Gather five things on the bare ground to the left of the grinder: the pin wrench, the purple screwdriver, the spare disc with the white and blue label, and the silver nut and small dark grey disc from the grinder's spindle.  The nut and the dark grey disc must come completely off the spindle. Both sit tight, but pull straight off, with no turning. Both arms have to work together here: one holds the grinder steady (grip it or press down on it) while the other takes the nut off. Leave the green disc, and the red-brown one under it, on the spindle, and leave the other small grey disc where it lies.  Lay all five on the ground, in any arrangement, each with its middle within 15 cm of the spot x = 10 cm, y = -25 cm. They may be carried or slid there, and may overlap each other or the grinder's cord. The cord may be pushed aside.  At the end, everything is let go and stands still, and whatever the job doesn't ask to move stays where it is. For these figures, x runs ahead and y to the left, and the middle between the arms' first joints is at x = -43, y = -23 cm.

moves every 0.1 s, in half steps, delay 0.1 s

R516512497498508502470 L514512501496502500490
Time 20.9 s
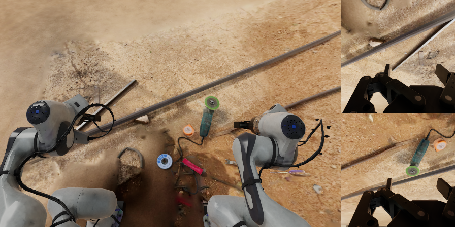C557 R588688362505586550400503505088e564648212 L407692370504588547400501505088e412649221

R532524492496514504470 L528524502494506502490
R569552482493530508471 L560554504488510505491
R601576475489544513488 L591576506484514505500
R632600469485558515500 L617596509482516505506
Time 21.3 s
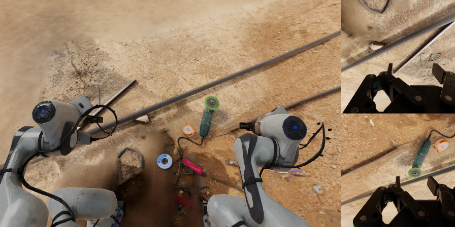C557 R594693359506588547401499515058e561646214 L412698370503591542400499509079e411647223

R652614466483566517500 L631608510480516503506
R662624466481572517500 L637616509480518505506
R666626465479572517500 L637618507478518505500
R666626465477572518500 L632616503476520506500
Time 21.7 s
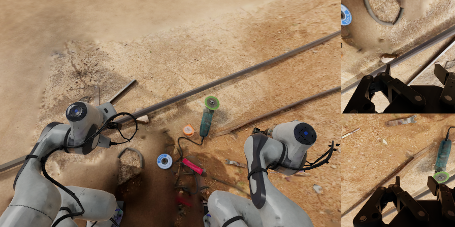C557 R616710353511592537412492548058e555638224 L431715370503594533402496519085e409639232

R666626467477572520500 L628612502476520506500
R668626467475572520500 L622604498474518506500
R672622469475572520500 L618598496474518504500
R674620471475572520500 L610586495474518504500
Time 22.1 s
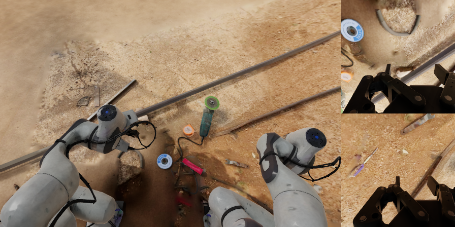C557 R637729347512596524436489576058e560626246 L448732368501598520405495530085e410629249

R676622471475572520500 L606580495474518504500
R679626472475572520500 L600574492474518506500
R679630474477572522500 L595570488476518506500
R665632477479570519500 L593570482476516506500
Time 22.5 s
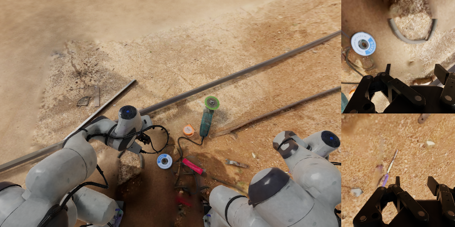C557 R657744341508599511465492593058e574621268 L460743365499600509409495540085e415624264

R653632480479566517500 L591570474476516504500
R629626488485546511500 L596578462476516504500
R610616491490526507500 L601584449476516504500
R586602496496514502500 L604592435474518506500
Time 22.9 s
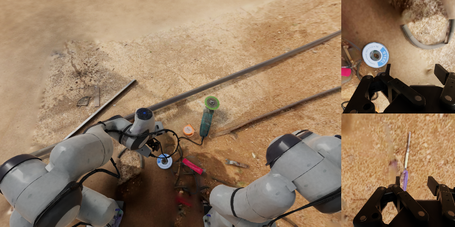C557 R677763336501600501494499600058e593626292 L471754359495600498413497550085e421622279

R570588498 L606598427474518506500
R548572503 L588584434480512503500
R532560506 L571568445488506501500
R521548509 L546544463494500498500
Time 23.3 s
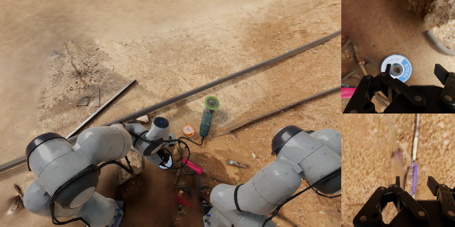C557 R686778334500600498499502600058e604634304 L484770347490599486419500559085e430623293

R515542511 L530524474
R513526509 L519508487
R513514509 L516498495
R512506507 L512496497
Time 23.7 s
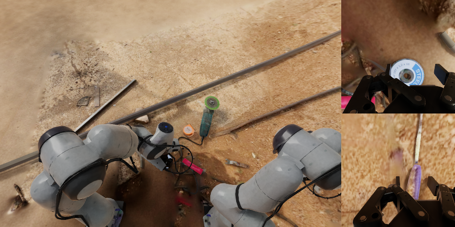C557 R686784335500600498499502600058e607637307 L487773344490598485419501559085e433625297

R512500507 L512496497
R512500507 L512496497
R510500505 L512496497
R506502504 L510496497
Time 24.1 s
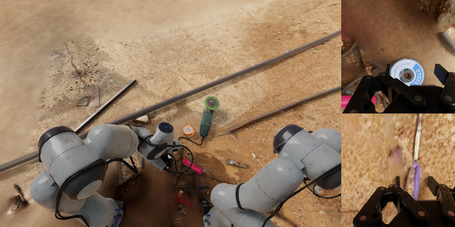C557 R687783335500600499498501600058e608638307 L487773344491598485419501558085e433625297

R502504502 L508496497
R500504502 L504496500
hold
hold
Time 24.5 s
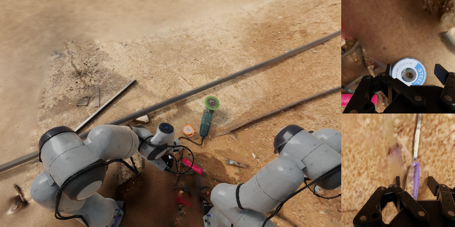C557 R688784336500600500498500600058e609638307 L488773343491598485418502558085e433625297

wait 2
L496516496502500506500
L491536489507500510500
L487556485507502510500
L485574481505504508500
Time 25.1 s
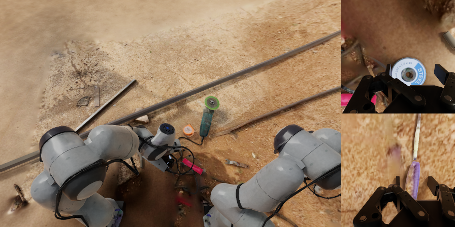C557 R688784336500600500498500600058e609638307 L488774343490599487418499557085e434625298

L485578483
L485574489
L486562495
L486554499
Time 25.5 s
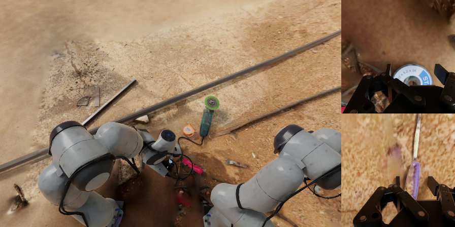C557 R688784336500600500498500600058e609638307 L488783341488599488418497557085e437628304

L488544501
L490536503
L494532504
L496530506
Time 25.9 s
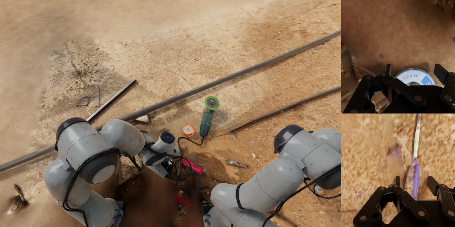C557 R688784336500600500498500600058e609638307 L487788340488598487418497557085e439629308

L499530510
L503530514
L505528518
L509528521
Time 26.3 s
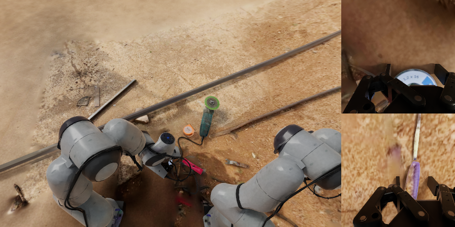C557 R688784336500600500498500600058e609638307 L487789341488599488418497557085e440630310

L510522523
L510526525
L505528520
L503530518
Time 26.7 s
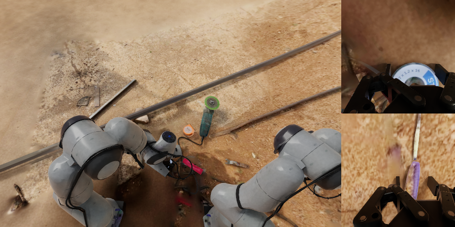C557 R688784336500600500498500600058e609638307 L490789344489599489417497556085e441631311

L503524520498504502500
L503520520496504502500
L505524520496504502500
L505524522496506504500
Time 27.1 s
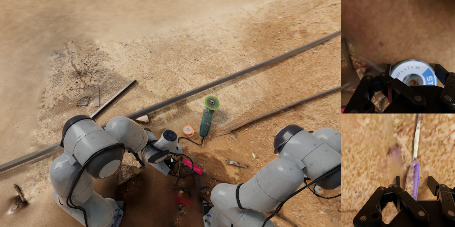C557 R688784336500600500498500600058e609638307 L491789345489599488417497556085e442632312

L505524522498506502500
L505524522
L501526518498506502500
L501524518
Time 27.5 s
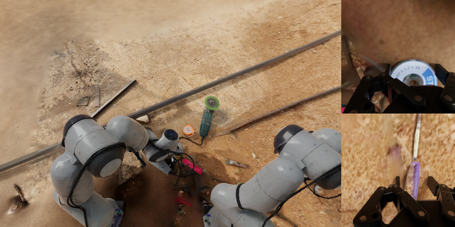C557 R688784336500600500498500600058e609638307 L491789346488599488417497556085e442632313

L501526518498506502500
L501526518
L501526518
L501526518
L501526518
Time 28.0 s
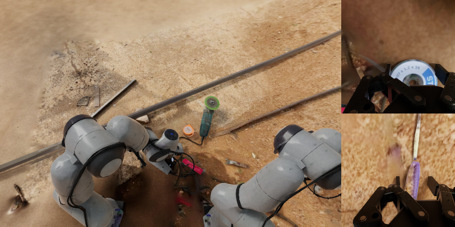C557 R688784336500600500498500600058e609638307 L491789346488599488417497556085e442632313

L501526518
L501524518
L501524518
L501524518
R498500500500500500460 L501524518500506500490
R498500500500500500460 L501524518500506500490
R498500500500500500460 L501524518500506500490
R498504494498500502464 L501526518
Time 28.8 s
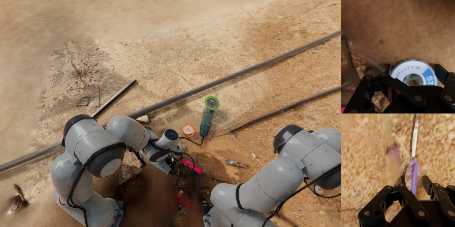C557 R688783337501600500498500600024e608638307 L491789346488599488417497556085e442632313

R495504492498500502481 L501526516
R493502492498500502487 L501526518
R494504494498500502487 L501526516
R494504494498500502487 L501526516
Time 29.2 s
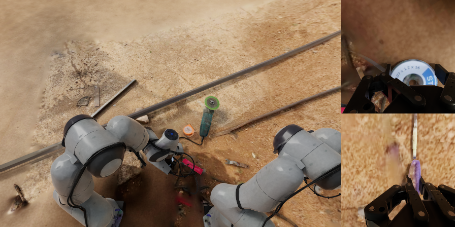C557 R688783336501600500498500600017e608638307 L491789346488599488417497556085e442632313

R494504494 L501526516
R494504494 L501526516
R492504495 L501526516
R494502496 L501526516
R494496496 L499512510
R494490494 L498502506
R496486494 L498494500
R496484496 L498486498
R498482496 L496486496
R498468498 L496472496
R498454500 L496458496
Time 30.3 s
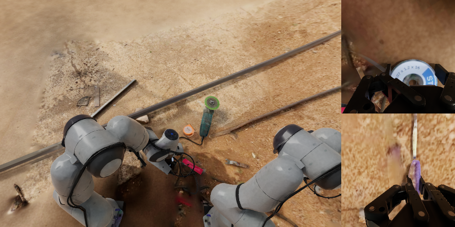C557 R688783336500600500498500600017e608637307 L491789346488598488417497556085e442632312

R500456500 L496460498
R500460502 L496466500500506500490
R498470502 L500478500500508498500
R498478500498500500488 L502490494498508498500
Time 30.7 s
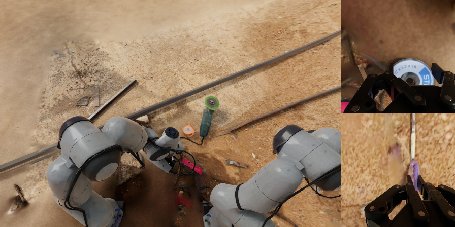C557 R688779336499600500498500600016e606636306 L491784347487598488417495555074e440630310

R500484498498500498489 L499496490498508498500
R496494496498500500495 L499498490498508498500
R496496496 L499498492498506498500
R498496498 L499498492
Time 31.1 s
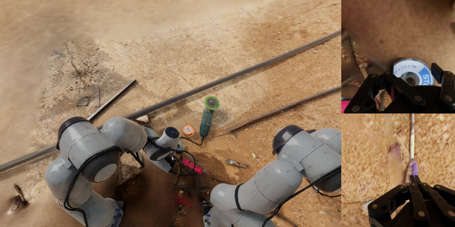C557 R688777336500600499498501600004e606635305 L491784346487598488418496557074e440630309

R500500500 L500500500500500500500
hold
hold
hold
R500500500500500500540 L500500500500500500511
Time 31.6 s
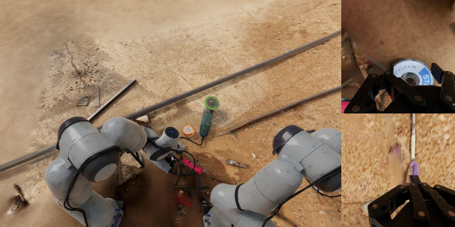C557 R688778336500600499498501600004e606635305 L491784346487598488418496557074e440630309

R500500500500500500540 L500500500500500500511
R500500500500500500540 L500500500500500500510
R500500500500500500539
R500500500500500500526 L494500506
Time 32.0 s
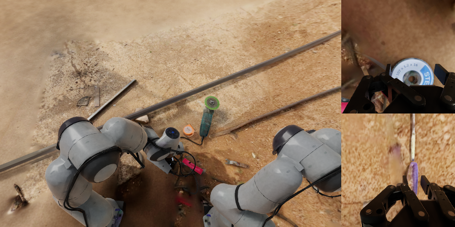C557 R688778336500600499498501600039e606635305 L491784345487598488418496557085e440630309

R500500500500500500513 L494500506
L494500504
L496500504
hold
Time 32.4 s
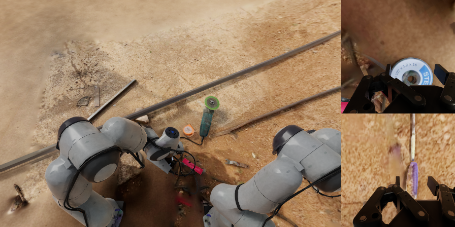C557 R688778336500600499498501600058e606635305 L491784346487598488418496557085e440630309

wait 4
R508506503500494500500 L500488500
R516512507502488500500 L500474500
R516522507502488500500 L496464500498514500500
R516530507502490500500 L490458501498530498500
R518530507502492500500 L486452501496550498500
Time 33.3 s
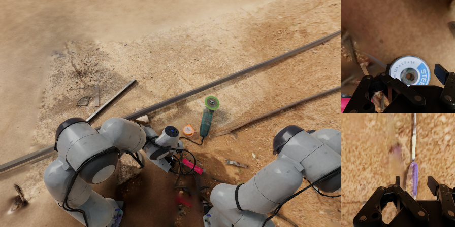C557 R688778336500600499495501600058e606635305 L491781347487598488420497560085e438628307

R518528507502494498500 L480450501494562496500
R519526509 L476454500494562496500
R521524509 L474458498494558496500
R519522509 L474470496496546498500
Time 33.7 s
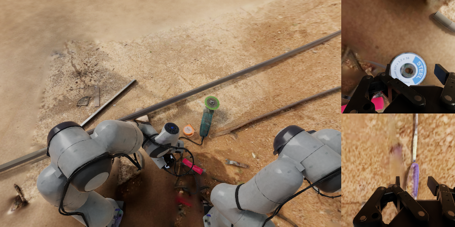C557 R688779336499600499494501600058e607636305 L490774349487599490441500581085e435626302

R519522509 L477478491496536500500
R516520507 L481488489496524500500
R515516509 L485494487496514500500
R512508507 L487498489496508502500
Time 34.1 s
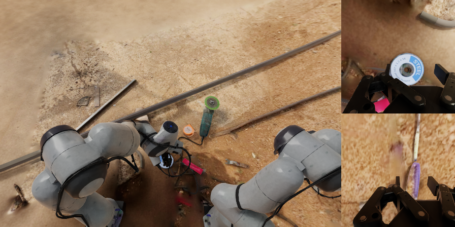C557 R689781336500600499492501600058e608637306 L489771350486599491452501588085e433625298

R508502507 L487500489498506502500
R504498504 L487500489498506502500
R498496502 L489500491
R496496500 L490500493
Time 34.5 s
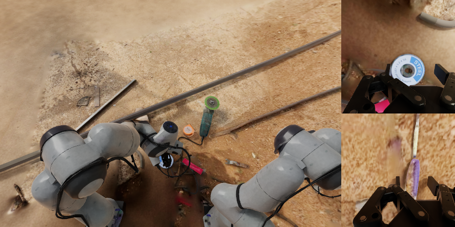C557 R691782337501600500492500600058e609638307 L488771349486599491454501589085e433625298

R494496498 L492498497
R494496498 L496498498
R494496498
R494496498
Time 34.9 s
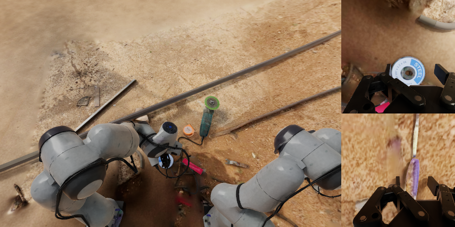C557 R691782337501600500492500600058e609638307 L487771348485598491455501589085e433625297

R494496498
R494496498
R494496498
R494496498
R494496498
R496496498
R496496498
R496496498
R496496498
R496496498
R498498498
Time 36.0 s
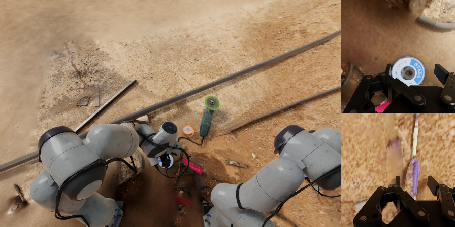C557 R690782337500600500492500600058e609638307 L487771348485598491455501589085e433625297

hold
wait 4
L496520496504500502500
L490540493508500503500
L483562491508500503500
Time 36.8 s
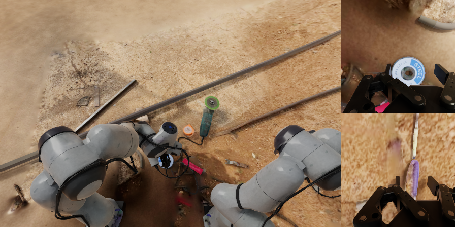C557 R690781337500600500493500600058e609638306 L486772348485598492455501589085e433625298

L483578489506498502500
L489578491
L492574497
L496560502
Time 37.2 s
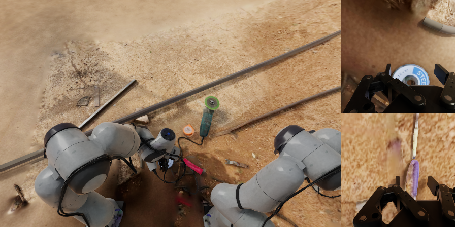C557 R690781337500600500493500600058e609638306 L484780346484598493455499589085e435626302

L500552504
L502542506
L506536506
L508532507
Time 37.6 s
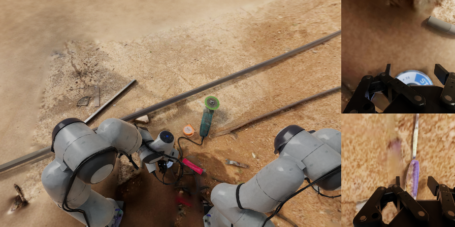C557 R690781337500600500493500600058e609638306 L482786346484598493455499589085e437629308

L512530507
L517528509
L523528513
L527526516
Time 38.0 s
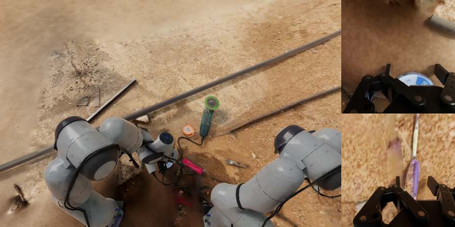C557 R690781337500600500493500600058e609638306 L483789346484598493455499589085e439630310

L531526518
L533526518
L533530518
L527526514
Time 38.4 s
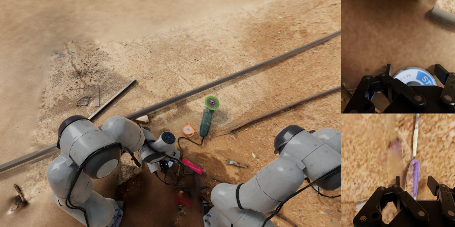C557 R690781337500600500493500600058e609638306 L486789347484599494454498589085e440631312

L525528512
L525524512
L523526513
L525524512
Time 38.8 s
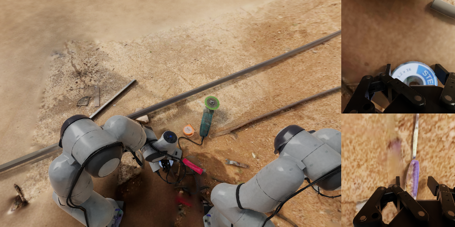C557 R690781337500600500493500600058e609638306 L488789349485599494454498589085e441631313

L525526514
L523528513
L523528513
L523528513
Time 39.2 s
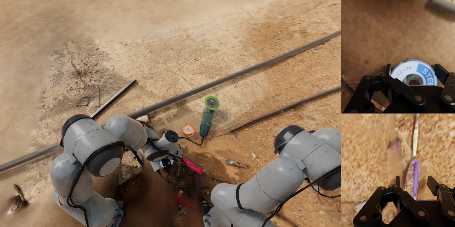C557 R690781337500600500493500600058e609638306 L488789349484598493455498589085e441632313

L523526513
L523524513
L523524513
L523524513
L523524513
L523522513
L523522513
L523522513
L523522513
L523522513
R500500500498500500460 L523522513502500500490
R500500500498500500460 L523522513502500500490
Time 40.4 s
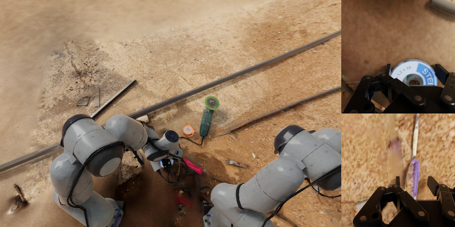C557 R690781337500600500493500600057e609638306 L488789349484598493455498589085e441632313

R500500500498500500460 L523522513502500500490
R500500500498500500464 L523522513
R500500500498500500481 L523522513
R498500500498500500486 L523522513
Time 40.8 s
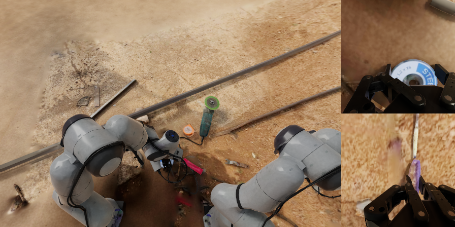C557 R690781336500600500493500600018e609638306 L489789349483598493455498589085e441632313

R498500500498500500486 L523522513
R500500500498500502486 L523522513
L523522513
L523522513
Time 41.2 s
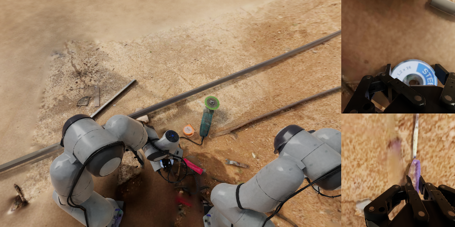C557 R690781337500600500492500600018e608638307 L489789349483598493455498589085e441632313

L523522513
L523522513
R502494502 L514510507
R502490502 L508500505
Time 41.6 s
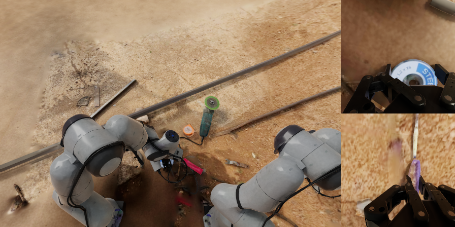C557 R690781336500600499492501600018e609638307 L489789349483598493455498589085e441632313

R500488502 L502492502
R500486502 L498486500
R498486502 L496482498
R496474502 L496468498
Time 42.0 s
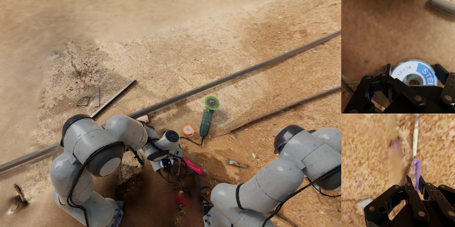C557 R691780336500600499492501600018e608637306 L488789349483598493454498589084e441631312

R494460502 L496456498
R494462502 L500462498502500498494
R492468503 L502474496
R490478501 L497486492
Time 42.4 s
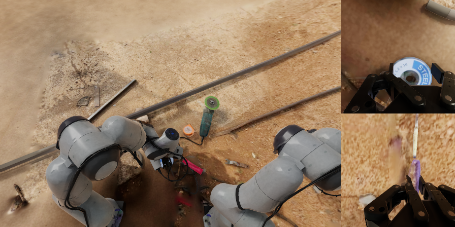C557 R691777337500600498492502600018e608637306 L489784350484598494454498589075e439630310

R500500500500500500490 L500500500
R500500500 L500500500
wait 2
L501492490
L505484478
L506480468500484500460
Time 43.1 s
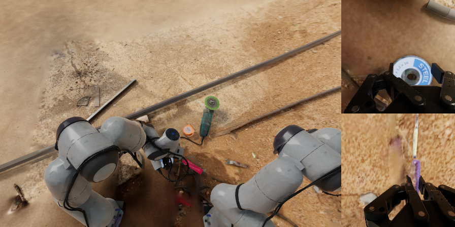C557 R691777337500600498492502600018e607636306 L490783349484598494454498589075e439629308

L504476462502468500460
L499478460504446500460
L499480456504430502475
L499486454504420502491
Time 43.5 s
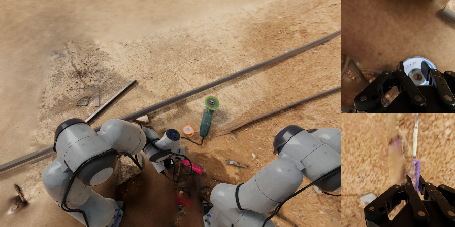C557 R691777337500600498492502600018e607636306 L491782344486599490439499580037e438628306

L501492454506416502500
L501496458506416502500
L502498462506416500500
L502498472506428500500
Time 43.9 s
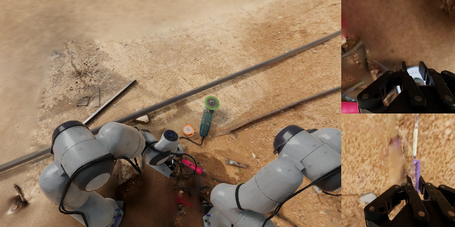C557 R691777337500600498492502600018e607636306 L492781337491598485410498543031e438627303

L501496478506442500500
L499496486506464500500
L499494490506478500500
L500494494506488500500
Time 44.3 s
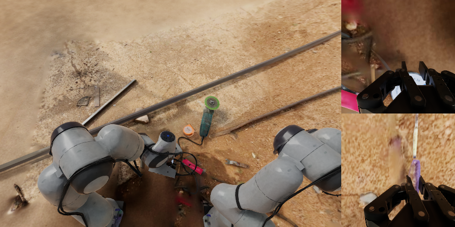C557 R691777337500600498492502600018e607636306 L492781335494598484403498523031e437627302

L502494494506492500500
L502494494506494500500
L502496494504494500500
L500496494
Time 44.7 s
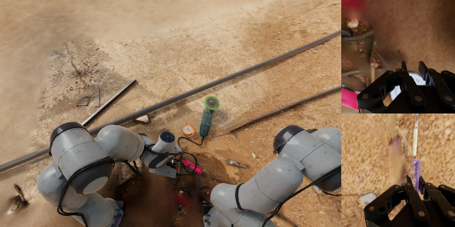C557 R691777337500600498492502600018e607636306 L492781335494599485402498520031e437626301

L500496498
hold
hold
hold
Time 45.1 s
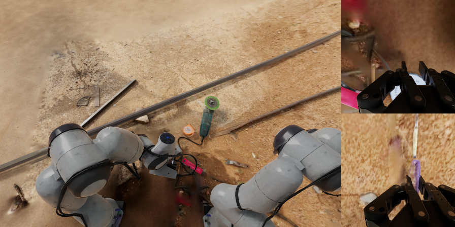C557 R691777337500600498492502600018e607636306 L492780335495599486402497519031e437626300

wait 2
L500510502
L500518500
L500524500
L502530500
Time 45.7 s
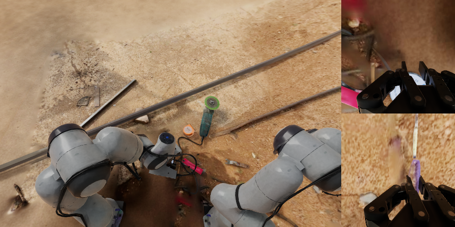C557 R691777337500600498492502600018e607636306 L492781335495599486402498518031e437626300

L502532502
L504536504
L505534508
L507532512
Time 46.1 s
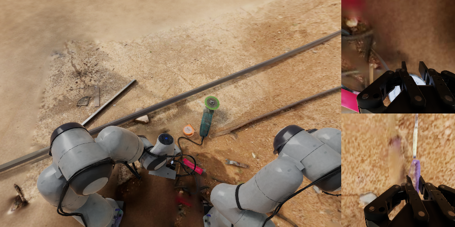C557 R691777337500600498492502600018e607636306 L492783335496599486402498517031e438627302

L507530518
L512526523
L514524527
L516524531
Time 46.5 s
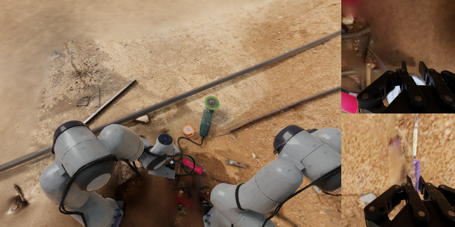C557 R691777337500600498492502600018e607636306 L491785336496599486402498517031e438628304

L516524535
L514524537500502502500
L512524537498496502500
L513524539498492500500
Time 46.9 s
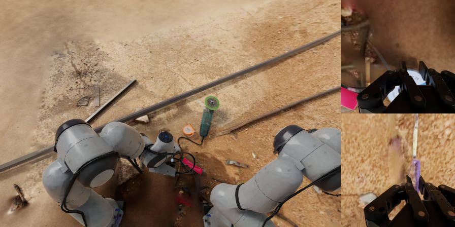C557 R691777337500600498492502600018e607636306 L491786339496599486401498517031e439628306

L513522541498490500500
L513520551498486500500
L514518557498484500500
L511522551498484500500
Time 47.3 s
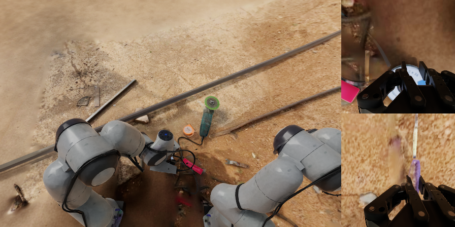C557 R691777337500600498492502600018e607636306 L492785342497599487401498512031e439629307

L509522550498484500500
L509522544496486500500
L507524546496486500500
L507526548496484500500
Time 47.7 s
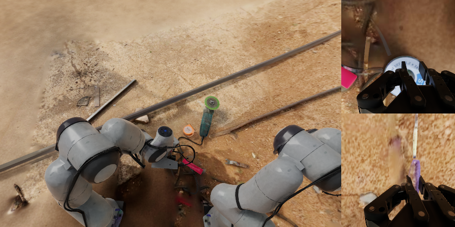C557 R691777337500600498492502600018e607636306 L492785348498599487400498503031e440630309

L507524546496484500500
L505526548496484500500
L505528550496484500500
L503522550496484500500
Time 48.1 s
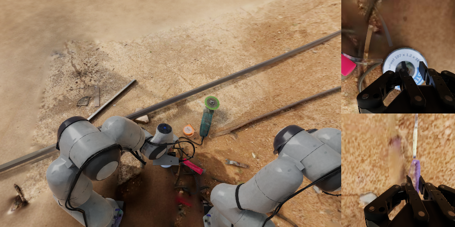C557 R691777337500600498492502600018e607636306 L493785351499599488400498497031e440630310

L504524558496480500500e511524549
L504524564496478500500
L505526554494482500500
L507526544494484500500
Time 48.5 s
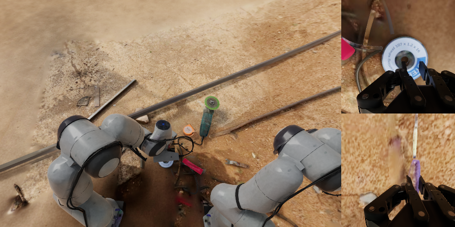C557 R691777337500600498492502600018e607636306 L492785356500599488401499488031e440631312

L503526544494486500500
L501520548496486500500
L497520550496490500500
L495520550496494500500
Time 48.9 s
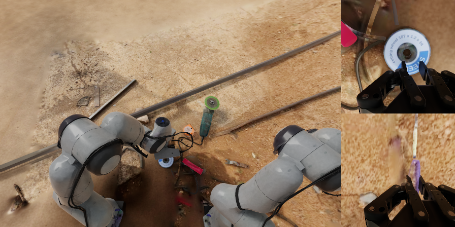C557 R691777337500600498492502600018e607636306 L492785361502599488402499480031e440632314

L495520544494498500500
L497522540494500500500
L494522538494502500500
L492526539494504500500
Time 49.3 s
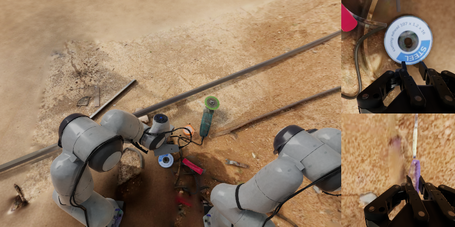C557 R691777337500600498492502600018e607636306 L491785366503599489403500477031e440633316

L490528539494506500500
L490526539492506503500
L492526533492506503500
L494526530494508502500
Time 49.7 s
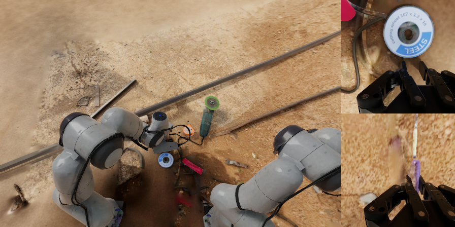C557 R691777337500600498492502600018e607636306 L490786369503599488403500476031e440634318

L494528530494508500500
L490526531494508500500
L488524533494508502500
L486526533494508502500
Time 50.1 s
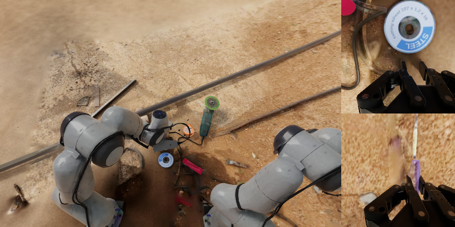C557 R691777337500600498492502600018e607636306 L489786372503599488403500476031e440634319

L488530533494508502500
L490528527494508502500
L491528523494508502500
L491528519494508502500
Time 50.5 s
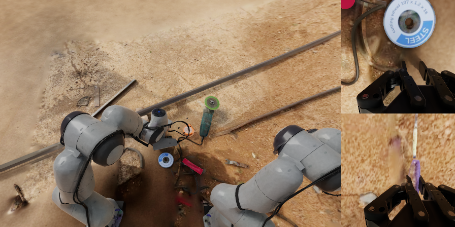C557 R691777337500600498492502600018e607636306 L489786374503599488403500476031e439635320

L491530517494508502500
L491532517494508502500
L491532517494508502500
L491530515496506502500
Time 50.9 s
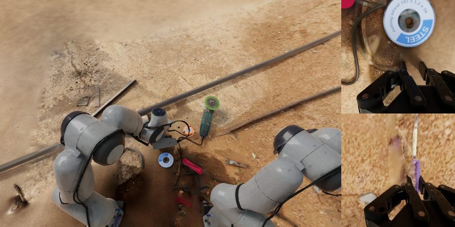C557 R691777337500600498492502600018e607636306 L489786374503599488403500477031e439635320

L491532513496506502500
L493534508496506502500
L493532508
L493528508
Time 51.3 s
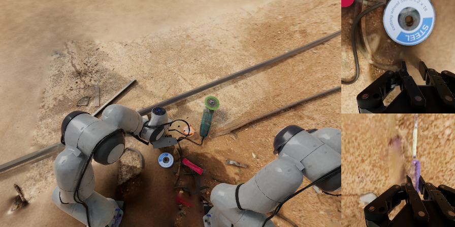C557 R691777337500600498492502600018e607636306 L489786375503599487403500478031e440635321

L493526508
L493522508
L493518508
L493516508
L493512508
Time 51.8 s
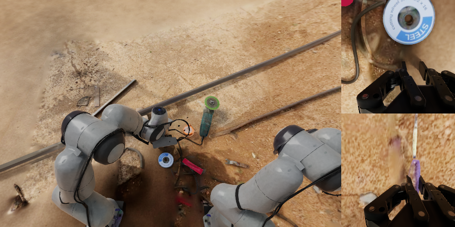C557 R691777337500600498492502600018e607636306 L489786375503599487402500478031e439635321

L492512507
L494514504e507514522
L494514502e507514520
L494512502
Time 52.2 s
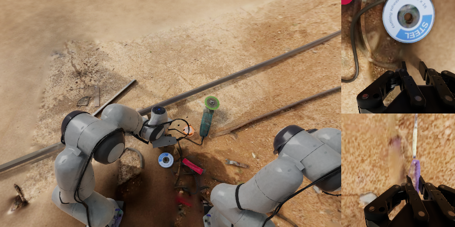C557 R691777337500600498492502600018e607636306 L488786376502599487402499478031e439635321

L494510502e507514520
L498484496
L503456490
L506436468
L508418443
L508426401500520500500
L505444365500538500500
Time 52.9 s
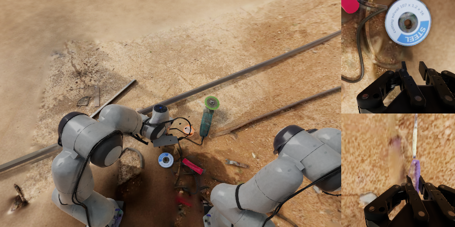C557 R691777337500600498492502600018e607636306 L491779372501599486402499482031e438632316

L501470336500554502500
L499488326498562502500
L496504346500556502500
L492512374502546500500
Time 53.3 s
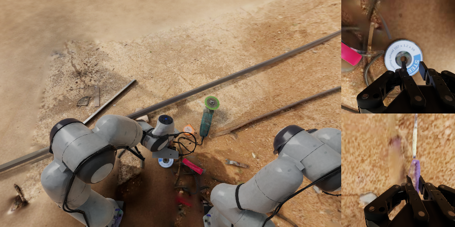C557 R691777337500600498492502600018e607636306 L493777349496599484401497510031e437628306

L488516413502528498500
L486518441502514498500
L488510467502506498500
L491502481
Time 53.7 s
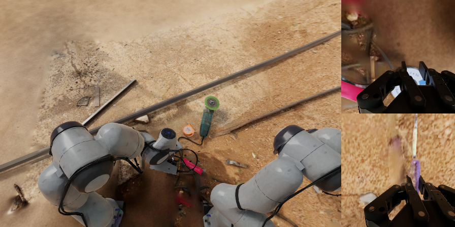C557 R691777337500600498492502600018e607636306 L492781339494599485402497521031e437627302

L493496488
L495494490
L497494490
L497494490
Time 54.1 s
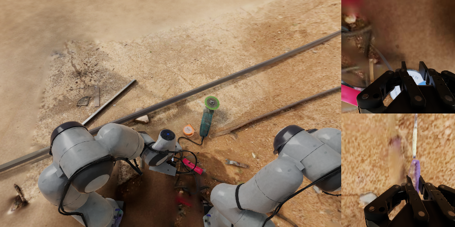C557 R691777337500600498492502600018e607636306 L492781338494599485403497522031e437627302

L497494490
L498492494
L498494498
L498496500
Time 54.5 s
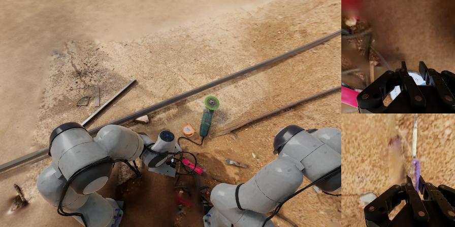C557 R691777337500600498492502600018e607636306 L492780337495599485403498522031e437626301

hold
hold
hold
hold
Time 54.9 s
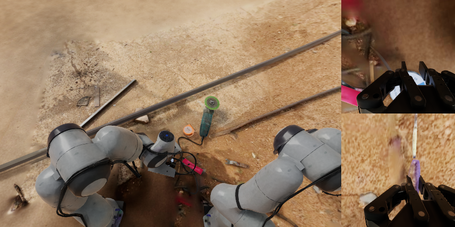C557 R691777337500600498492502600018e607636306 L491780337495599486403498522031e436626300

L502510502
L504520502
L504528502
L504538502
L502542500
L502546502
L502542504
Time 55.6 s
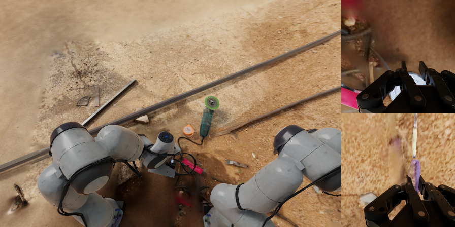C557 R691777337500600498492502600018e607636306 L492782336496599486402499522031e437627302

L500538506
L501534508
L503528510
L505524514
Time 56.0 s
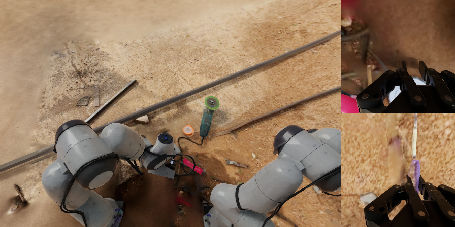C557 R691777337500600498492502600018e607636306 L491786336496599485403499523031e439628305

L507522516
L508518524
L510518529
L512518535502494504500
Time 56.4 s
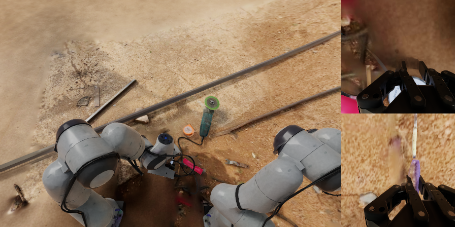C557 R691777337500600498492502600018e607636306 L491786337496599486403499523031e439629306

L514520537500492504500
L516522537500488504500
L516526537500486504500
L514528537500484504500e523524545
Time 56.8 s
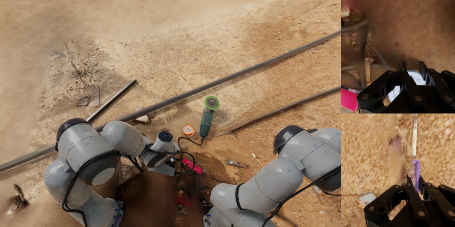C557 R691777337500600498492502600018e607636306 L492786340497599486402500521031e440629307

L517532543500480504500
L519532547500480502500
L519532553500482502500
L520530555500484502500
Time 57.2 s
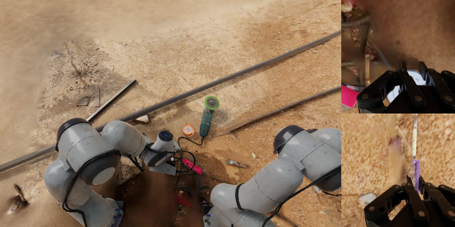C557 R691777337500600498492502600018e607636306 L492786341496599486401499515031e440629307

L520528559500482502500
L518528561500482500500
L518528561500482500500
L513530549498486502500
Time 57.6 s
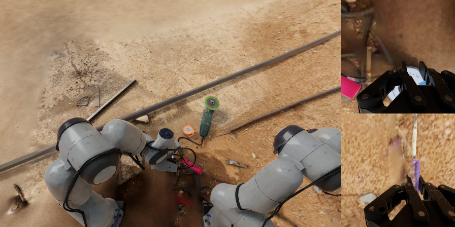C557 R691777337500600498492502600017e607636306 L493785344497599486401499511031e440629308

L511528539498490502500
L510526537500492500500
L510524537500492500500
L510524537500492500500
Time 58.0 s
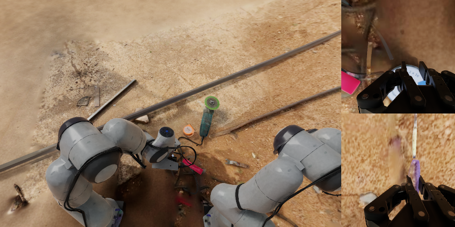C557 R691777337500600498492502600017e607636306 L494785345497599486400498508031e440630309

L510522537500492500500
L510522537500492500500
L508522536500494500500
L508524532498494502500
L508524528
L508524526
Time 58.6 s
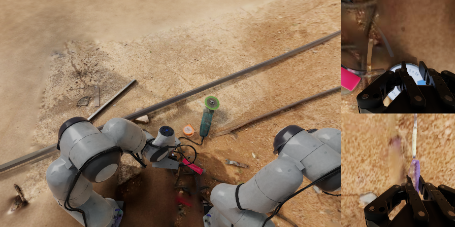C557 R691777337500600498492502600017e607636306 L494785346497599486400498507031e440630309

L506526524
L506524524
L506522524
L503496510
L500470498
L502470502502516500540
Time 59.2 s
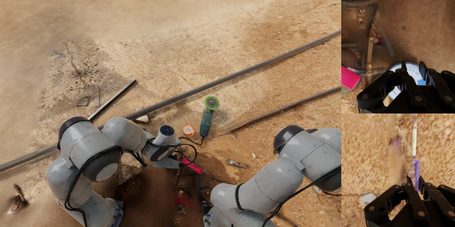C557 R691777337500600498492502600017e607636306 L494785347498599486400498507031e440630309

L500472500504536502540
L498480502504560502540
L494488506506574504540
L495492510508582505529
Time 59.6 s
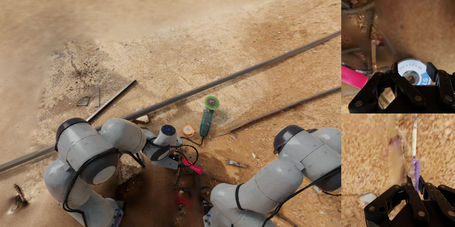C557 R691777337500600498492502600017e607636306 L496782348497599490404500529073e439629307

L495494514508584505515
L499494516508584503500
L501496518510586503500
L503496520510586503500
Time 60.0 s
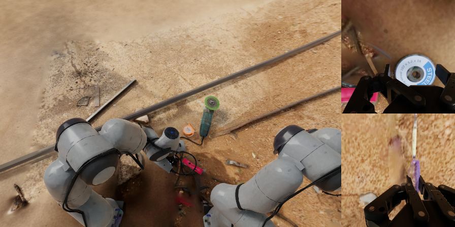C557 R691777337500600498492502600017e607636306 L496781350493600497425497566088e439629307

L503498518510586503500
L503502518510586501500
L503506518510586501500
L499512514508580501500
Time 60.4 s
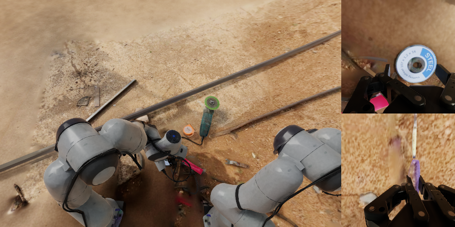C557 R691777337500600498492502600017e607636306 L498781353493600505456493589088e439629307

L495520508506574504500
L490524503504550502500
L490526499502528502500
L490524499500514502500
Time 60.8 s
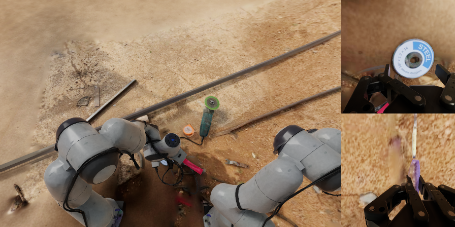C557 R691777337500600498492502600017e607636306 L499781355495599511487489598088e439629308

L490518499498508502500
L492514499498506502500
L492512501
L492512501
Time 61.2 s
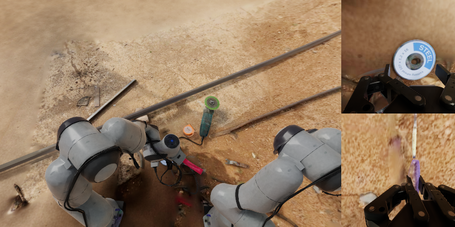C557 R691777337500600498492502600017e607636306 L498783355495599511490489599088e440630309

L494512500
L496510500
L498506500
hold
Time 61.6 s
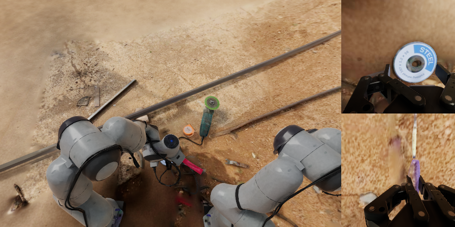C557 R691777337500600498492502600017e607636306 L497784355495599510491489599088e440630310

hold
L502496502
L502496502
L502496502
L502496502
L502496502
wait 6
L500504500504500502500
L502512500
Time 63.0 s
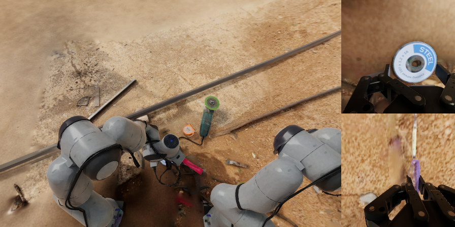C557 R691777337500600498492502600017e607636306 L498784355495599510492489599088e440630310

L502520500
L502526500
L504532498
L508534497
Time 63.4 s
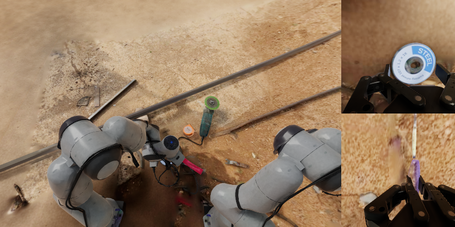C557 R691777337500600498492502600017e607636306 L497785355494599513494487599088e441631311

L508532497
L510530499
L510526501
L508524503
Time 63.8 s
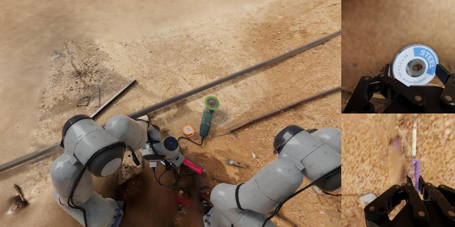C557 R691777337500600498492502600017e607636306 L497788356494599512494487599088e442632313

L507522512
L507520518
L506518524502490498500
L506518526502486498500
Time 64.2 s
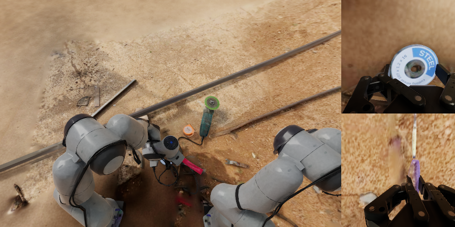C557 R691777337500600498492502600017e607636306 L497789358494599512493487599088e442633315

L504518526502482498500
L504520526502480498500
L504522526500478500500
L504524526500478500500
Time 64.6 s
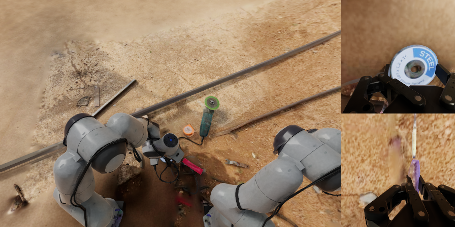C557 R691777337500600498492502600017e607636306 L496788362494599513486486598088e443634316

L502526526500478500500
L500528524498476502500
L497530522498476502500
L495530522498476502500
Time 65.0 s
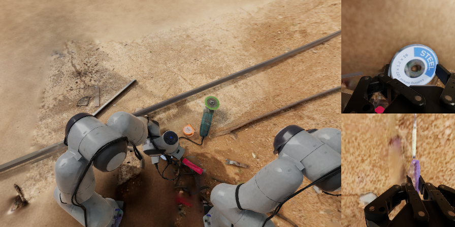C557 R691777337500600498492502600017e607636306 L497788365494599514480485597089e443634317

L495532518496478502500
L495534516496482502500
L493538518496482502500e520524531
L493536520496482502500
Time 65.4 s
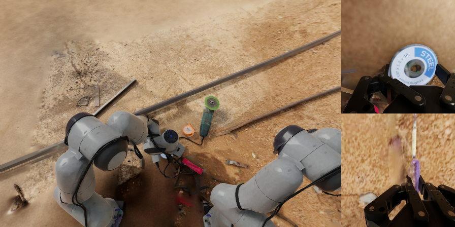C557 R691777337500600498492502600017e607636306 L496788367494599515475484596088e443634317

L491538519494482502500e520524531
L493538516494484502500
L495534510494488502500
L494530502494490502500
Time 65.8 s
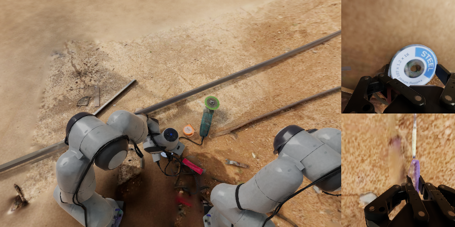C557 R691777337500600498492502600017e607636306 L496788369494599515472484595088e443635318

L494532502494490502500e520522525
L494534502494490502500
L496532502494492502500
L496530500494492504500
L496528500494492504500
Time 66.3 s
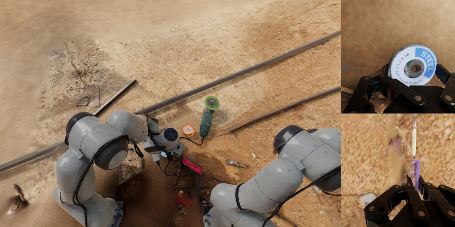C557 R691777337500600498492502600017e607636306 L496788369494599514471484594089e443635318

L496528500494492504500
L496526500494494502500
L498526498496494502500
L498526498496494502500e520522525
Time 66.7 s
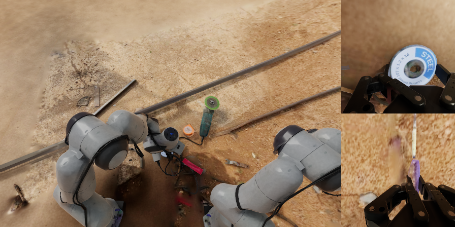C557 R691777337500600498492502600017e607636306 L496788370493599514471484594089e443635318

L496526504496494502500
L495526510496494502500
L491526519496494502500
L490526525496494502500
L488520529494494502500
L484522537494494502500e506520530
L485524543494496502500
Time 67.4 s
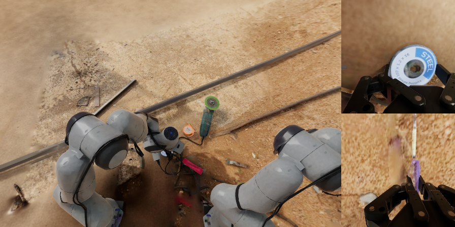C557 R691777337500600498492502600017e607636306 L495788372493599514470484594088e443635319

L488524539496496502500
L490528533496496502500
L490530531494496502500
L488526531494498502500
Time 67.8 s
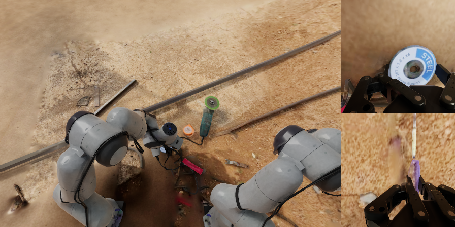C557 R691777337500600498492502600017e607636306 L494788378493599515469484594089e442636321

L486528533494498502500
L486524531494496502500
L486526527494496502500
L489528521494496502500
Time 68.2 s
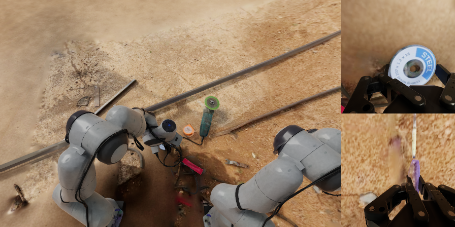C557 R691777337500600498492502600017e607636306 L493787382493599515469484594089e442637322

L491528519494498502500
L491530519494498502500
L491528517494496500500
L491526515494496500500
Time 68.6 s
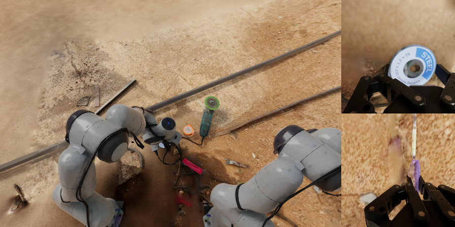C557 R691777337500600498492502600017e607636306 L492787385493599515470483594089e442637323

L491524515494496500500
L493524510494498502500
L494526506494498502500
L496520502494498502500
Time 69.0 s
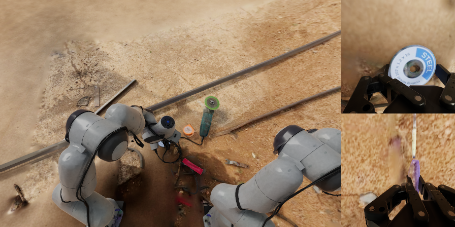C557 R691777337500600498492502600017e607636306 L491787386493599515469483594089e441638324

L496522500494496500500
L496522500494496500500
L496522500494496500500
L498522500494498500500
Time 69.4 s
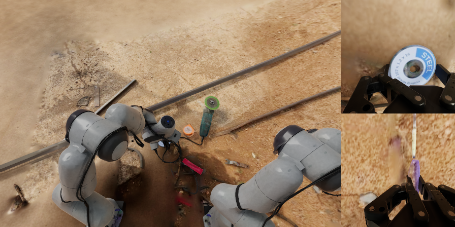C557 R691777337500600498492502600017e607636306 L491787386493599515469483594088e441638324

L498520500494498500500
L498518498494498502500
L498518498494498502500
L498518498
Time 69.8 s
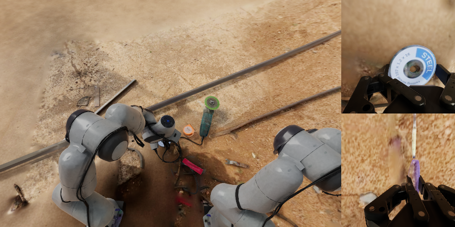C557 R691777337500600498492502600017e607636306 L491787386493599514469484594089e441638324

L498516498
L498516498
L498516498
L498514498
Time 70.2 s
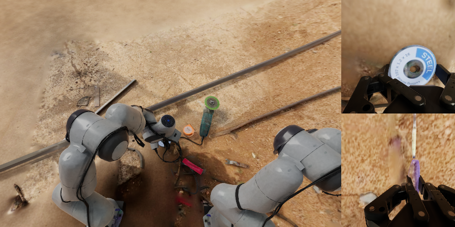C557 R691777337500600498492502600017e607636306 L491788386492599514469485594089e441638324

L498514498
L498512498
R492484505 L500488498
R484468507 L502464496
R461440519 L496438498
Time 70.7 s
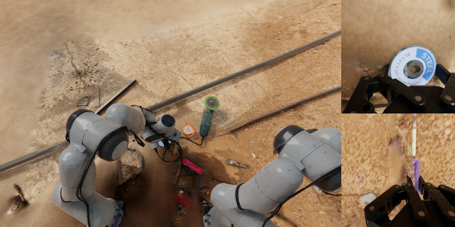C557 R691777337500600498492502600017e606636305 L491787386492599512469486594088e441637323

R438414528 L486414499
R398404539 L468384502
R362406543 L450366503
R327432549 L430366508504490498500
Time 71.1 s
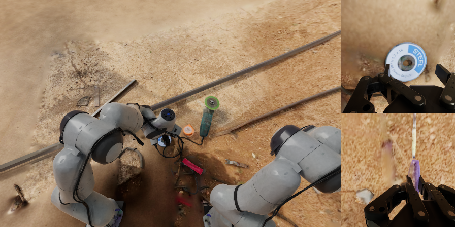C557 R687769343501600498491502600017e601632303 L491778389492599511469487594088e437634320

R305456553 L414376510504482494500
R295476553 L395398525505460488500
R295484557 L382416538507444482500
R303486559502504500490 L369438555507432478500
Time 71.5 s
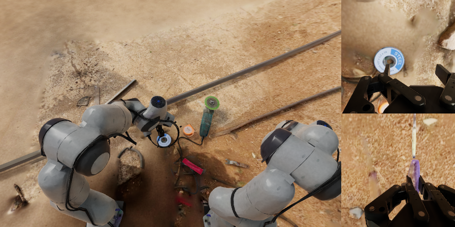C557 R658763356499600497491502600017e589625297 L477759397496599512453488587088e429627309

R309486558 L364450567508426475500
R313486558 L370460570508426475500
R315484556 L380464570508426475500
R317484556 L404468560509434477500
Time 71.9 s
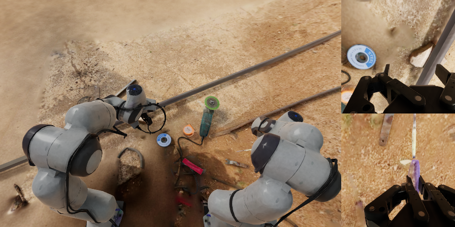C557 R630764368498600498492502600017e582623294 L456754409503599514424494564088e424626306

R321484556 L423466555507442480500
R323486557502504496490 L451470541507456486500
R327486557502504496490 L470476530505466488500
R329488557502504496490 L489482517503476492500
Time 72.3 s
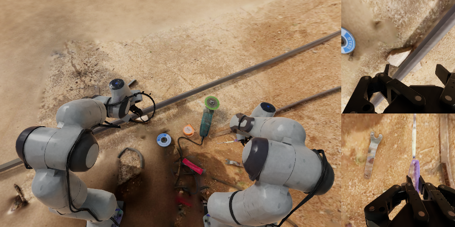C557 R606763379498600498492502600017e576622294 L445751416507598517412498547088e422626307

R332488561502504496490 L501488508504484494500
R336488567502504496490 L506490504502490496500
R336492575 L506492504502492498500
R339498579 L506492504502492498500
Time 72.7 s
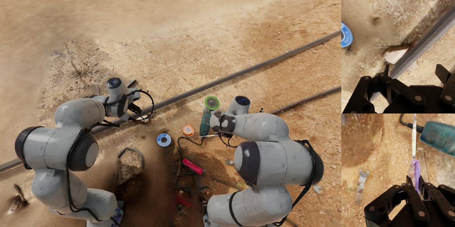C557 R575761390498600501493499600017e571623297 L443750417508598518409500542088e421626307

R339506581496504496490 L506492502502492498500
R339510583496504496490 L506494502502494498500
R339510585496504496490 L506494500
R337510587496504496490 L506496498
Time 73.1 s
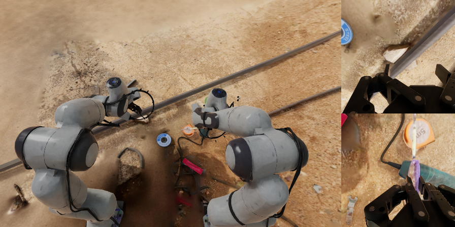C557 R553760400498600502493498600017e566625304 L443749418508598518408500540088e421626307

R335510587496504494490 L504496498
R347522582496504494490 L502496498
R359534577496504494490 L500496498
R388548563496504494490 L498498498
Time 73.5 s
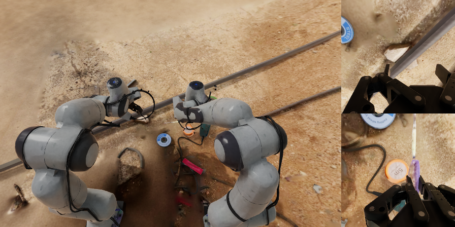C557 R524762412498600501494498600017e559633316 L444749418509598519408501539088e421626307

R413558554496504494490 L498498496
R435568544496504494490 L498500496
R448572537498504494490 L498500496
R462570529498504494490 L500500496
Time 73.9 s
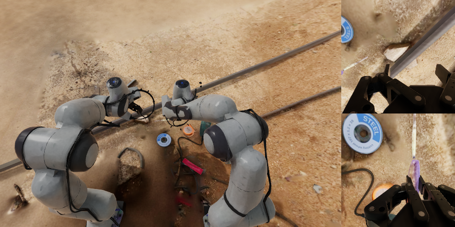C557 R513770418498600500494500600017e554640326 L444749418509598519408501539088e421626306

R471566524500504494490 L500502496
R483556519502502494490 L500502496
R491550517504502494490 L500502496
R497538512504502494490 L500502496
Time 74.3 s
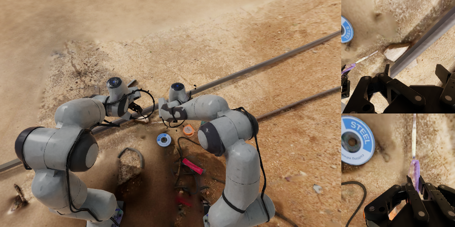C557 R508781420498600498494502600017e551647332 L444749418509598519408500539088e421625306

R501528510504504494490 L500502496
R501516508502504494490 L498500496
R501506508502504494490
R498504506504502494490
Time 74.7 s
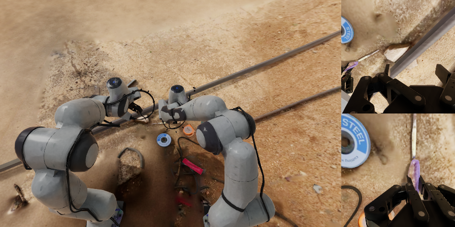C557 R508784421498600498494502600017e550650334 L444749417509598519408501539088e421625306

R498502506504502494490
R500502506502502494490
R500502504502504494490
R500504504
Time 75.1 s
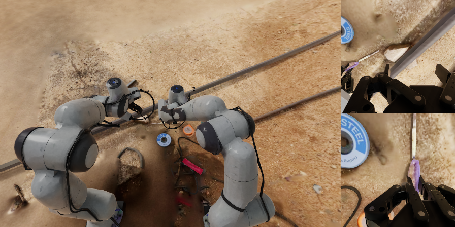C557 R508784421499600499494501600017e550650334 L444749417509598519408500539088e421625306

hold
hold
hold
hold
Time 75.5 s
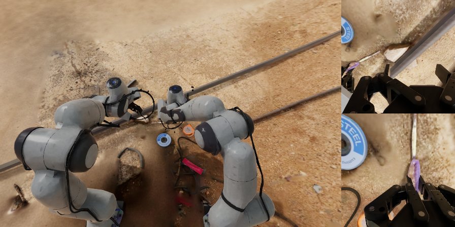C557 R508785422500600500496500600017e549650334 L444749417509598519408500539088e421625306

hold
hold
hold
hold
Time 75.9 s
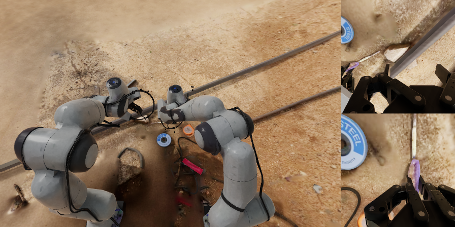C557 R508785422501600499496501600017e549650334 L444749417509598519408500539088e421625306

R500498500500500500522
R500496500500500500522
R502480500500500500522
R502464500500500500512
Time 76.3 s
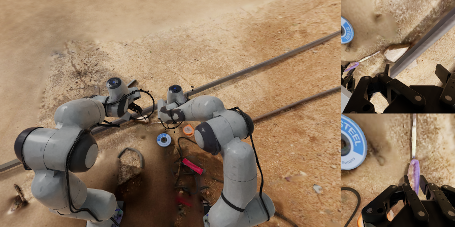C557 R508785422501600499496501600039e549650334 L444749417509598519408501539088e421625306

R508430501
R516400499
R530378500
R542364497
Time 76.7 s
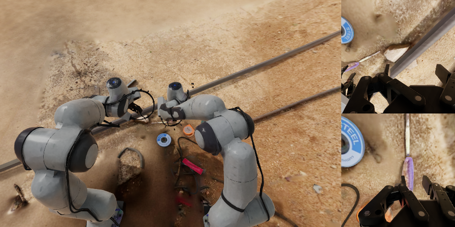C557 R509777425502600500497500600039e550648333 L444749417509598519408501539088e421625306

R558370498502482504515 L520502499502500500500
R568382500502464504515 L540504497
R586406502504442504514 L588506494508498497500
R598426502506428504500 L628510494512494497500
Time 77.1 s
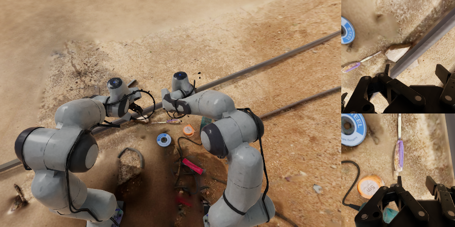C557 R519761430503600503484498599054e555642328 L448749417509598519408501540088e422625306

R606448501506418504500 L668514491516492495500
R610460501508414503500 L688520492518490497500
R608468503510412503500 L696524493518490495500
R605470505512412503500 L700528497518490493500
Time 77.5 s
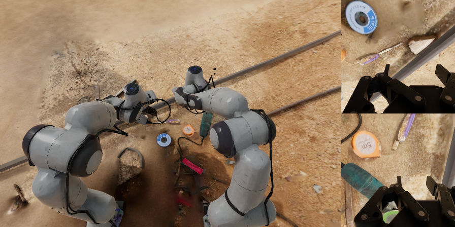C557 R537756436502600507445495583054e563639327 L473749413510596527407499537088e427626307

R600470504512412505500 L701528505518492493500
R597468506514412505500 L705528513518492493500
R595468506514414505500 L708528517518490493500
R595468508514414505500 L710530519517490491500
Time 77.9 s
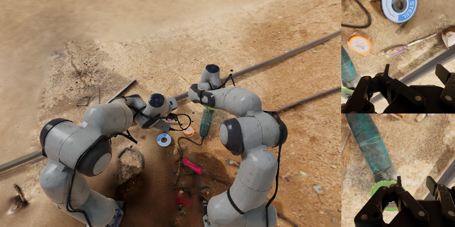C557 R554755441499599511417493556054e570639327 L498750410511593534406499535088e434629310

R585478511512420505500 L712532518517490491500
R577486515512424507500 L712532518518492493500
R551500521510442507500 L700536519518492495500
R532514524508460507500 L692540522518492495500
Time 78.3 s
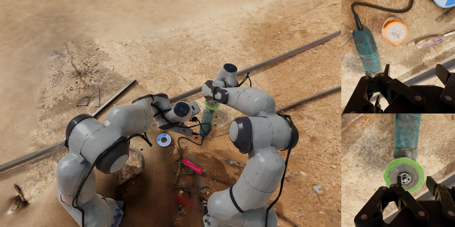C557 R573753443494599514402492515054e578640327 L532752407514589542405501531088e448636316

R508528526507476508500 L658550528516492497500
R492534525505486510500 L628558534514494497500
R483532521505490510500 L597572542510496497500
R481528517505492508500 L579580545508496497500
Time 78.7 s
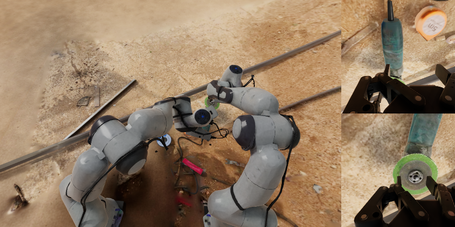C557 R576758445493599514401491508054e581643329 L550757407515587546404500529088e459644319

R481512513507494508500 L567588546506496500500
R483500509506494506500 L565594544506496500500
R482488507506494506500 L557588538506498500500
R484484505504494506500 L548582535506498498500
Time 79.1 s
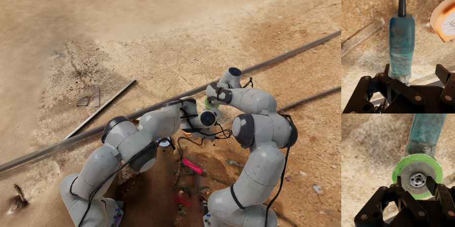C557 R576763447491599514401490507054e582645332 L557768412514587547404500529088e467654324

R484484505504494506500 L538574532506498498500
R486484503504494506500 L532568530508498497500
R486488501504496506500 L530562526508498495500
R492490499 L529560522506498496500
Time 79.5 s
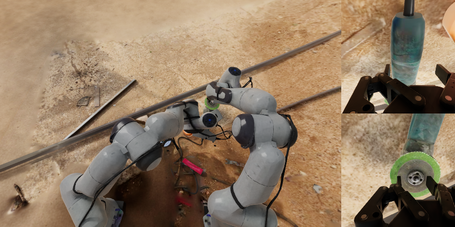C557 R574762448490598515401489505054e582645332 L559776415513587547404499528088e471661326

R498492494 L527548516506498496500
R501494492 L525536512506498496500
R501496492 L523528511506498496466
R499496490 L521524509506500496466
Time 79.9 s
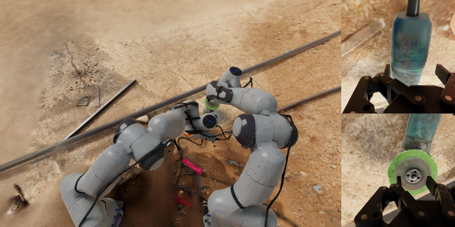C557 R574761448488598516401487504054e583645332 L560780416513587547404499528088e472665328

R499498490 L520526507506500496468
R499498490 L511534509506498498485
R499498492 L509536511504498498491
R500498494 L509536511504498498491
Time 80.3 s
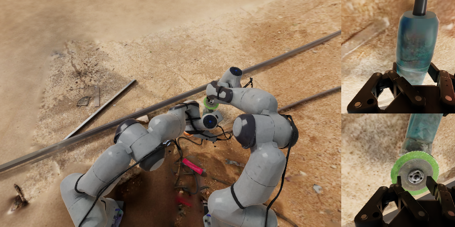C557 R574761448488598516401487504054e583645331 L562779416514587547404500529063e473665327

R502498496 L509536511504498498491
L509536511
L509536511
L509536511
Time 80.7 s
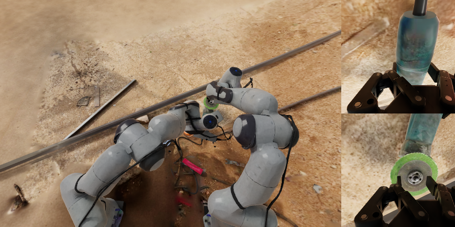C557 R573761447488598516401488504054e583644331 L562779416514587548404500529063e473665327

L509536511
L509536511
R498506502498500498500 L504538506
R494512504498500496500 L500540500
R492516505496500494500 L500542500
R488522507496502494500 L500546500
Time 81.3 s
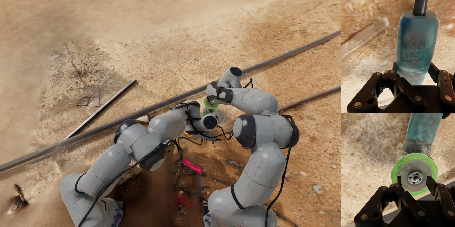C557 R573761447488598516401488504054e582644331 L562779416514586548404499529063e473665327

R489526509495502492500 L500548500
R491530509493502490500 L500550500
R497528510495502490500 L500552500
R501524512495502492500 L500556500
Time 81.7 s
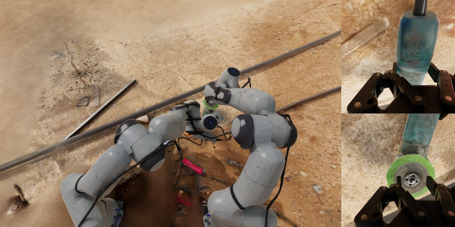C557 R571762447489598515401488504054e581644331 L562779416514586549404499529063e473665327

R505518512495502492500 L500556500
R507516514498502494500 L500554500
R509510513498502494490 L500554500
R507506512498502494490 L500556500
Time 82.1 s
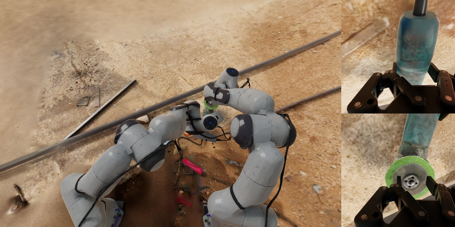C557 R571763446490598515401489505053e581645331 L562779416514586549404499529063e473665327

R505506514498500494481 L500556500
R503504512498500494490 L500554500
R503504512498500494477 L500554500
R501504512498500496486 L500556500
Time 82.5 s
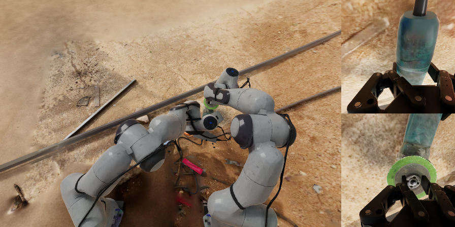C557 R572763446491598515401490505034e581645332 L562779416514586549404499529063e473665327

R499504512498500496487 L500554500
R499504512498500496488 L500554500
R499504512498502496488 L500554500
R499504512 L500556500
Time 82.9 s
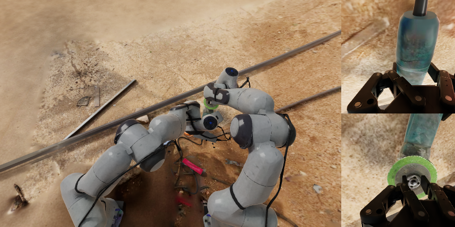C557 R572763446493599514400492505033e580645332 L562779416514586549404499529063e473665327

R499504512 L500554500
R499506512 L500556500
R499506512 L500556500
R501494512 L500554500
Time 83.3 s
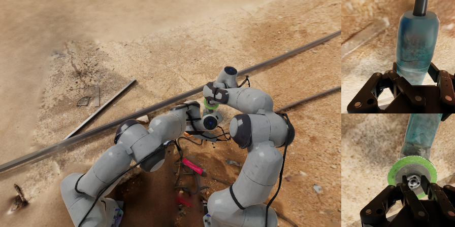C557 R572763446493599513400493505033e580645332 L562779416514586549404499529063e473665327

R501484510 L500554500
R501484510 L500556500
R503476508 L500556500
R503468508 L500554500
R502464506 L500554500
R502462506 L500554500
R504456506 L500554500
R504450504 L500554500
R504444504 L500556500
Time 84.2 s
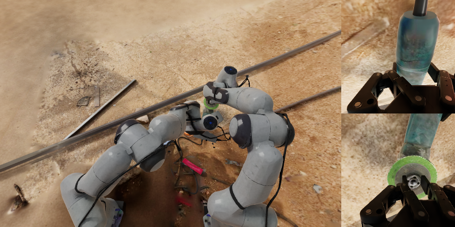C557 R572762446493599512400493505033e580645332 L562779416514586549404499529063e473665327

R504444504 L500554500
R504446504 L500556500
R504448504 L500554500
R504458504506500502490 L500556500
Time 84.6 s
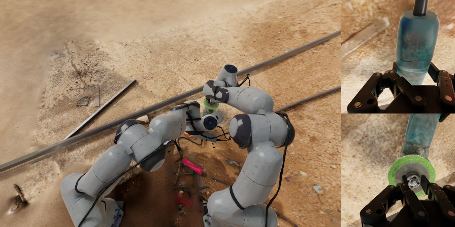C557 R572760447494599512400493505033e580645332 L562779416514586549404499529063e473665327

R502468498 L500556500
R499484488 L500554500
R499496482 L500556500
R499504480 L500554500
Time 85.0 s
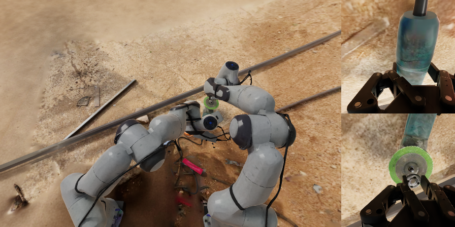C557 R573755449494599515400494505033e579643330 L562779416514586549404499529063e473665327

R497506480 L500554500
R497504486 L500556500
R495500492 L500554500
R498498498 L500556500
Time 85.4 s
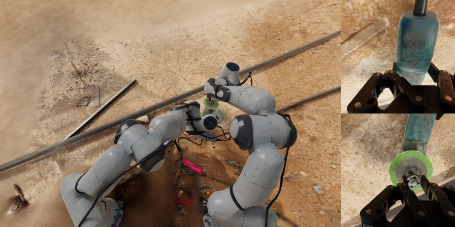C557 R573756447493599513400492506033e580643330 L562779416514586549404499529063e473665327

L500556500
L500554500
L500554500
L500554500
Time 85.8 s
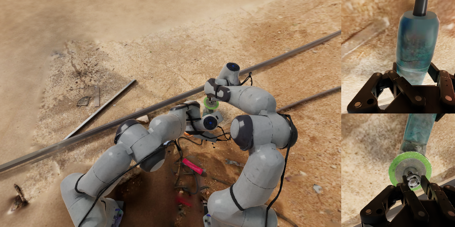C557 R572755446493599513400492505033e580642329 L562779416514586549404499529063e473665327

L500554500
L500528500500498498525
L500500500500498498525
L500498500500498498525
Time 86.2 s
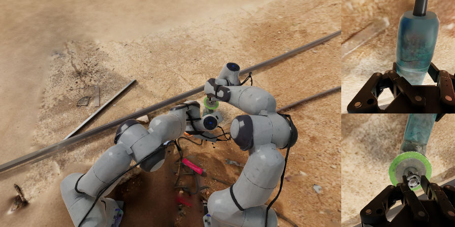C557 R572755446493599513400492505033e580642329 L561779416514586549404499529076e473665327

L502496498500498498513
L501478492
L499460486
L496438476
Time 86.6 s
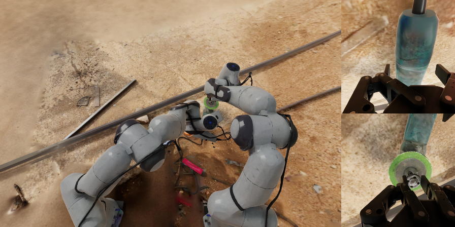C557 R572755447493599514400492505033e580642329 L562778417514586550404499528088e473664327

L490422467
L477404453
L462392444
L417406451492502503500
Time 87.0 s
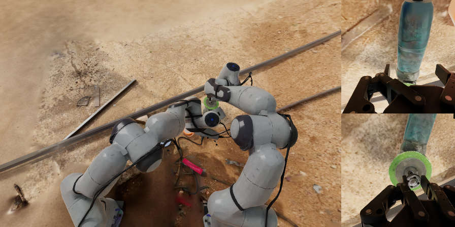C557 R572755447493599514400492505033e580642329 L562764416515585551404500527088e468656324

L373426458486504505500
L326456471480506507500
L298478481478508507500
R484496497 L291488483478508503500
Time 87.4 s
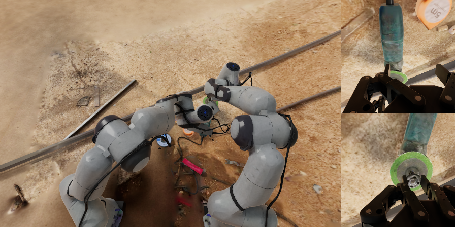C557 R572755447493599514400492505033e580642329 L542754416512588547404498528088e456644320

R467492492 L292490481480510501500
R431490480 L298488477480510501500
R402488468 L304484477482510503500
R371502454492504495490 L308482478482510503500
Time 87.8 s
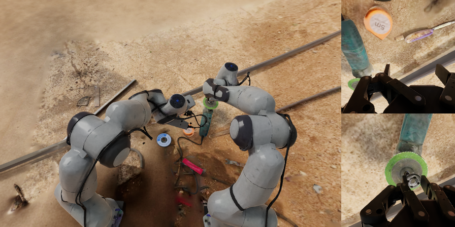C557 R565755446492599514400491503033e577642329 L510753418511592537405498531088e441635318

R356516443485504491490 L312480480484510503500
R356536439481504485490 L312482482484508503500
R366550438479504481490 L311482484484508505500
R399566452483504481490 L321484483484508505500
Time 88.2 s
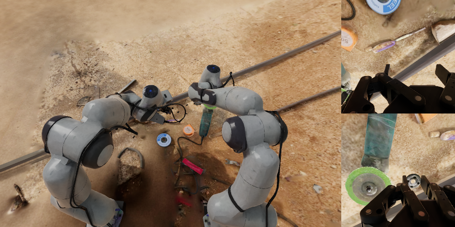C557 R543758439492599508400492504033e571642330 L483751420510595530406499534088e431629314

R426578469485504483490 L333482487486508505500
R455586483491502485490 L361484485488508503500
R474590496495502488490 L383486487488506503500
R487580509499504490490 L419490485492504501500
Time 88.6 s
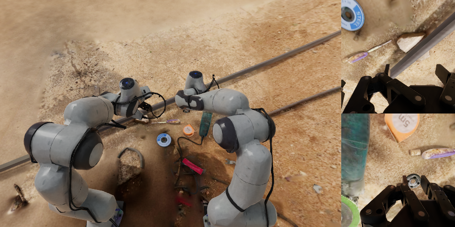C557 R528771431496600499400496504033e564646333 L453748421508597522407499538088e424627310

R493572516501504490490 L445494486494504500500
R501560520501504490490 L475496486
R503550522503502490490 L493496484
R506540524503502492490 L503496486
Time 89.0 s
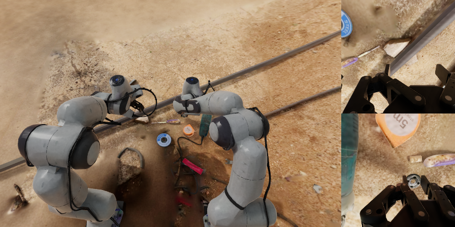C557 R526779430497600498400497505033e563650337 L446748421508598520408499538088e422626309

R505532522503502492490 L505496486
R505522522503502492490 L505496486
R505514520503502490490 L505496486
R505508520503502490522 L503496486
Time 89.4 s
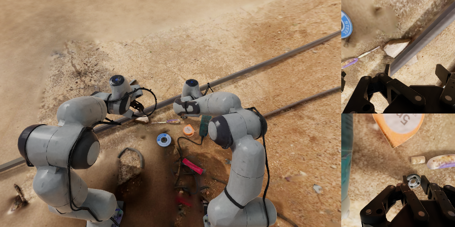C557 R526784430496600499400496505033e562652339 L446748421508598520408500539088e422626308

R505506520503502490522 L503496488
R505506518503502492522 L501498492
R507506518503502492512
R505506514501502492500
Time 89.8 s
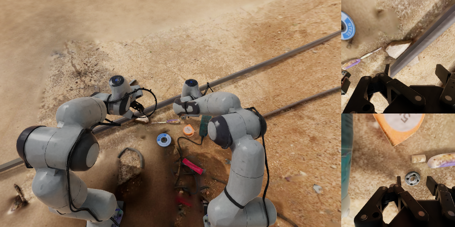C557 R527784431498600500400498505055e562653339 L447747419508598519408500539088e422626307

R503506510
R500504504 L498502504
hold
R504498498
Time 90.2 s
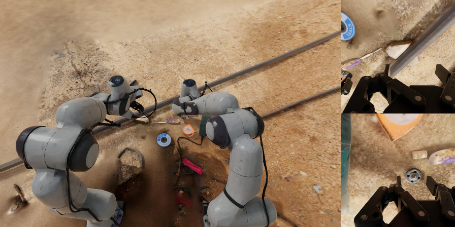C557 R526785433501600501400500506055e561654340 L446747419508598519408500539088e422626307

R504496496
R502496498
R502482496
R502468498
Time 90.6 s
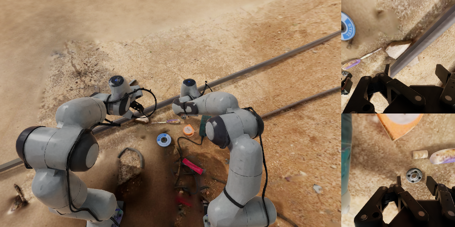C557 R527785433501600500400501506055e561654340 L447747419508598519408500539088e422626307

R510434499
R520404501
R540380501
R556366502
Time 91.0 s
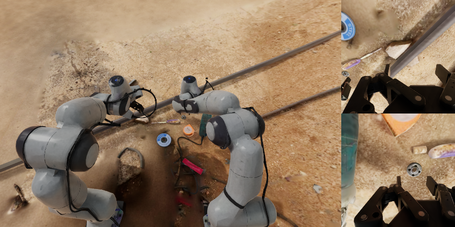C557 R528778435502600500400502507055e561652338 L447747419508598519408500539088e422626307

R581376507505498508534
R595390510507496514534
R619420514511496517533
R639444515513496517519
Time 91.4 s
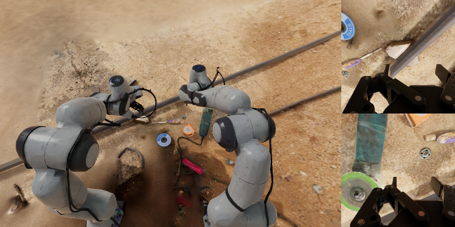C557 R542760441503600504400502507076e566645333 L447747419508598519408500539088e422626307

R637468513515496517506
R627482514517496517500
R593502510513496515500
R563518506509496511500
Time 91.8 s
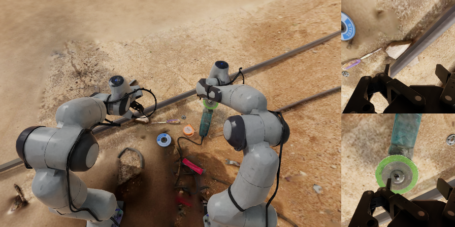C557 R568755447497599511400496507089e575643331 L447748419508598519408500539088e422626307

R528532504507496510500
R507544508507496510500
R492548507505496510500
R490546507505496508500
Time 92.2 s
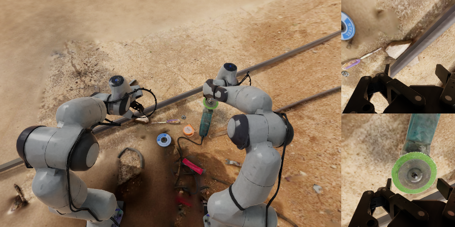C557 R573759447496599512400496507089e578644332 L447748419508598519408500539088e422626307

R490530505505496508500
R492514505505496508500
R492504505505496508500
R494498504504496506500
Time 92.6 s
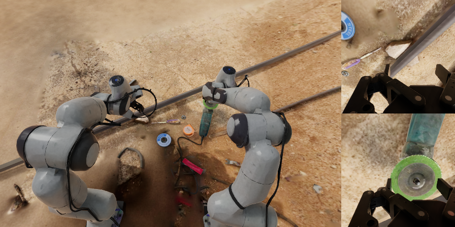C557 R572764447496599512400495507089e578646334 L447748420508598519408500539088e422626307

R494498506504498506500
R494498506504498506500
R494498504504498506500
hold
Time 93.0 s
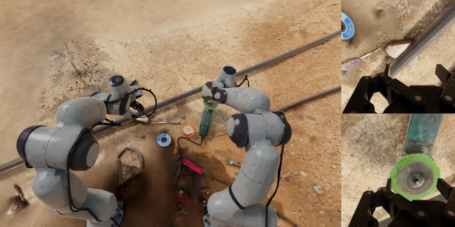C557 R572764448494599513400493506089e578646334 L447748420508598519408500539088e422626307

hold
R500502496
R500504494
R498504494
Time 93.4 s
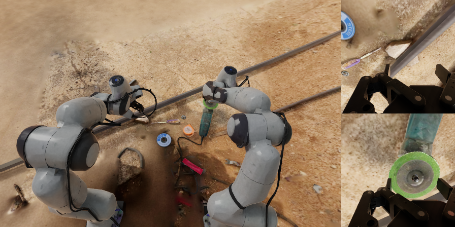C557 R572763449493599514400492505089e578646334 L447748420508598519408500539088e422626307

R498502494
R498500496
hold
hold
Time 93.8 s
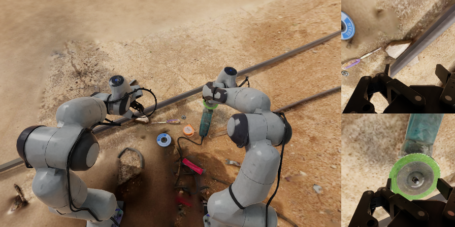C557 R572764448493599514400492505089e578646334 L447748420508598519408500539088e422626307

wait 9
R498506500498500494500
R494512502497500490500
R494518502497500490500
R498522502497502490500
R504528504497502490500
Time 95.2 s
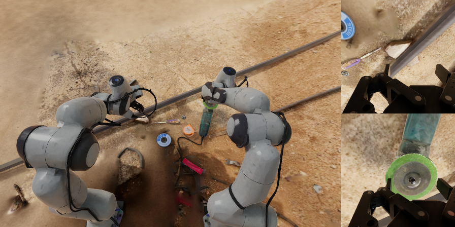C557 R569764448493599513400492504089e578647334 L447748420508598519408500539088e422626307

R510530507497502490500
R513528509497502490500
R511522511499504490500
R511518511499504492500
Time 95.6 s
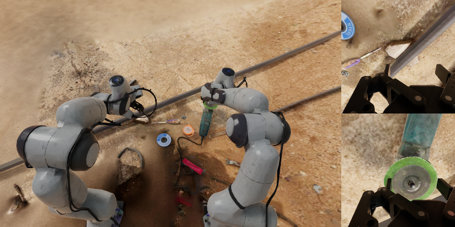C557 R569766447493599512400492504089e578647334 L447748420508598519408500539088e422626307

R511514513499504492500
R511508511499502492493
R511502511499502492493
R509500511499502492487
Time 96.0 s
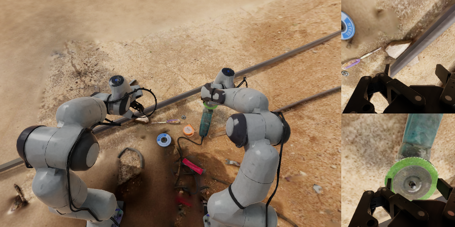C557 R570766448494599513400494505082e578647334 L447748420508598519408500539088e422626307

R503504508500502494493
R503504508500502494485
R500508506498502496491
R500508506498502496492
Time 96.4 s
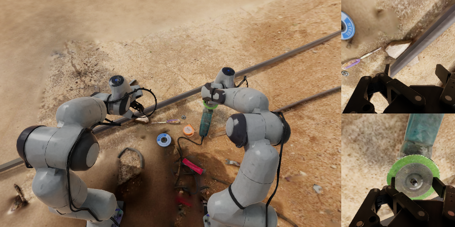C557 R571765448495599513400494505071e577647334 L447748420508598519408500539088e422626307

R494514504
R492514505
R492514505
R494514504
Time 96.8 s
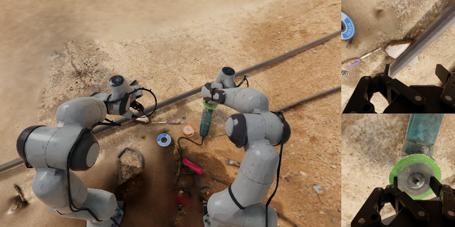C557 R571765448496599513400495505066e577646334 L447748420508598519408500539088e422626307

R494514504
R494514504
R494514504
R496502502
R496492500
R496480498
R498468498
R498460496
R500452494
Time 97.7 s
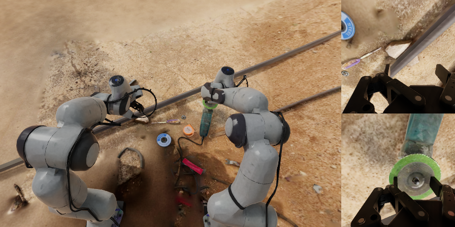C557 R571764448496599513400496505067e577646334 L447748420508598519408500539088e422626307

R502456494
R502464494
R504472494
R504480494
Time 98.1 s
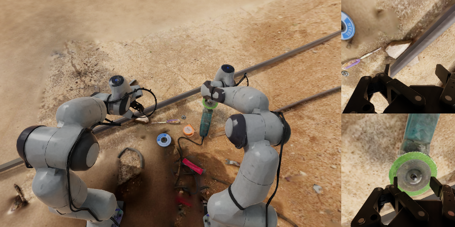C557 R571761448497599513400496505067e576645333 L447748420508598519408500539088e422626307

R504482494
R504482494
R504482496
R504484498
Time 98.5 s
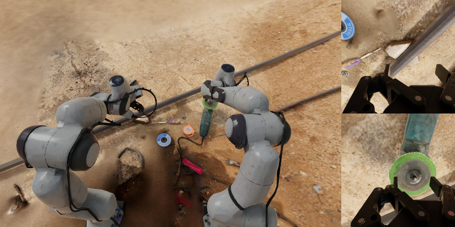C557 R571760448497599512400496505067e576645332 L447748420508598519408500539088e422626307

R502490498
hold
hold
R502506500
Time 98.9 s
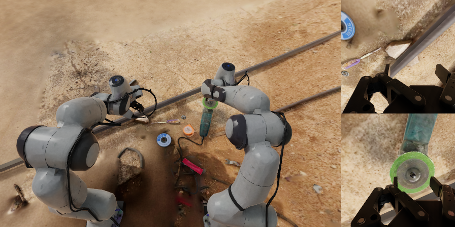C557 R571758448497599512400496506067e576644331 L447748420508598519408500539088e422626307

R500506500
R498506500
R496506500
R496506500
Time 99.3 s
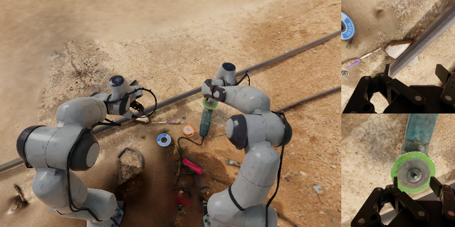C557 R571758448497599512400496506067e576644331 L447748420508598519408500539088e422626307

R496506500
R496506500
R498506500
R498504500
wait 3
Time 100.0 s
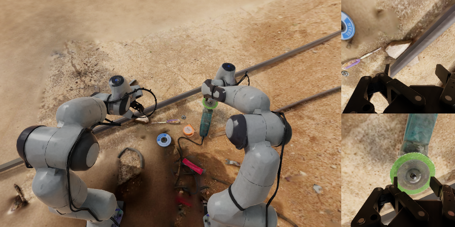C557 R571758447497599512400496506067e576644332 L447748420508598519408500539088e422626307

hold
R498510504502498498519 L520500497
R496520506500498496519 L538502496502498500500
R494528506500500494518 L584506493506496498500
R493534510499500492500 L619510488510494497500
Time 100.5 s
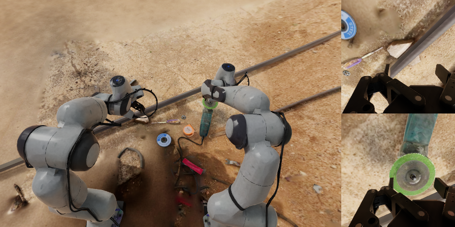C557 R570760447496599511400496506085e576645332 L451747419509597520408500539088e423626307

R495524512501500492500 L657514484512494495500
R501514514501500492500 L679520484514494495500
R509504515503500492500 L687524486514494493500
R513498515503502492500 L690526490514492493500
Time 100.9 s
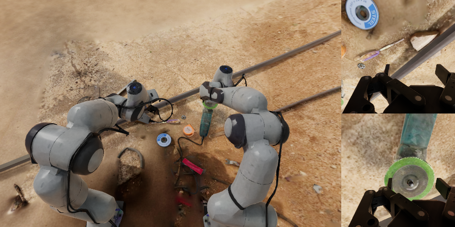C557 R568764447496599510400495505085e576646333 L476748415510595528407499537088e427627308

R513498515503502492500 L690526496514492493500
R513498513501502492500 L691522504516490493500
R511498511501500492500 L693522510516490493500
R505500510502500494500 L693524514516490493500
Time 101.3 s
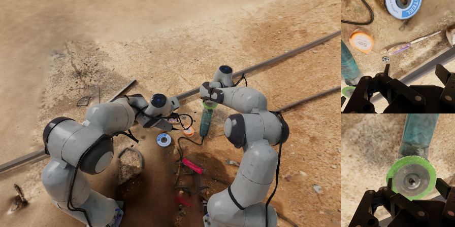C557 R570763447498599511400498506085e576646334 L505751410513592536406500534088e436630312

R501500508 L695526515516492495500
R500502504 L696526517516492495500
R500502504 L682530522516490497500
R502502502 L670534525516490499500
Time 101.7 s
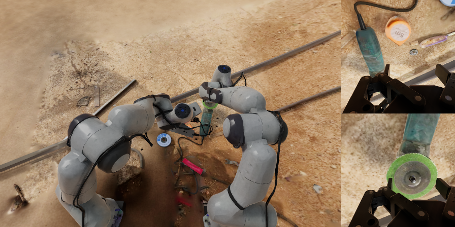C557 R570763448500599512400499506085e575646334 L530753407516589542405502532088e447636316

L638542533514490499500
L611550539512492501500
L581560547508494501500
L563568552506494502500
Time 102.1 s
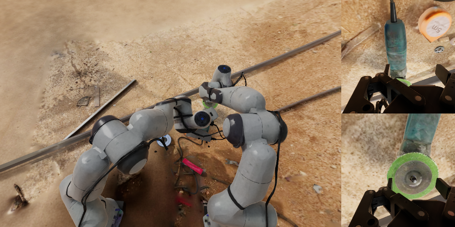C557 R570763449500599512400499506085e575647334 L552759407516587547405501530088e461646320

L551576553504494502500
L550580553504494502500
L541574547504496502500
L537568542504496502500
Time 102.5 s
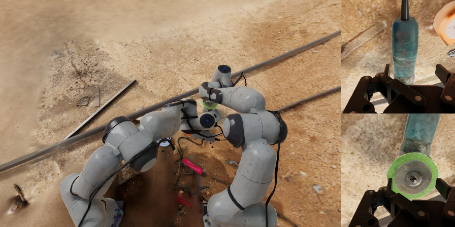C557 R570763449500599512400499506085e575647334 L558770411515587547404501529088e467655324

L527560538506496502500
L522554537506496500500
L518548535506496500500
L516546533
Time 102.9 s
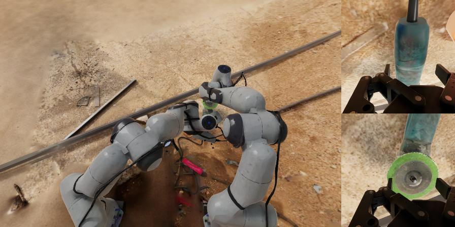C557 R570763449500599512400499506085e575647334 L560777413515587548404500529088e471662326

L514534529
L514522525
L511514521504498500466
L511508519504498500466
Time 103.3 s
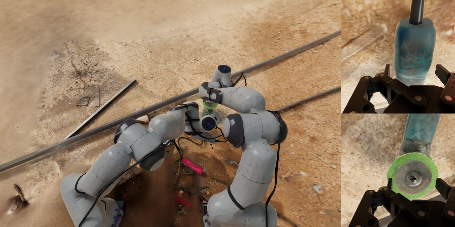C557 R570763449500599512400499506085e575647334 L561782415514587548404500529088e473665328

L509510517504498500468
L507516518504498500485
L505516518504496500489
L505516518502496500489
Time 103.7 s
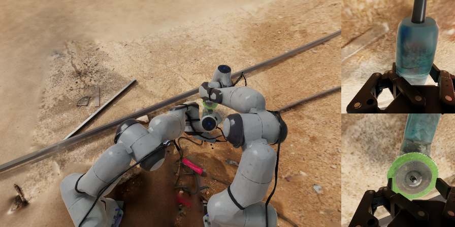C557 R570763449500599512400499506085e575647334 L561782415515586548404500529065e473666328

L505516518502496500489
L505516518
L505516518
L505516518
L505516518
L505516518
R500506498 L503520510
R500512500 L500522502
R500512500 L500522500
R500518500 L500524500
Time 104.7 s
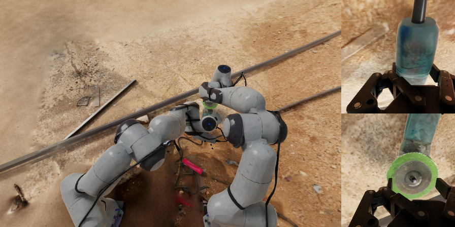C557 R570763449500599512400499506085e575647334 L561782415515586549404500529065e473666327

R500524502 L500526500
R500524502 L498526500
R500526504 L498530500
R502526506 L498532500
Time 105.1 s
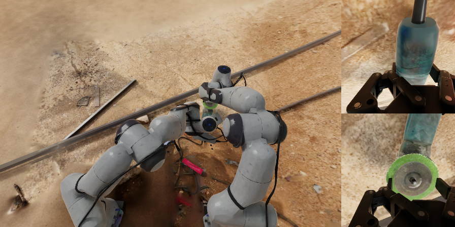C557 R570765448500599511400499506085e575647335 L561782415514586549404499529065e474666327

R502526506 L498534500
R502526506 L498536500
R502522506 L498536500
R502518506 L498536500
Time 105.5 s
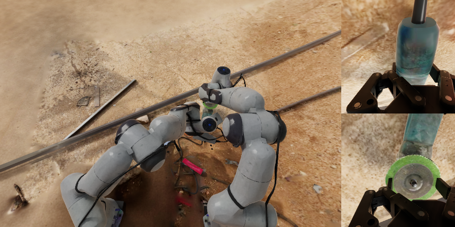C557 R570766448500599511400499506085e575648335 L561782415514586549404499529065e474666327

R502518506 L498536500
R502518506 L498536500
R502518506 L498536500
R502518504 L498536500
R502518504 L498536500
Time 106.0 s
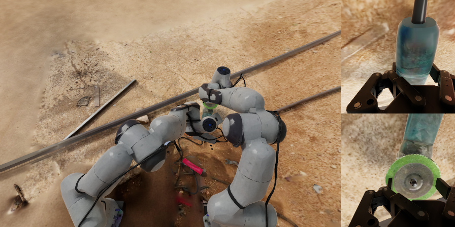C557 R570766449500599512400499505085e575648335 L561782415514586550404499529065e474666327

R502518504 L498536500
R502518504500500496500 L498536500
R504518504500500494500 L498536500
R504520504499502492500 L498536500
R504520504499502492500 L498536500
R504520504500502494500 L498536500
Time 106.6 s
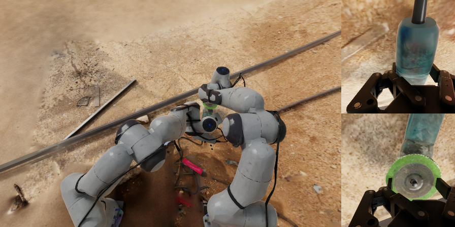C557 R570767449502599512400501505086e575648335 L561782415514586550404499529065e474666327

R504518504 L498536500
R504520502 L498536500
R504520502 L498536500
R504520502 L498536500
R504520502 L498536500
R504520502 L498536500
R504518502 L498536500
R504516502500502498494 L498536500
R504514502500502500494 L498536500
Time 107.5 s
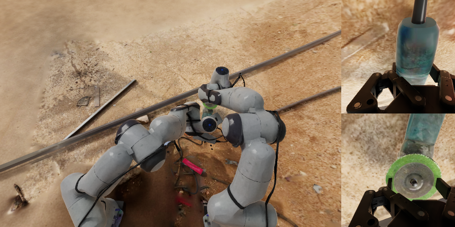C557 R570767449502599512400502505086e575648335 L561782415514586550404499529065e474666327

R504510502500502500489 L498536500
R506514500498504498494 L498536500
R506514500498504498487 L498536500
R504516498498502500491 L498536500
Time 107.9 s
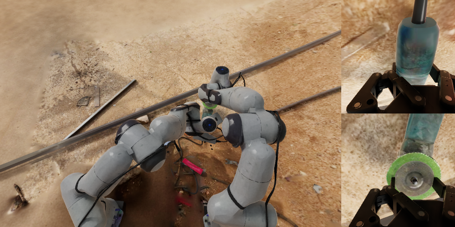C557 R570765449502599512400502505075e574648335 L561782415515586550404500528065e474666327

R504518498498502500492 L498536500
R504518498498502500492 L498536500
R504518498 L498536500
R504518498 L498536500
R504518498 L498536500
R504518498 L498536500
R504518498 L498536500
R504506498 L498536500
R504496496 L498536500
R504486494 L498536500
R504474494 L498536500
R503464492 L498536500
R503452490 L498536500
R501444490 L498536500
R501436488 L498536500
R503436488 L498536500
R503438488 L498536500
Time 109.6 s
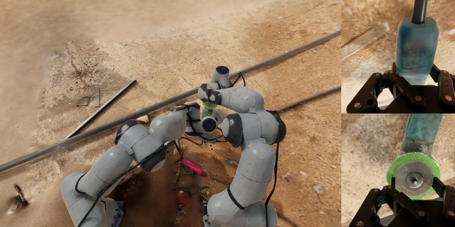C557 R570765449503599512400502505074e574647335 L561782415515586550404500528065e474666327

R503440488 L498536500
R501454488 L498536500
R501468488 L498536500
R499482488 L498536500
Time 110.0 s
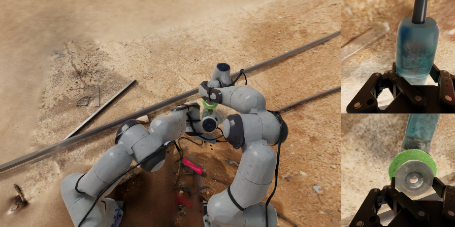C557 R570758449503599513400503505074e574645333 L561782415515586550404500528065e474666327

R497494490 L498536500
R497500492 L498536500
R498504494 L498536500
R498504496 L498536500
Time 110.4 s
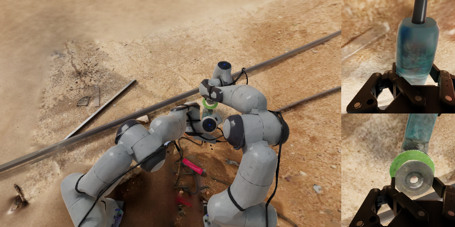C557 R571757448503599512400502507075e574644332 L561782415515586550404500528065e474666327

R498504496 L498536500
R498502496 L498536500
L498536500
L498536500
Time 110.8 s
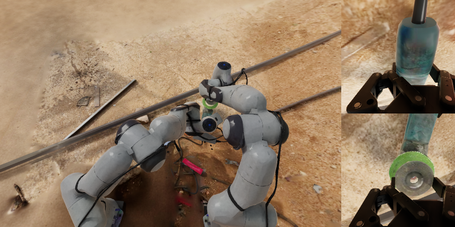C557 R570757448503599511400502506075e574644332 L561782415515586550404500528065e474666327

L498536500
L498536500
L498518500500498500524
L500500500500498500524
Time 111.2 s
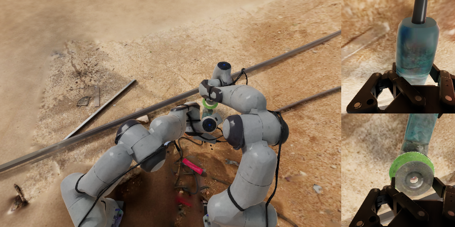C557 R570757448503599511400502506075e574644332 L561782415515586550404500528065e474666327

L500498500500498500524
L500498500500498500512
L498478496
L495460490
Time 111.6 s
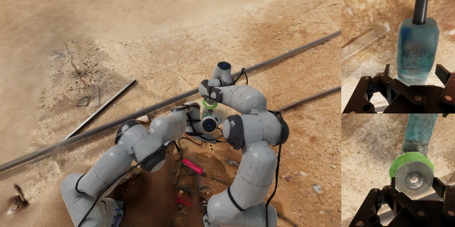C557 R570757447503599511400502506075e574644331 L562782415515586550404500528088e474665327

L493434482
L486416473
L467398462
L453386453496498504500
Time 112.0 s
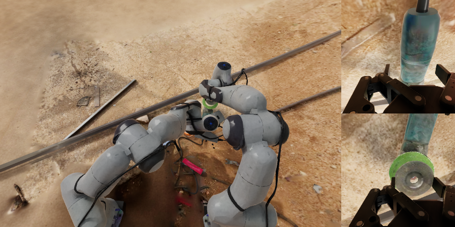C557 R570757448503599511400502506075e574644331 L564771414517584551404502528088e471660324

L405398460490500507500
L362418469485502509500
L314448480481504511500
L287470490479506511500
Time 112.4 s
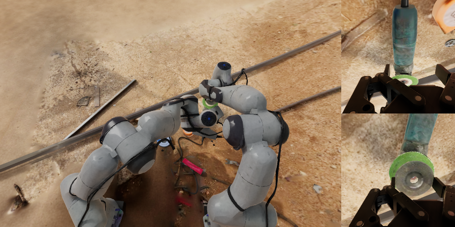C557 R570757448503599511400502506075e574644331 L554758413515585550404501528088e463649321

R482496499 L279480492476508508500
R466490496 L281482488476510506500
R427486491 L287480486478510505500
R395484483 L293478485480510505500
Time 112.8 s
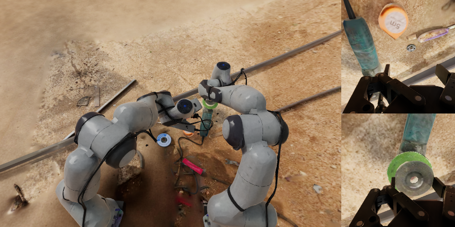C557 R567757448502599512400502504075e572643331 L519755417512591540405499531088e445637319

R362498475494504500490 L296476483482508505500
R344512468490504501490 L301476485482508505500
R338530466488504501490 L303476487482510505500
R340542468486504501490 L303476487482510505500
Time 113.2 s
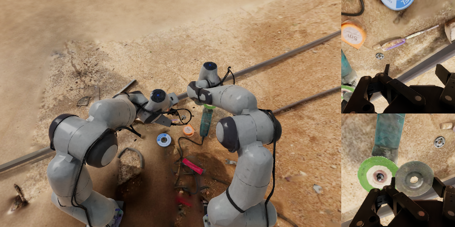C557 R547756445501599510400501504075e566643331 L492752419511594533406499533088e433631316

R344556474486504501490 L311476486482510505500
R347566482484506501490 L321476485482508505500
R369574494486506499490 L353480485484508505500
R390580507488506499490 L377482486486508503500
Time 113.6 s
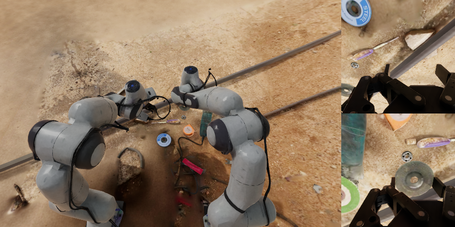C557 R520763436500600503400500504075e557646333 L459749421508597524407499536088e425627311

R419588515492506499490 L415486483488506501500
R439592518494506498490 L441490484490506499500
R461588521 L471492482494504498500
R474580526 L491492483496504498500
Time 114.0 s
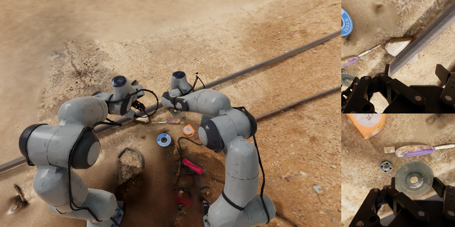C557 R510773434500600500400500504075e553652337 L447748422507597521407499538088e422626309

R484570527 L501494484496504498500
R492560529 L501494482496504498500
R494550528 L501494482496504498500
R496542526 L501494482496504498500
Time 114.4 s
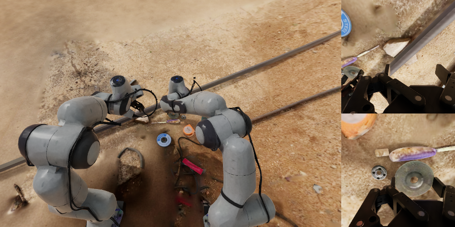C557 R508783434499600498400499504075e551658341 L446748421507598521407499538088e422626309

R496530526504502496490 L501494486
R496522524504502496490 L501494488
R498518524504502496490 L501496492
R498516524504502496490 L500500494
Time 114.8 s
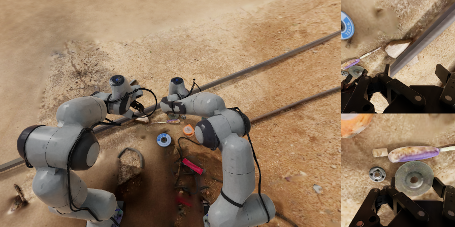C557 R508785435498600499400499505075e551659341 L447747420508598519408500539088e422626308

R497516522502502496490
R497516522502502496490
R497514520
R497510514 L500500504
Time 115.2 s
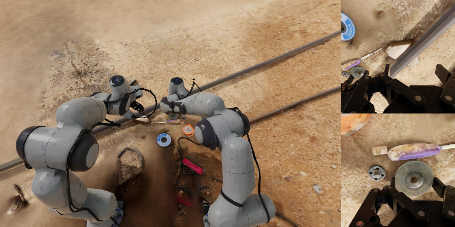C557 R508786437499600500400499505075e551661342 L447747419508598519408500539088e422626307

R499504508
hold
R500494498
R502496496
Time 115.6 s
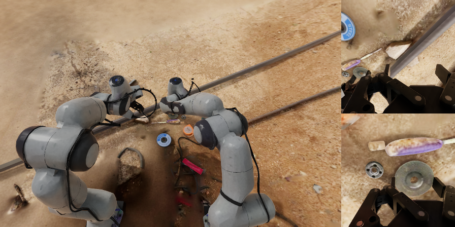C557 R508787438500600500400500506075e550663343 L447747419508598519408500539088e422626307

R500498496 L500500504
R500498494 L500500504
R500498496 L500500504
R500498496 L500500504
R500498496 L500500504
L500500504
L500500504
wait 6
R502496498500500500514
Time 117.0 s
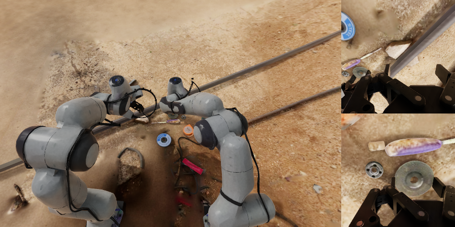C557 R507787438500600500400500505075e550663343 L447747419508598519408500539088e422626307

R502496498500500500514
R502480496500500500514
R504464496500500500505
R513432487
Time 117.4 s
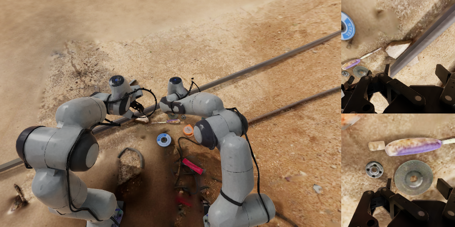C557 R507786438500600500400500506088e551661342 L447747419508598519408500539088e422626307

R523406477
R539390457500500500468
R554386440500500500468
R580404411498480502469
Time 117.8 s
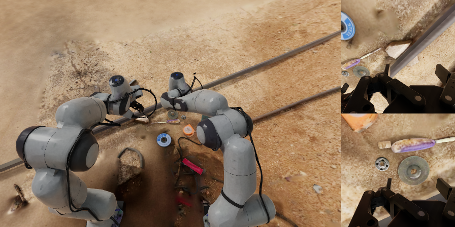C557 R511772437501600501400501507070e554653337 L447747419508598519408500539088e422626307

R599426389498460504486
R622456366496444506500
R635478355499438508500
R641492349501436510500
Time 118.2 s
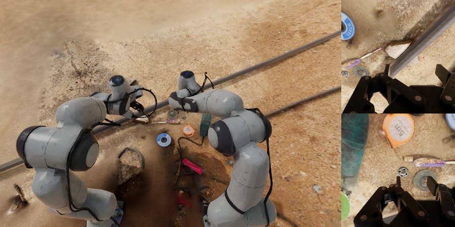C557 R528763422502600499402501483056e561639325 L447747419508598519408500539088e422626307

R640494347501436510500
R638492347503434510500
R635488351503434510500
R635486355505434510500
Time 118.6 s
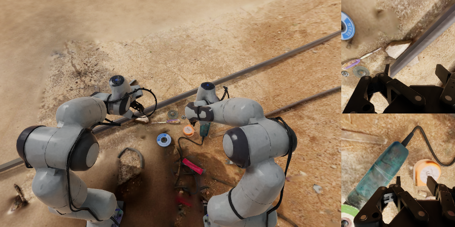C557 R551765400499600495413497450056e568629311 L447747419508598519408500539088e422626307

R633484359507436510500
R633482363507436510500
R636482367508436507500
R638484369508436507500
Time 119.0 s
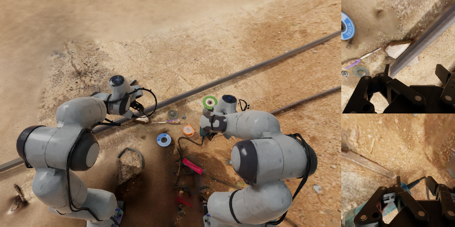C557 R573765378497600492436492423056e570623295 L447747419508598519408500539088e422626307

R638488371510436507500
R623502386511440509500
R608516401511442509500
R585536426510460505500
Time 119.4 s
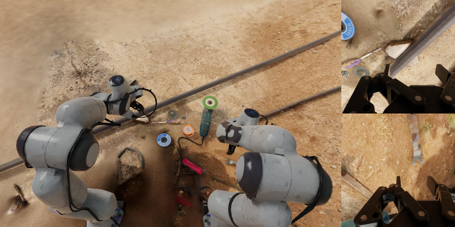C557 R594766358496600491464490407056e571620285 L447747419508598519408500539088e422626307

R571550443508478503500
R554560462508488499500
R546570475506494500500
R534572492504496500500
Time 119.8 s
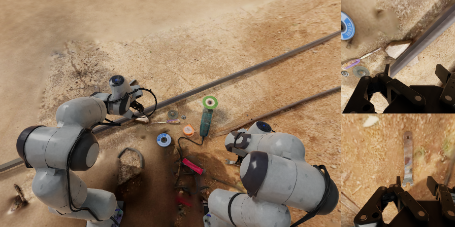C557 R601773349495600493472492404056e574620285 L447747419508598519408500539088e422626307

R528572500
R523564509
R521556513
R521538517
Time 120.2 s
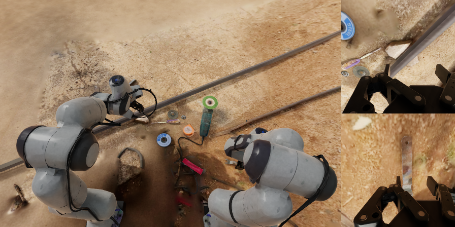C557 R602781347495600493473492404056e577622292 L447747419508598519408500539088e422626307

R521524519
R522512523
R522506523
R522504523
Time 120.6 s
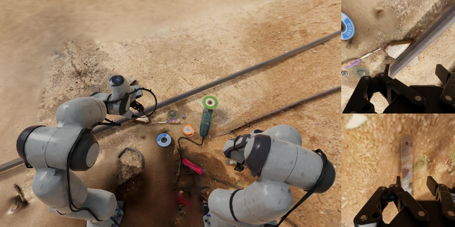C557 R602784346495600492473491404056e579623296 L447747419508598519408500539088e422626307

R522504523
R519506519
R511506511
R504506506
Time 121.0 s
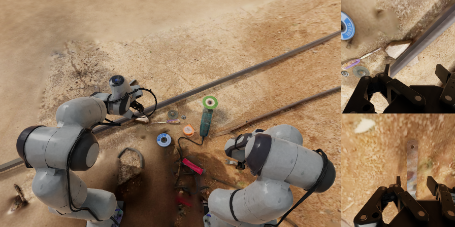C557 R605785349495600494474493404056e580624297 L447747419508598519408500539088e422626307

R498504502
R496500502
R494498500
R496496500
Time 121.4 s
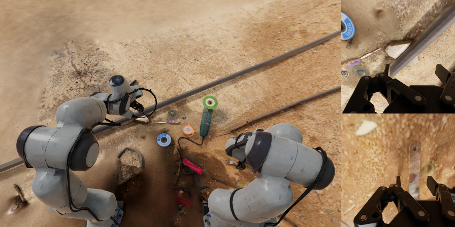C557 R605786349495600494474493404056e581624299 L447747419508598519408500539088e422626307

R498496500
R498496498
R500496498
R500496498
R500496498
R498496498
R498496498
R498496498
R498496498
R498496498
R498496498
R498496498
R498500498502500500488
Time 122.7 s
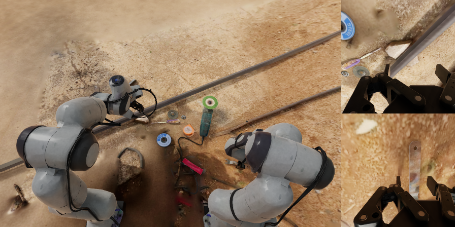C557 R605786349495600494474493404056e581624299 L447747419508598519408500539088e422626307

R498504496502500500488
R498504496500500500460
R498504494500498500462
R498504494500498500464
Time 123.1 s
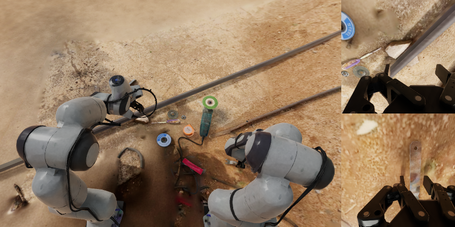C557 R605785349495600495473494404026e581624299 L447747419508598519408500539088e422626307

R498504494500498500480
R498504494500498500486
R498504494500498500486
R498504494500498500486
R498504494
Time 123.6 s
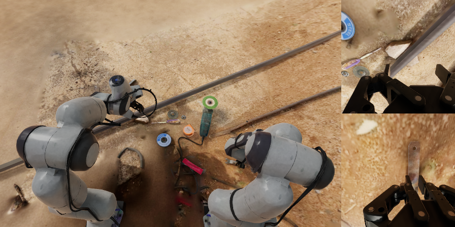C557 R605785349495600495473494404021e581624299 L447747419508598519408500539088e422626307

R498504494
R498504494
R498504494
R498488494
R496474496
R484440501
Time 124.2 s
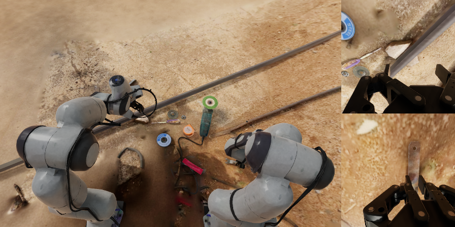C557 R605785349496600495474494404021e580624297 L447747419508598519408500539088e422626307

R475408510
R453384523
R438372532
R407388546
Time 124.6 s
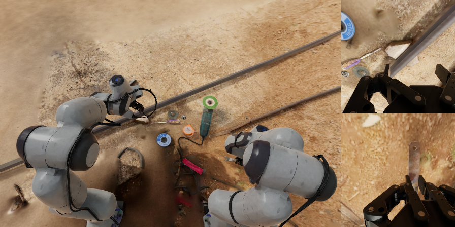C557 R601776351494600495475493403021e576621289 L447747419508598519408500539088e422626307

R385410557500498496490
R360444573
R343470586498498500490
R334486599496498500490
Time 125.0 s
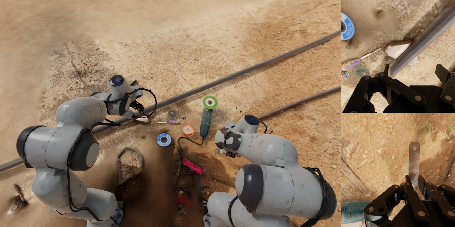C557 R580763360496600497478496403021e568620278 L447747419508598519408500539088e422626307

R332496605494498500490
R331504611492498503490
R329512615492498503490
R327516619490498503490
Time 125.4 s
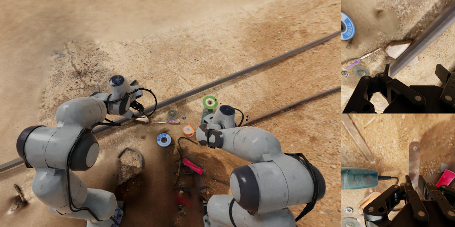C557 R558761371497600498482498402021e565620283 L447747419508598519408500539088e422626307

R327516619490498503490
R329516621490498501490
R330516623492496499490
R332524623492496499490
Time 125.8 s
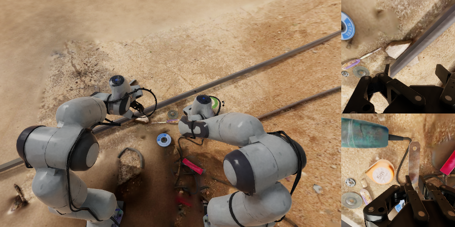C557 R531760385495600497485497401021e563624298 L447747419508598519408500539088e422626307

R333532621494498498490
R359548607494500496490
R384562596494500496490
R413576580494502496490
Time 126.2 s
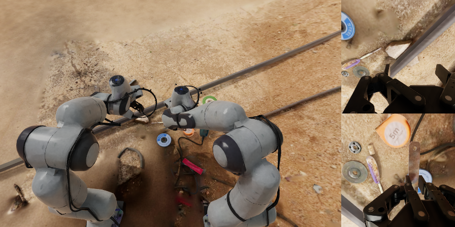C557 R504763399494600496489496401021e557632315 L447747419508598519408500539088e422626307

R435582572494504496490
R458582561496504494490
R471580554498506494490
R485572543500506494490
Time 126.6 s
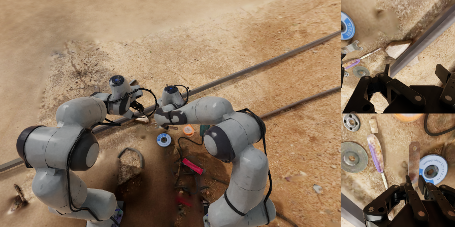C557 R495774404494600494490493401021e553641326 L447747419508598519408500539088e422626307

R492566537500506494490
R498556532502506496490
R500546532502504496490
R502534530502504496490
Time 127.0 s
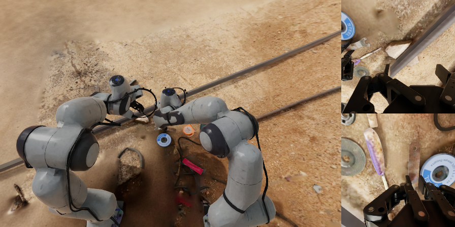C557 R494780405494600493490493401021e552645331 L447747419508598519408500539088e422626307

R502524530502504496490
R502518528502504496522
R502516528502504496522
R502516528502504496522
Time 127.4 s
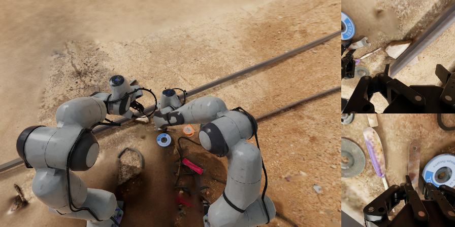C557 R494781405494600493490492401030e551647332 L447747419508598519408500539088e422626307

R502518526502504496512
R501518522502504496500
R501516514
R500510506
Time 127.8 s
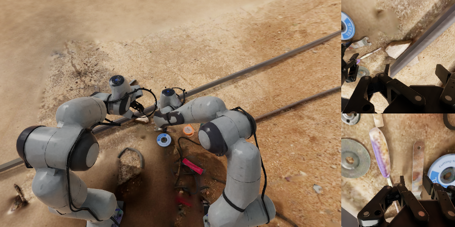C557 R495783408495600495488494401043e551648333 L447747419508598519408500539088e422626307

hold
hold
R502494496
R504494496
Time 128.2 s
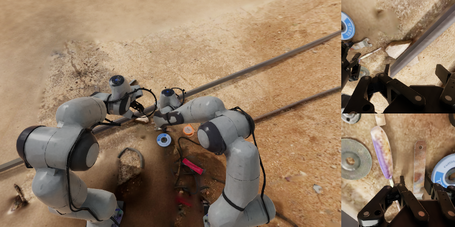C557 R494784409496600494488494401043e551649334 L447747419508598519408500539088e422626307

R504480496
R504466496
R506438498
R508412495
R516382499
R526362500
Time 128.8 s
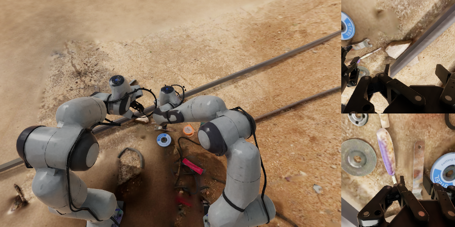C557 R495778411497600495488495401043e551647332 L447747419508598519408500539088e422626307

R534366502
R540380503496500506500
R534412500494498506500
R524440496495498508500
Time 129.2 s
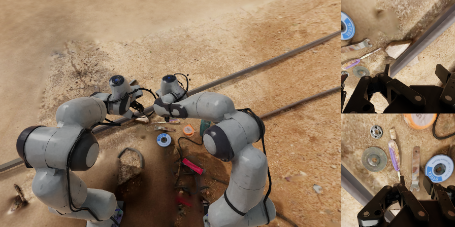C557 R501758414500600497486497401043e554640325 L447747419508598519408500539088e422626307

R507468490495496508500
R497484486495496510500
R491492483495496510500
R491492483495496508500
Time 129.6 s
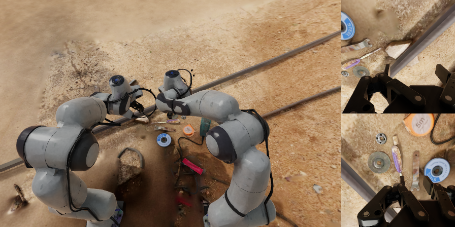C557 R503755415500600496486496401043e556638324 L447747419508598519408500539088e422626307

R493492484495496508500
R493492484495496508500
R497492488497496508500
R501494492
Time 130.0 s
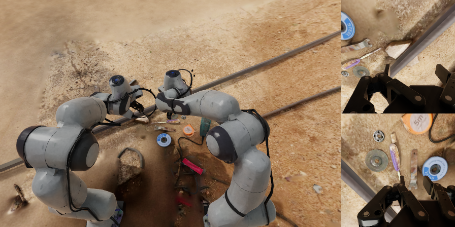C557 R502754414497600494487494401043e556638324 L447747419508598519408500539088e422626307

R503496492
R501498492
R501500492
R501500492
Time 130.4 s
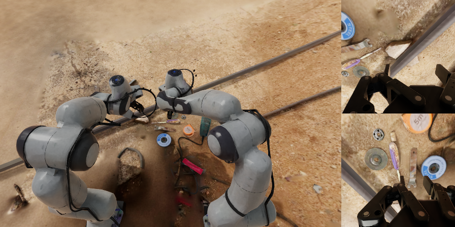C557 R502754414496600494488493401043e557637323 L447747419508598519408500539088e422626307

R502500496
hold
hold
hold
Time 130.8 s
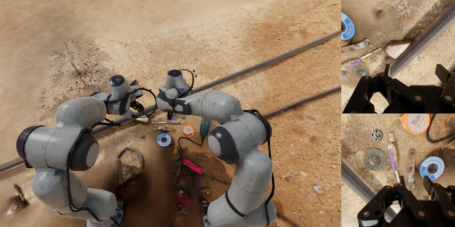C557 R502753413496600494488493401043e557637323 L447747419508598519408500539088e422626307

hold
hold
hold
hold
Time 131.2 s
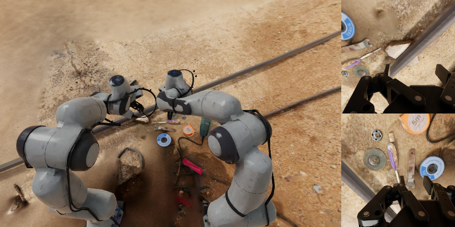C557 R502753413496600494488493401043e557637323 L447747419508598519408500539088e422626307

hold
hold
hold
hold
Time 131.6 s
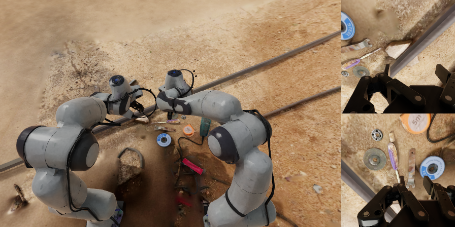C557 R502753413496600494488493401043e557637323 L447747419508598519408500539088e422626307

hold
hold
hold
hold
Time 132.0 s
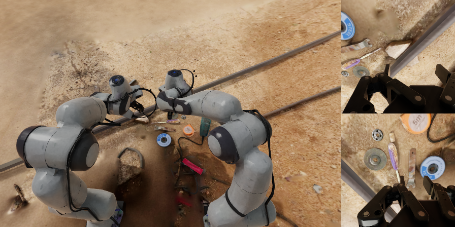C557 R502753413496600494488494401043e557637323 L447747419508598519408500539088e422626307

done
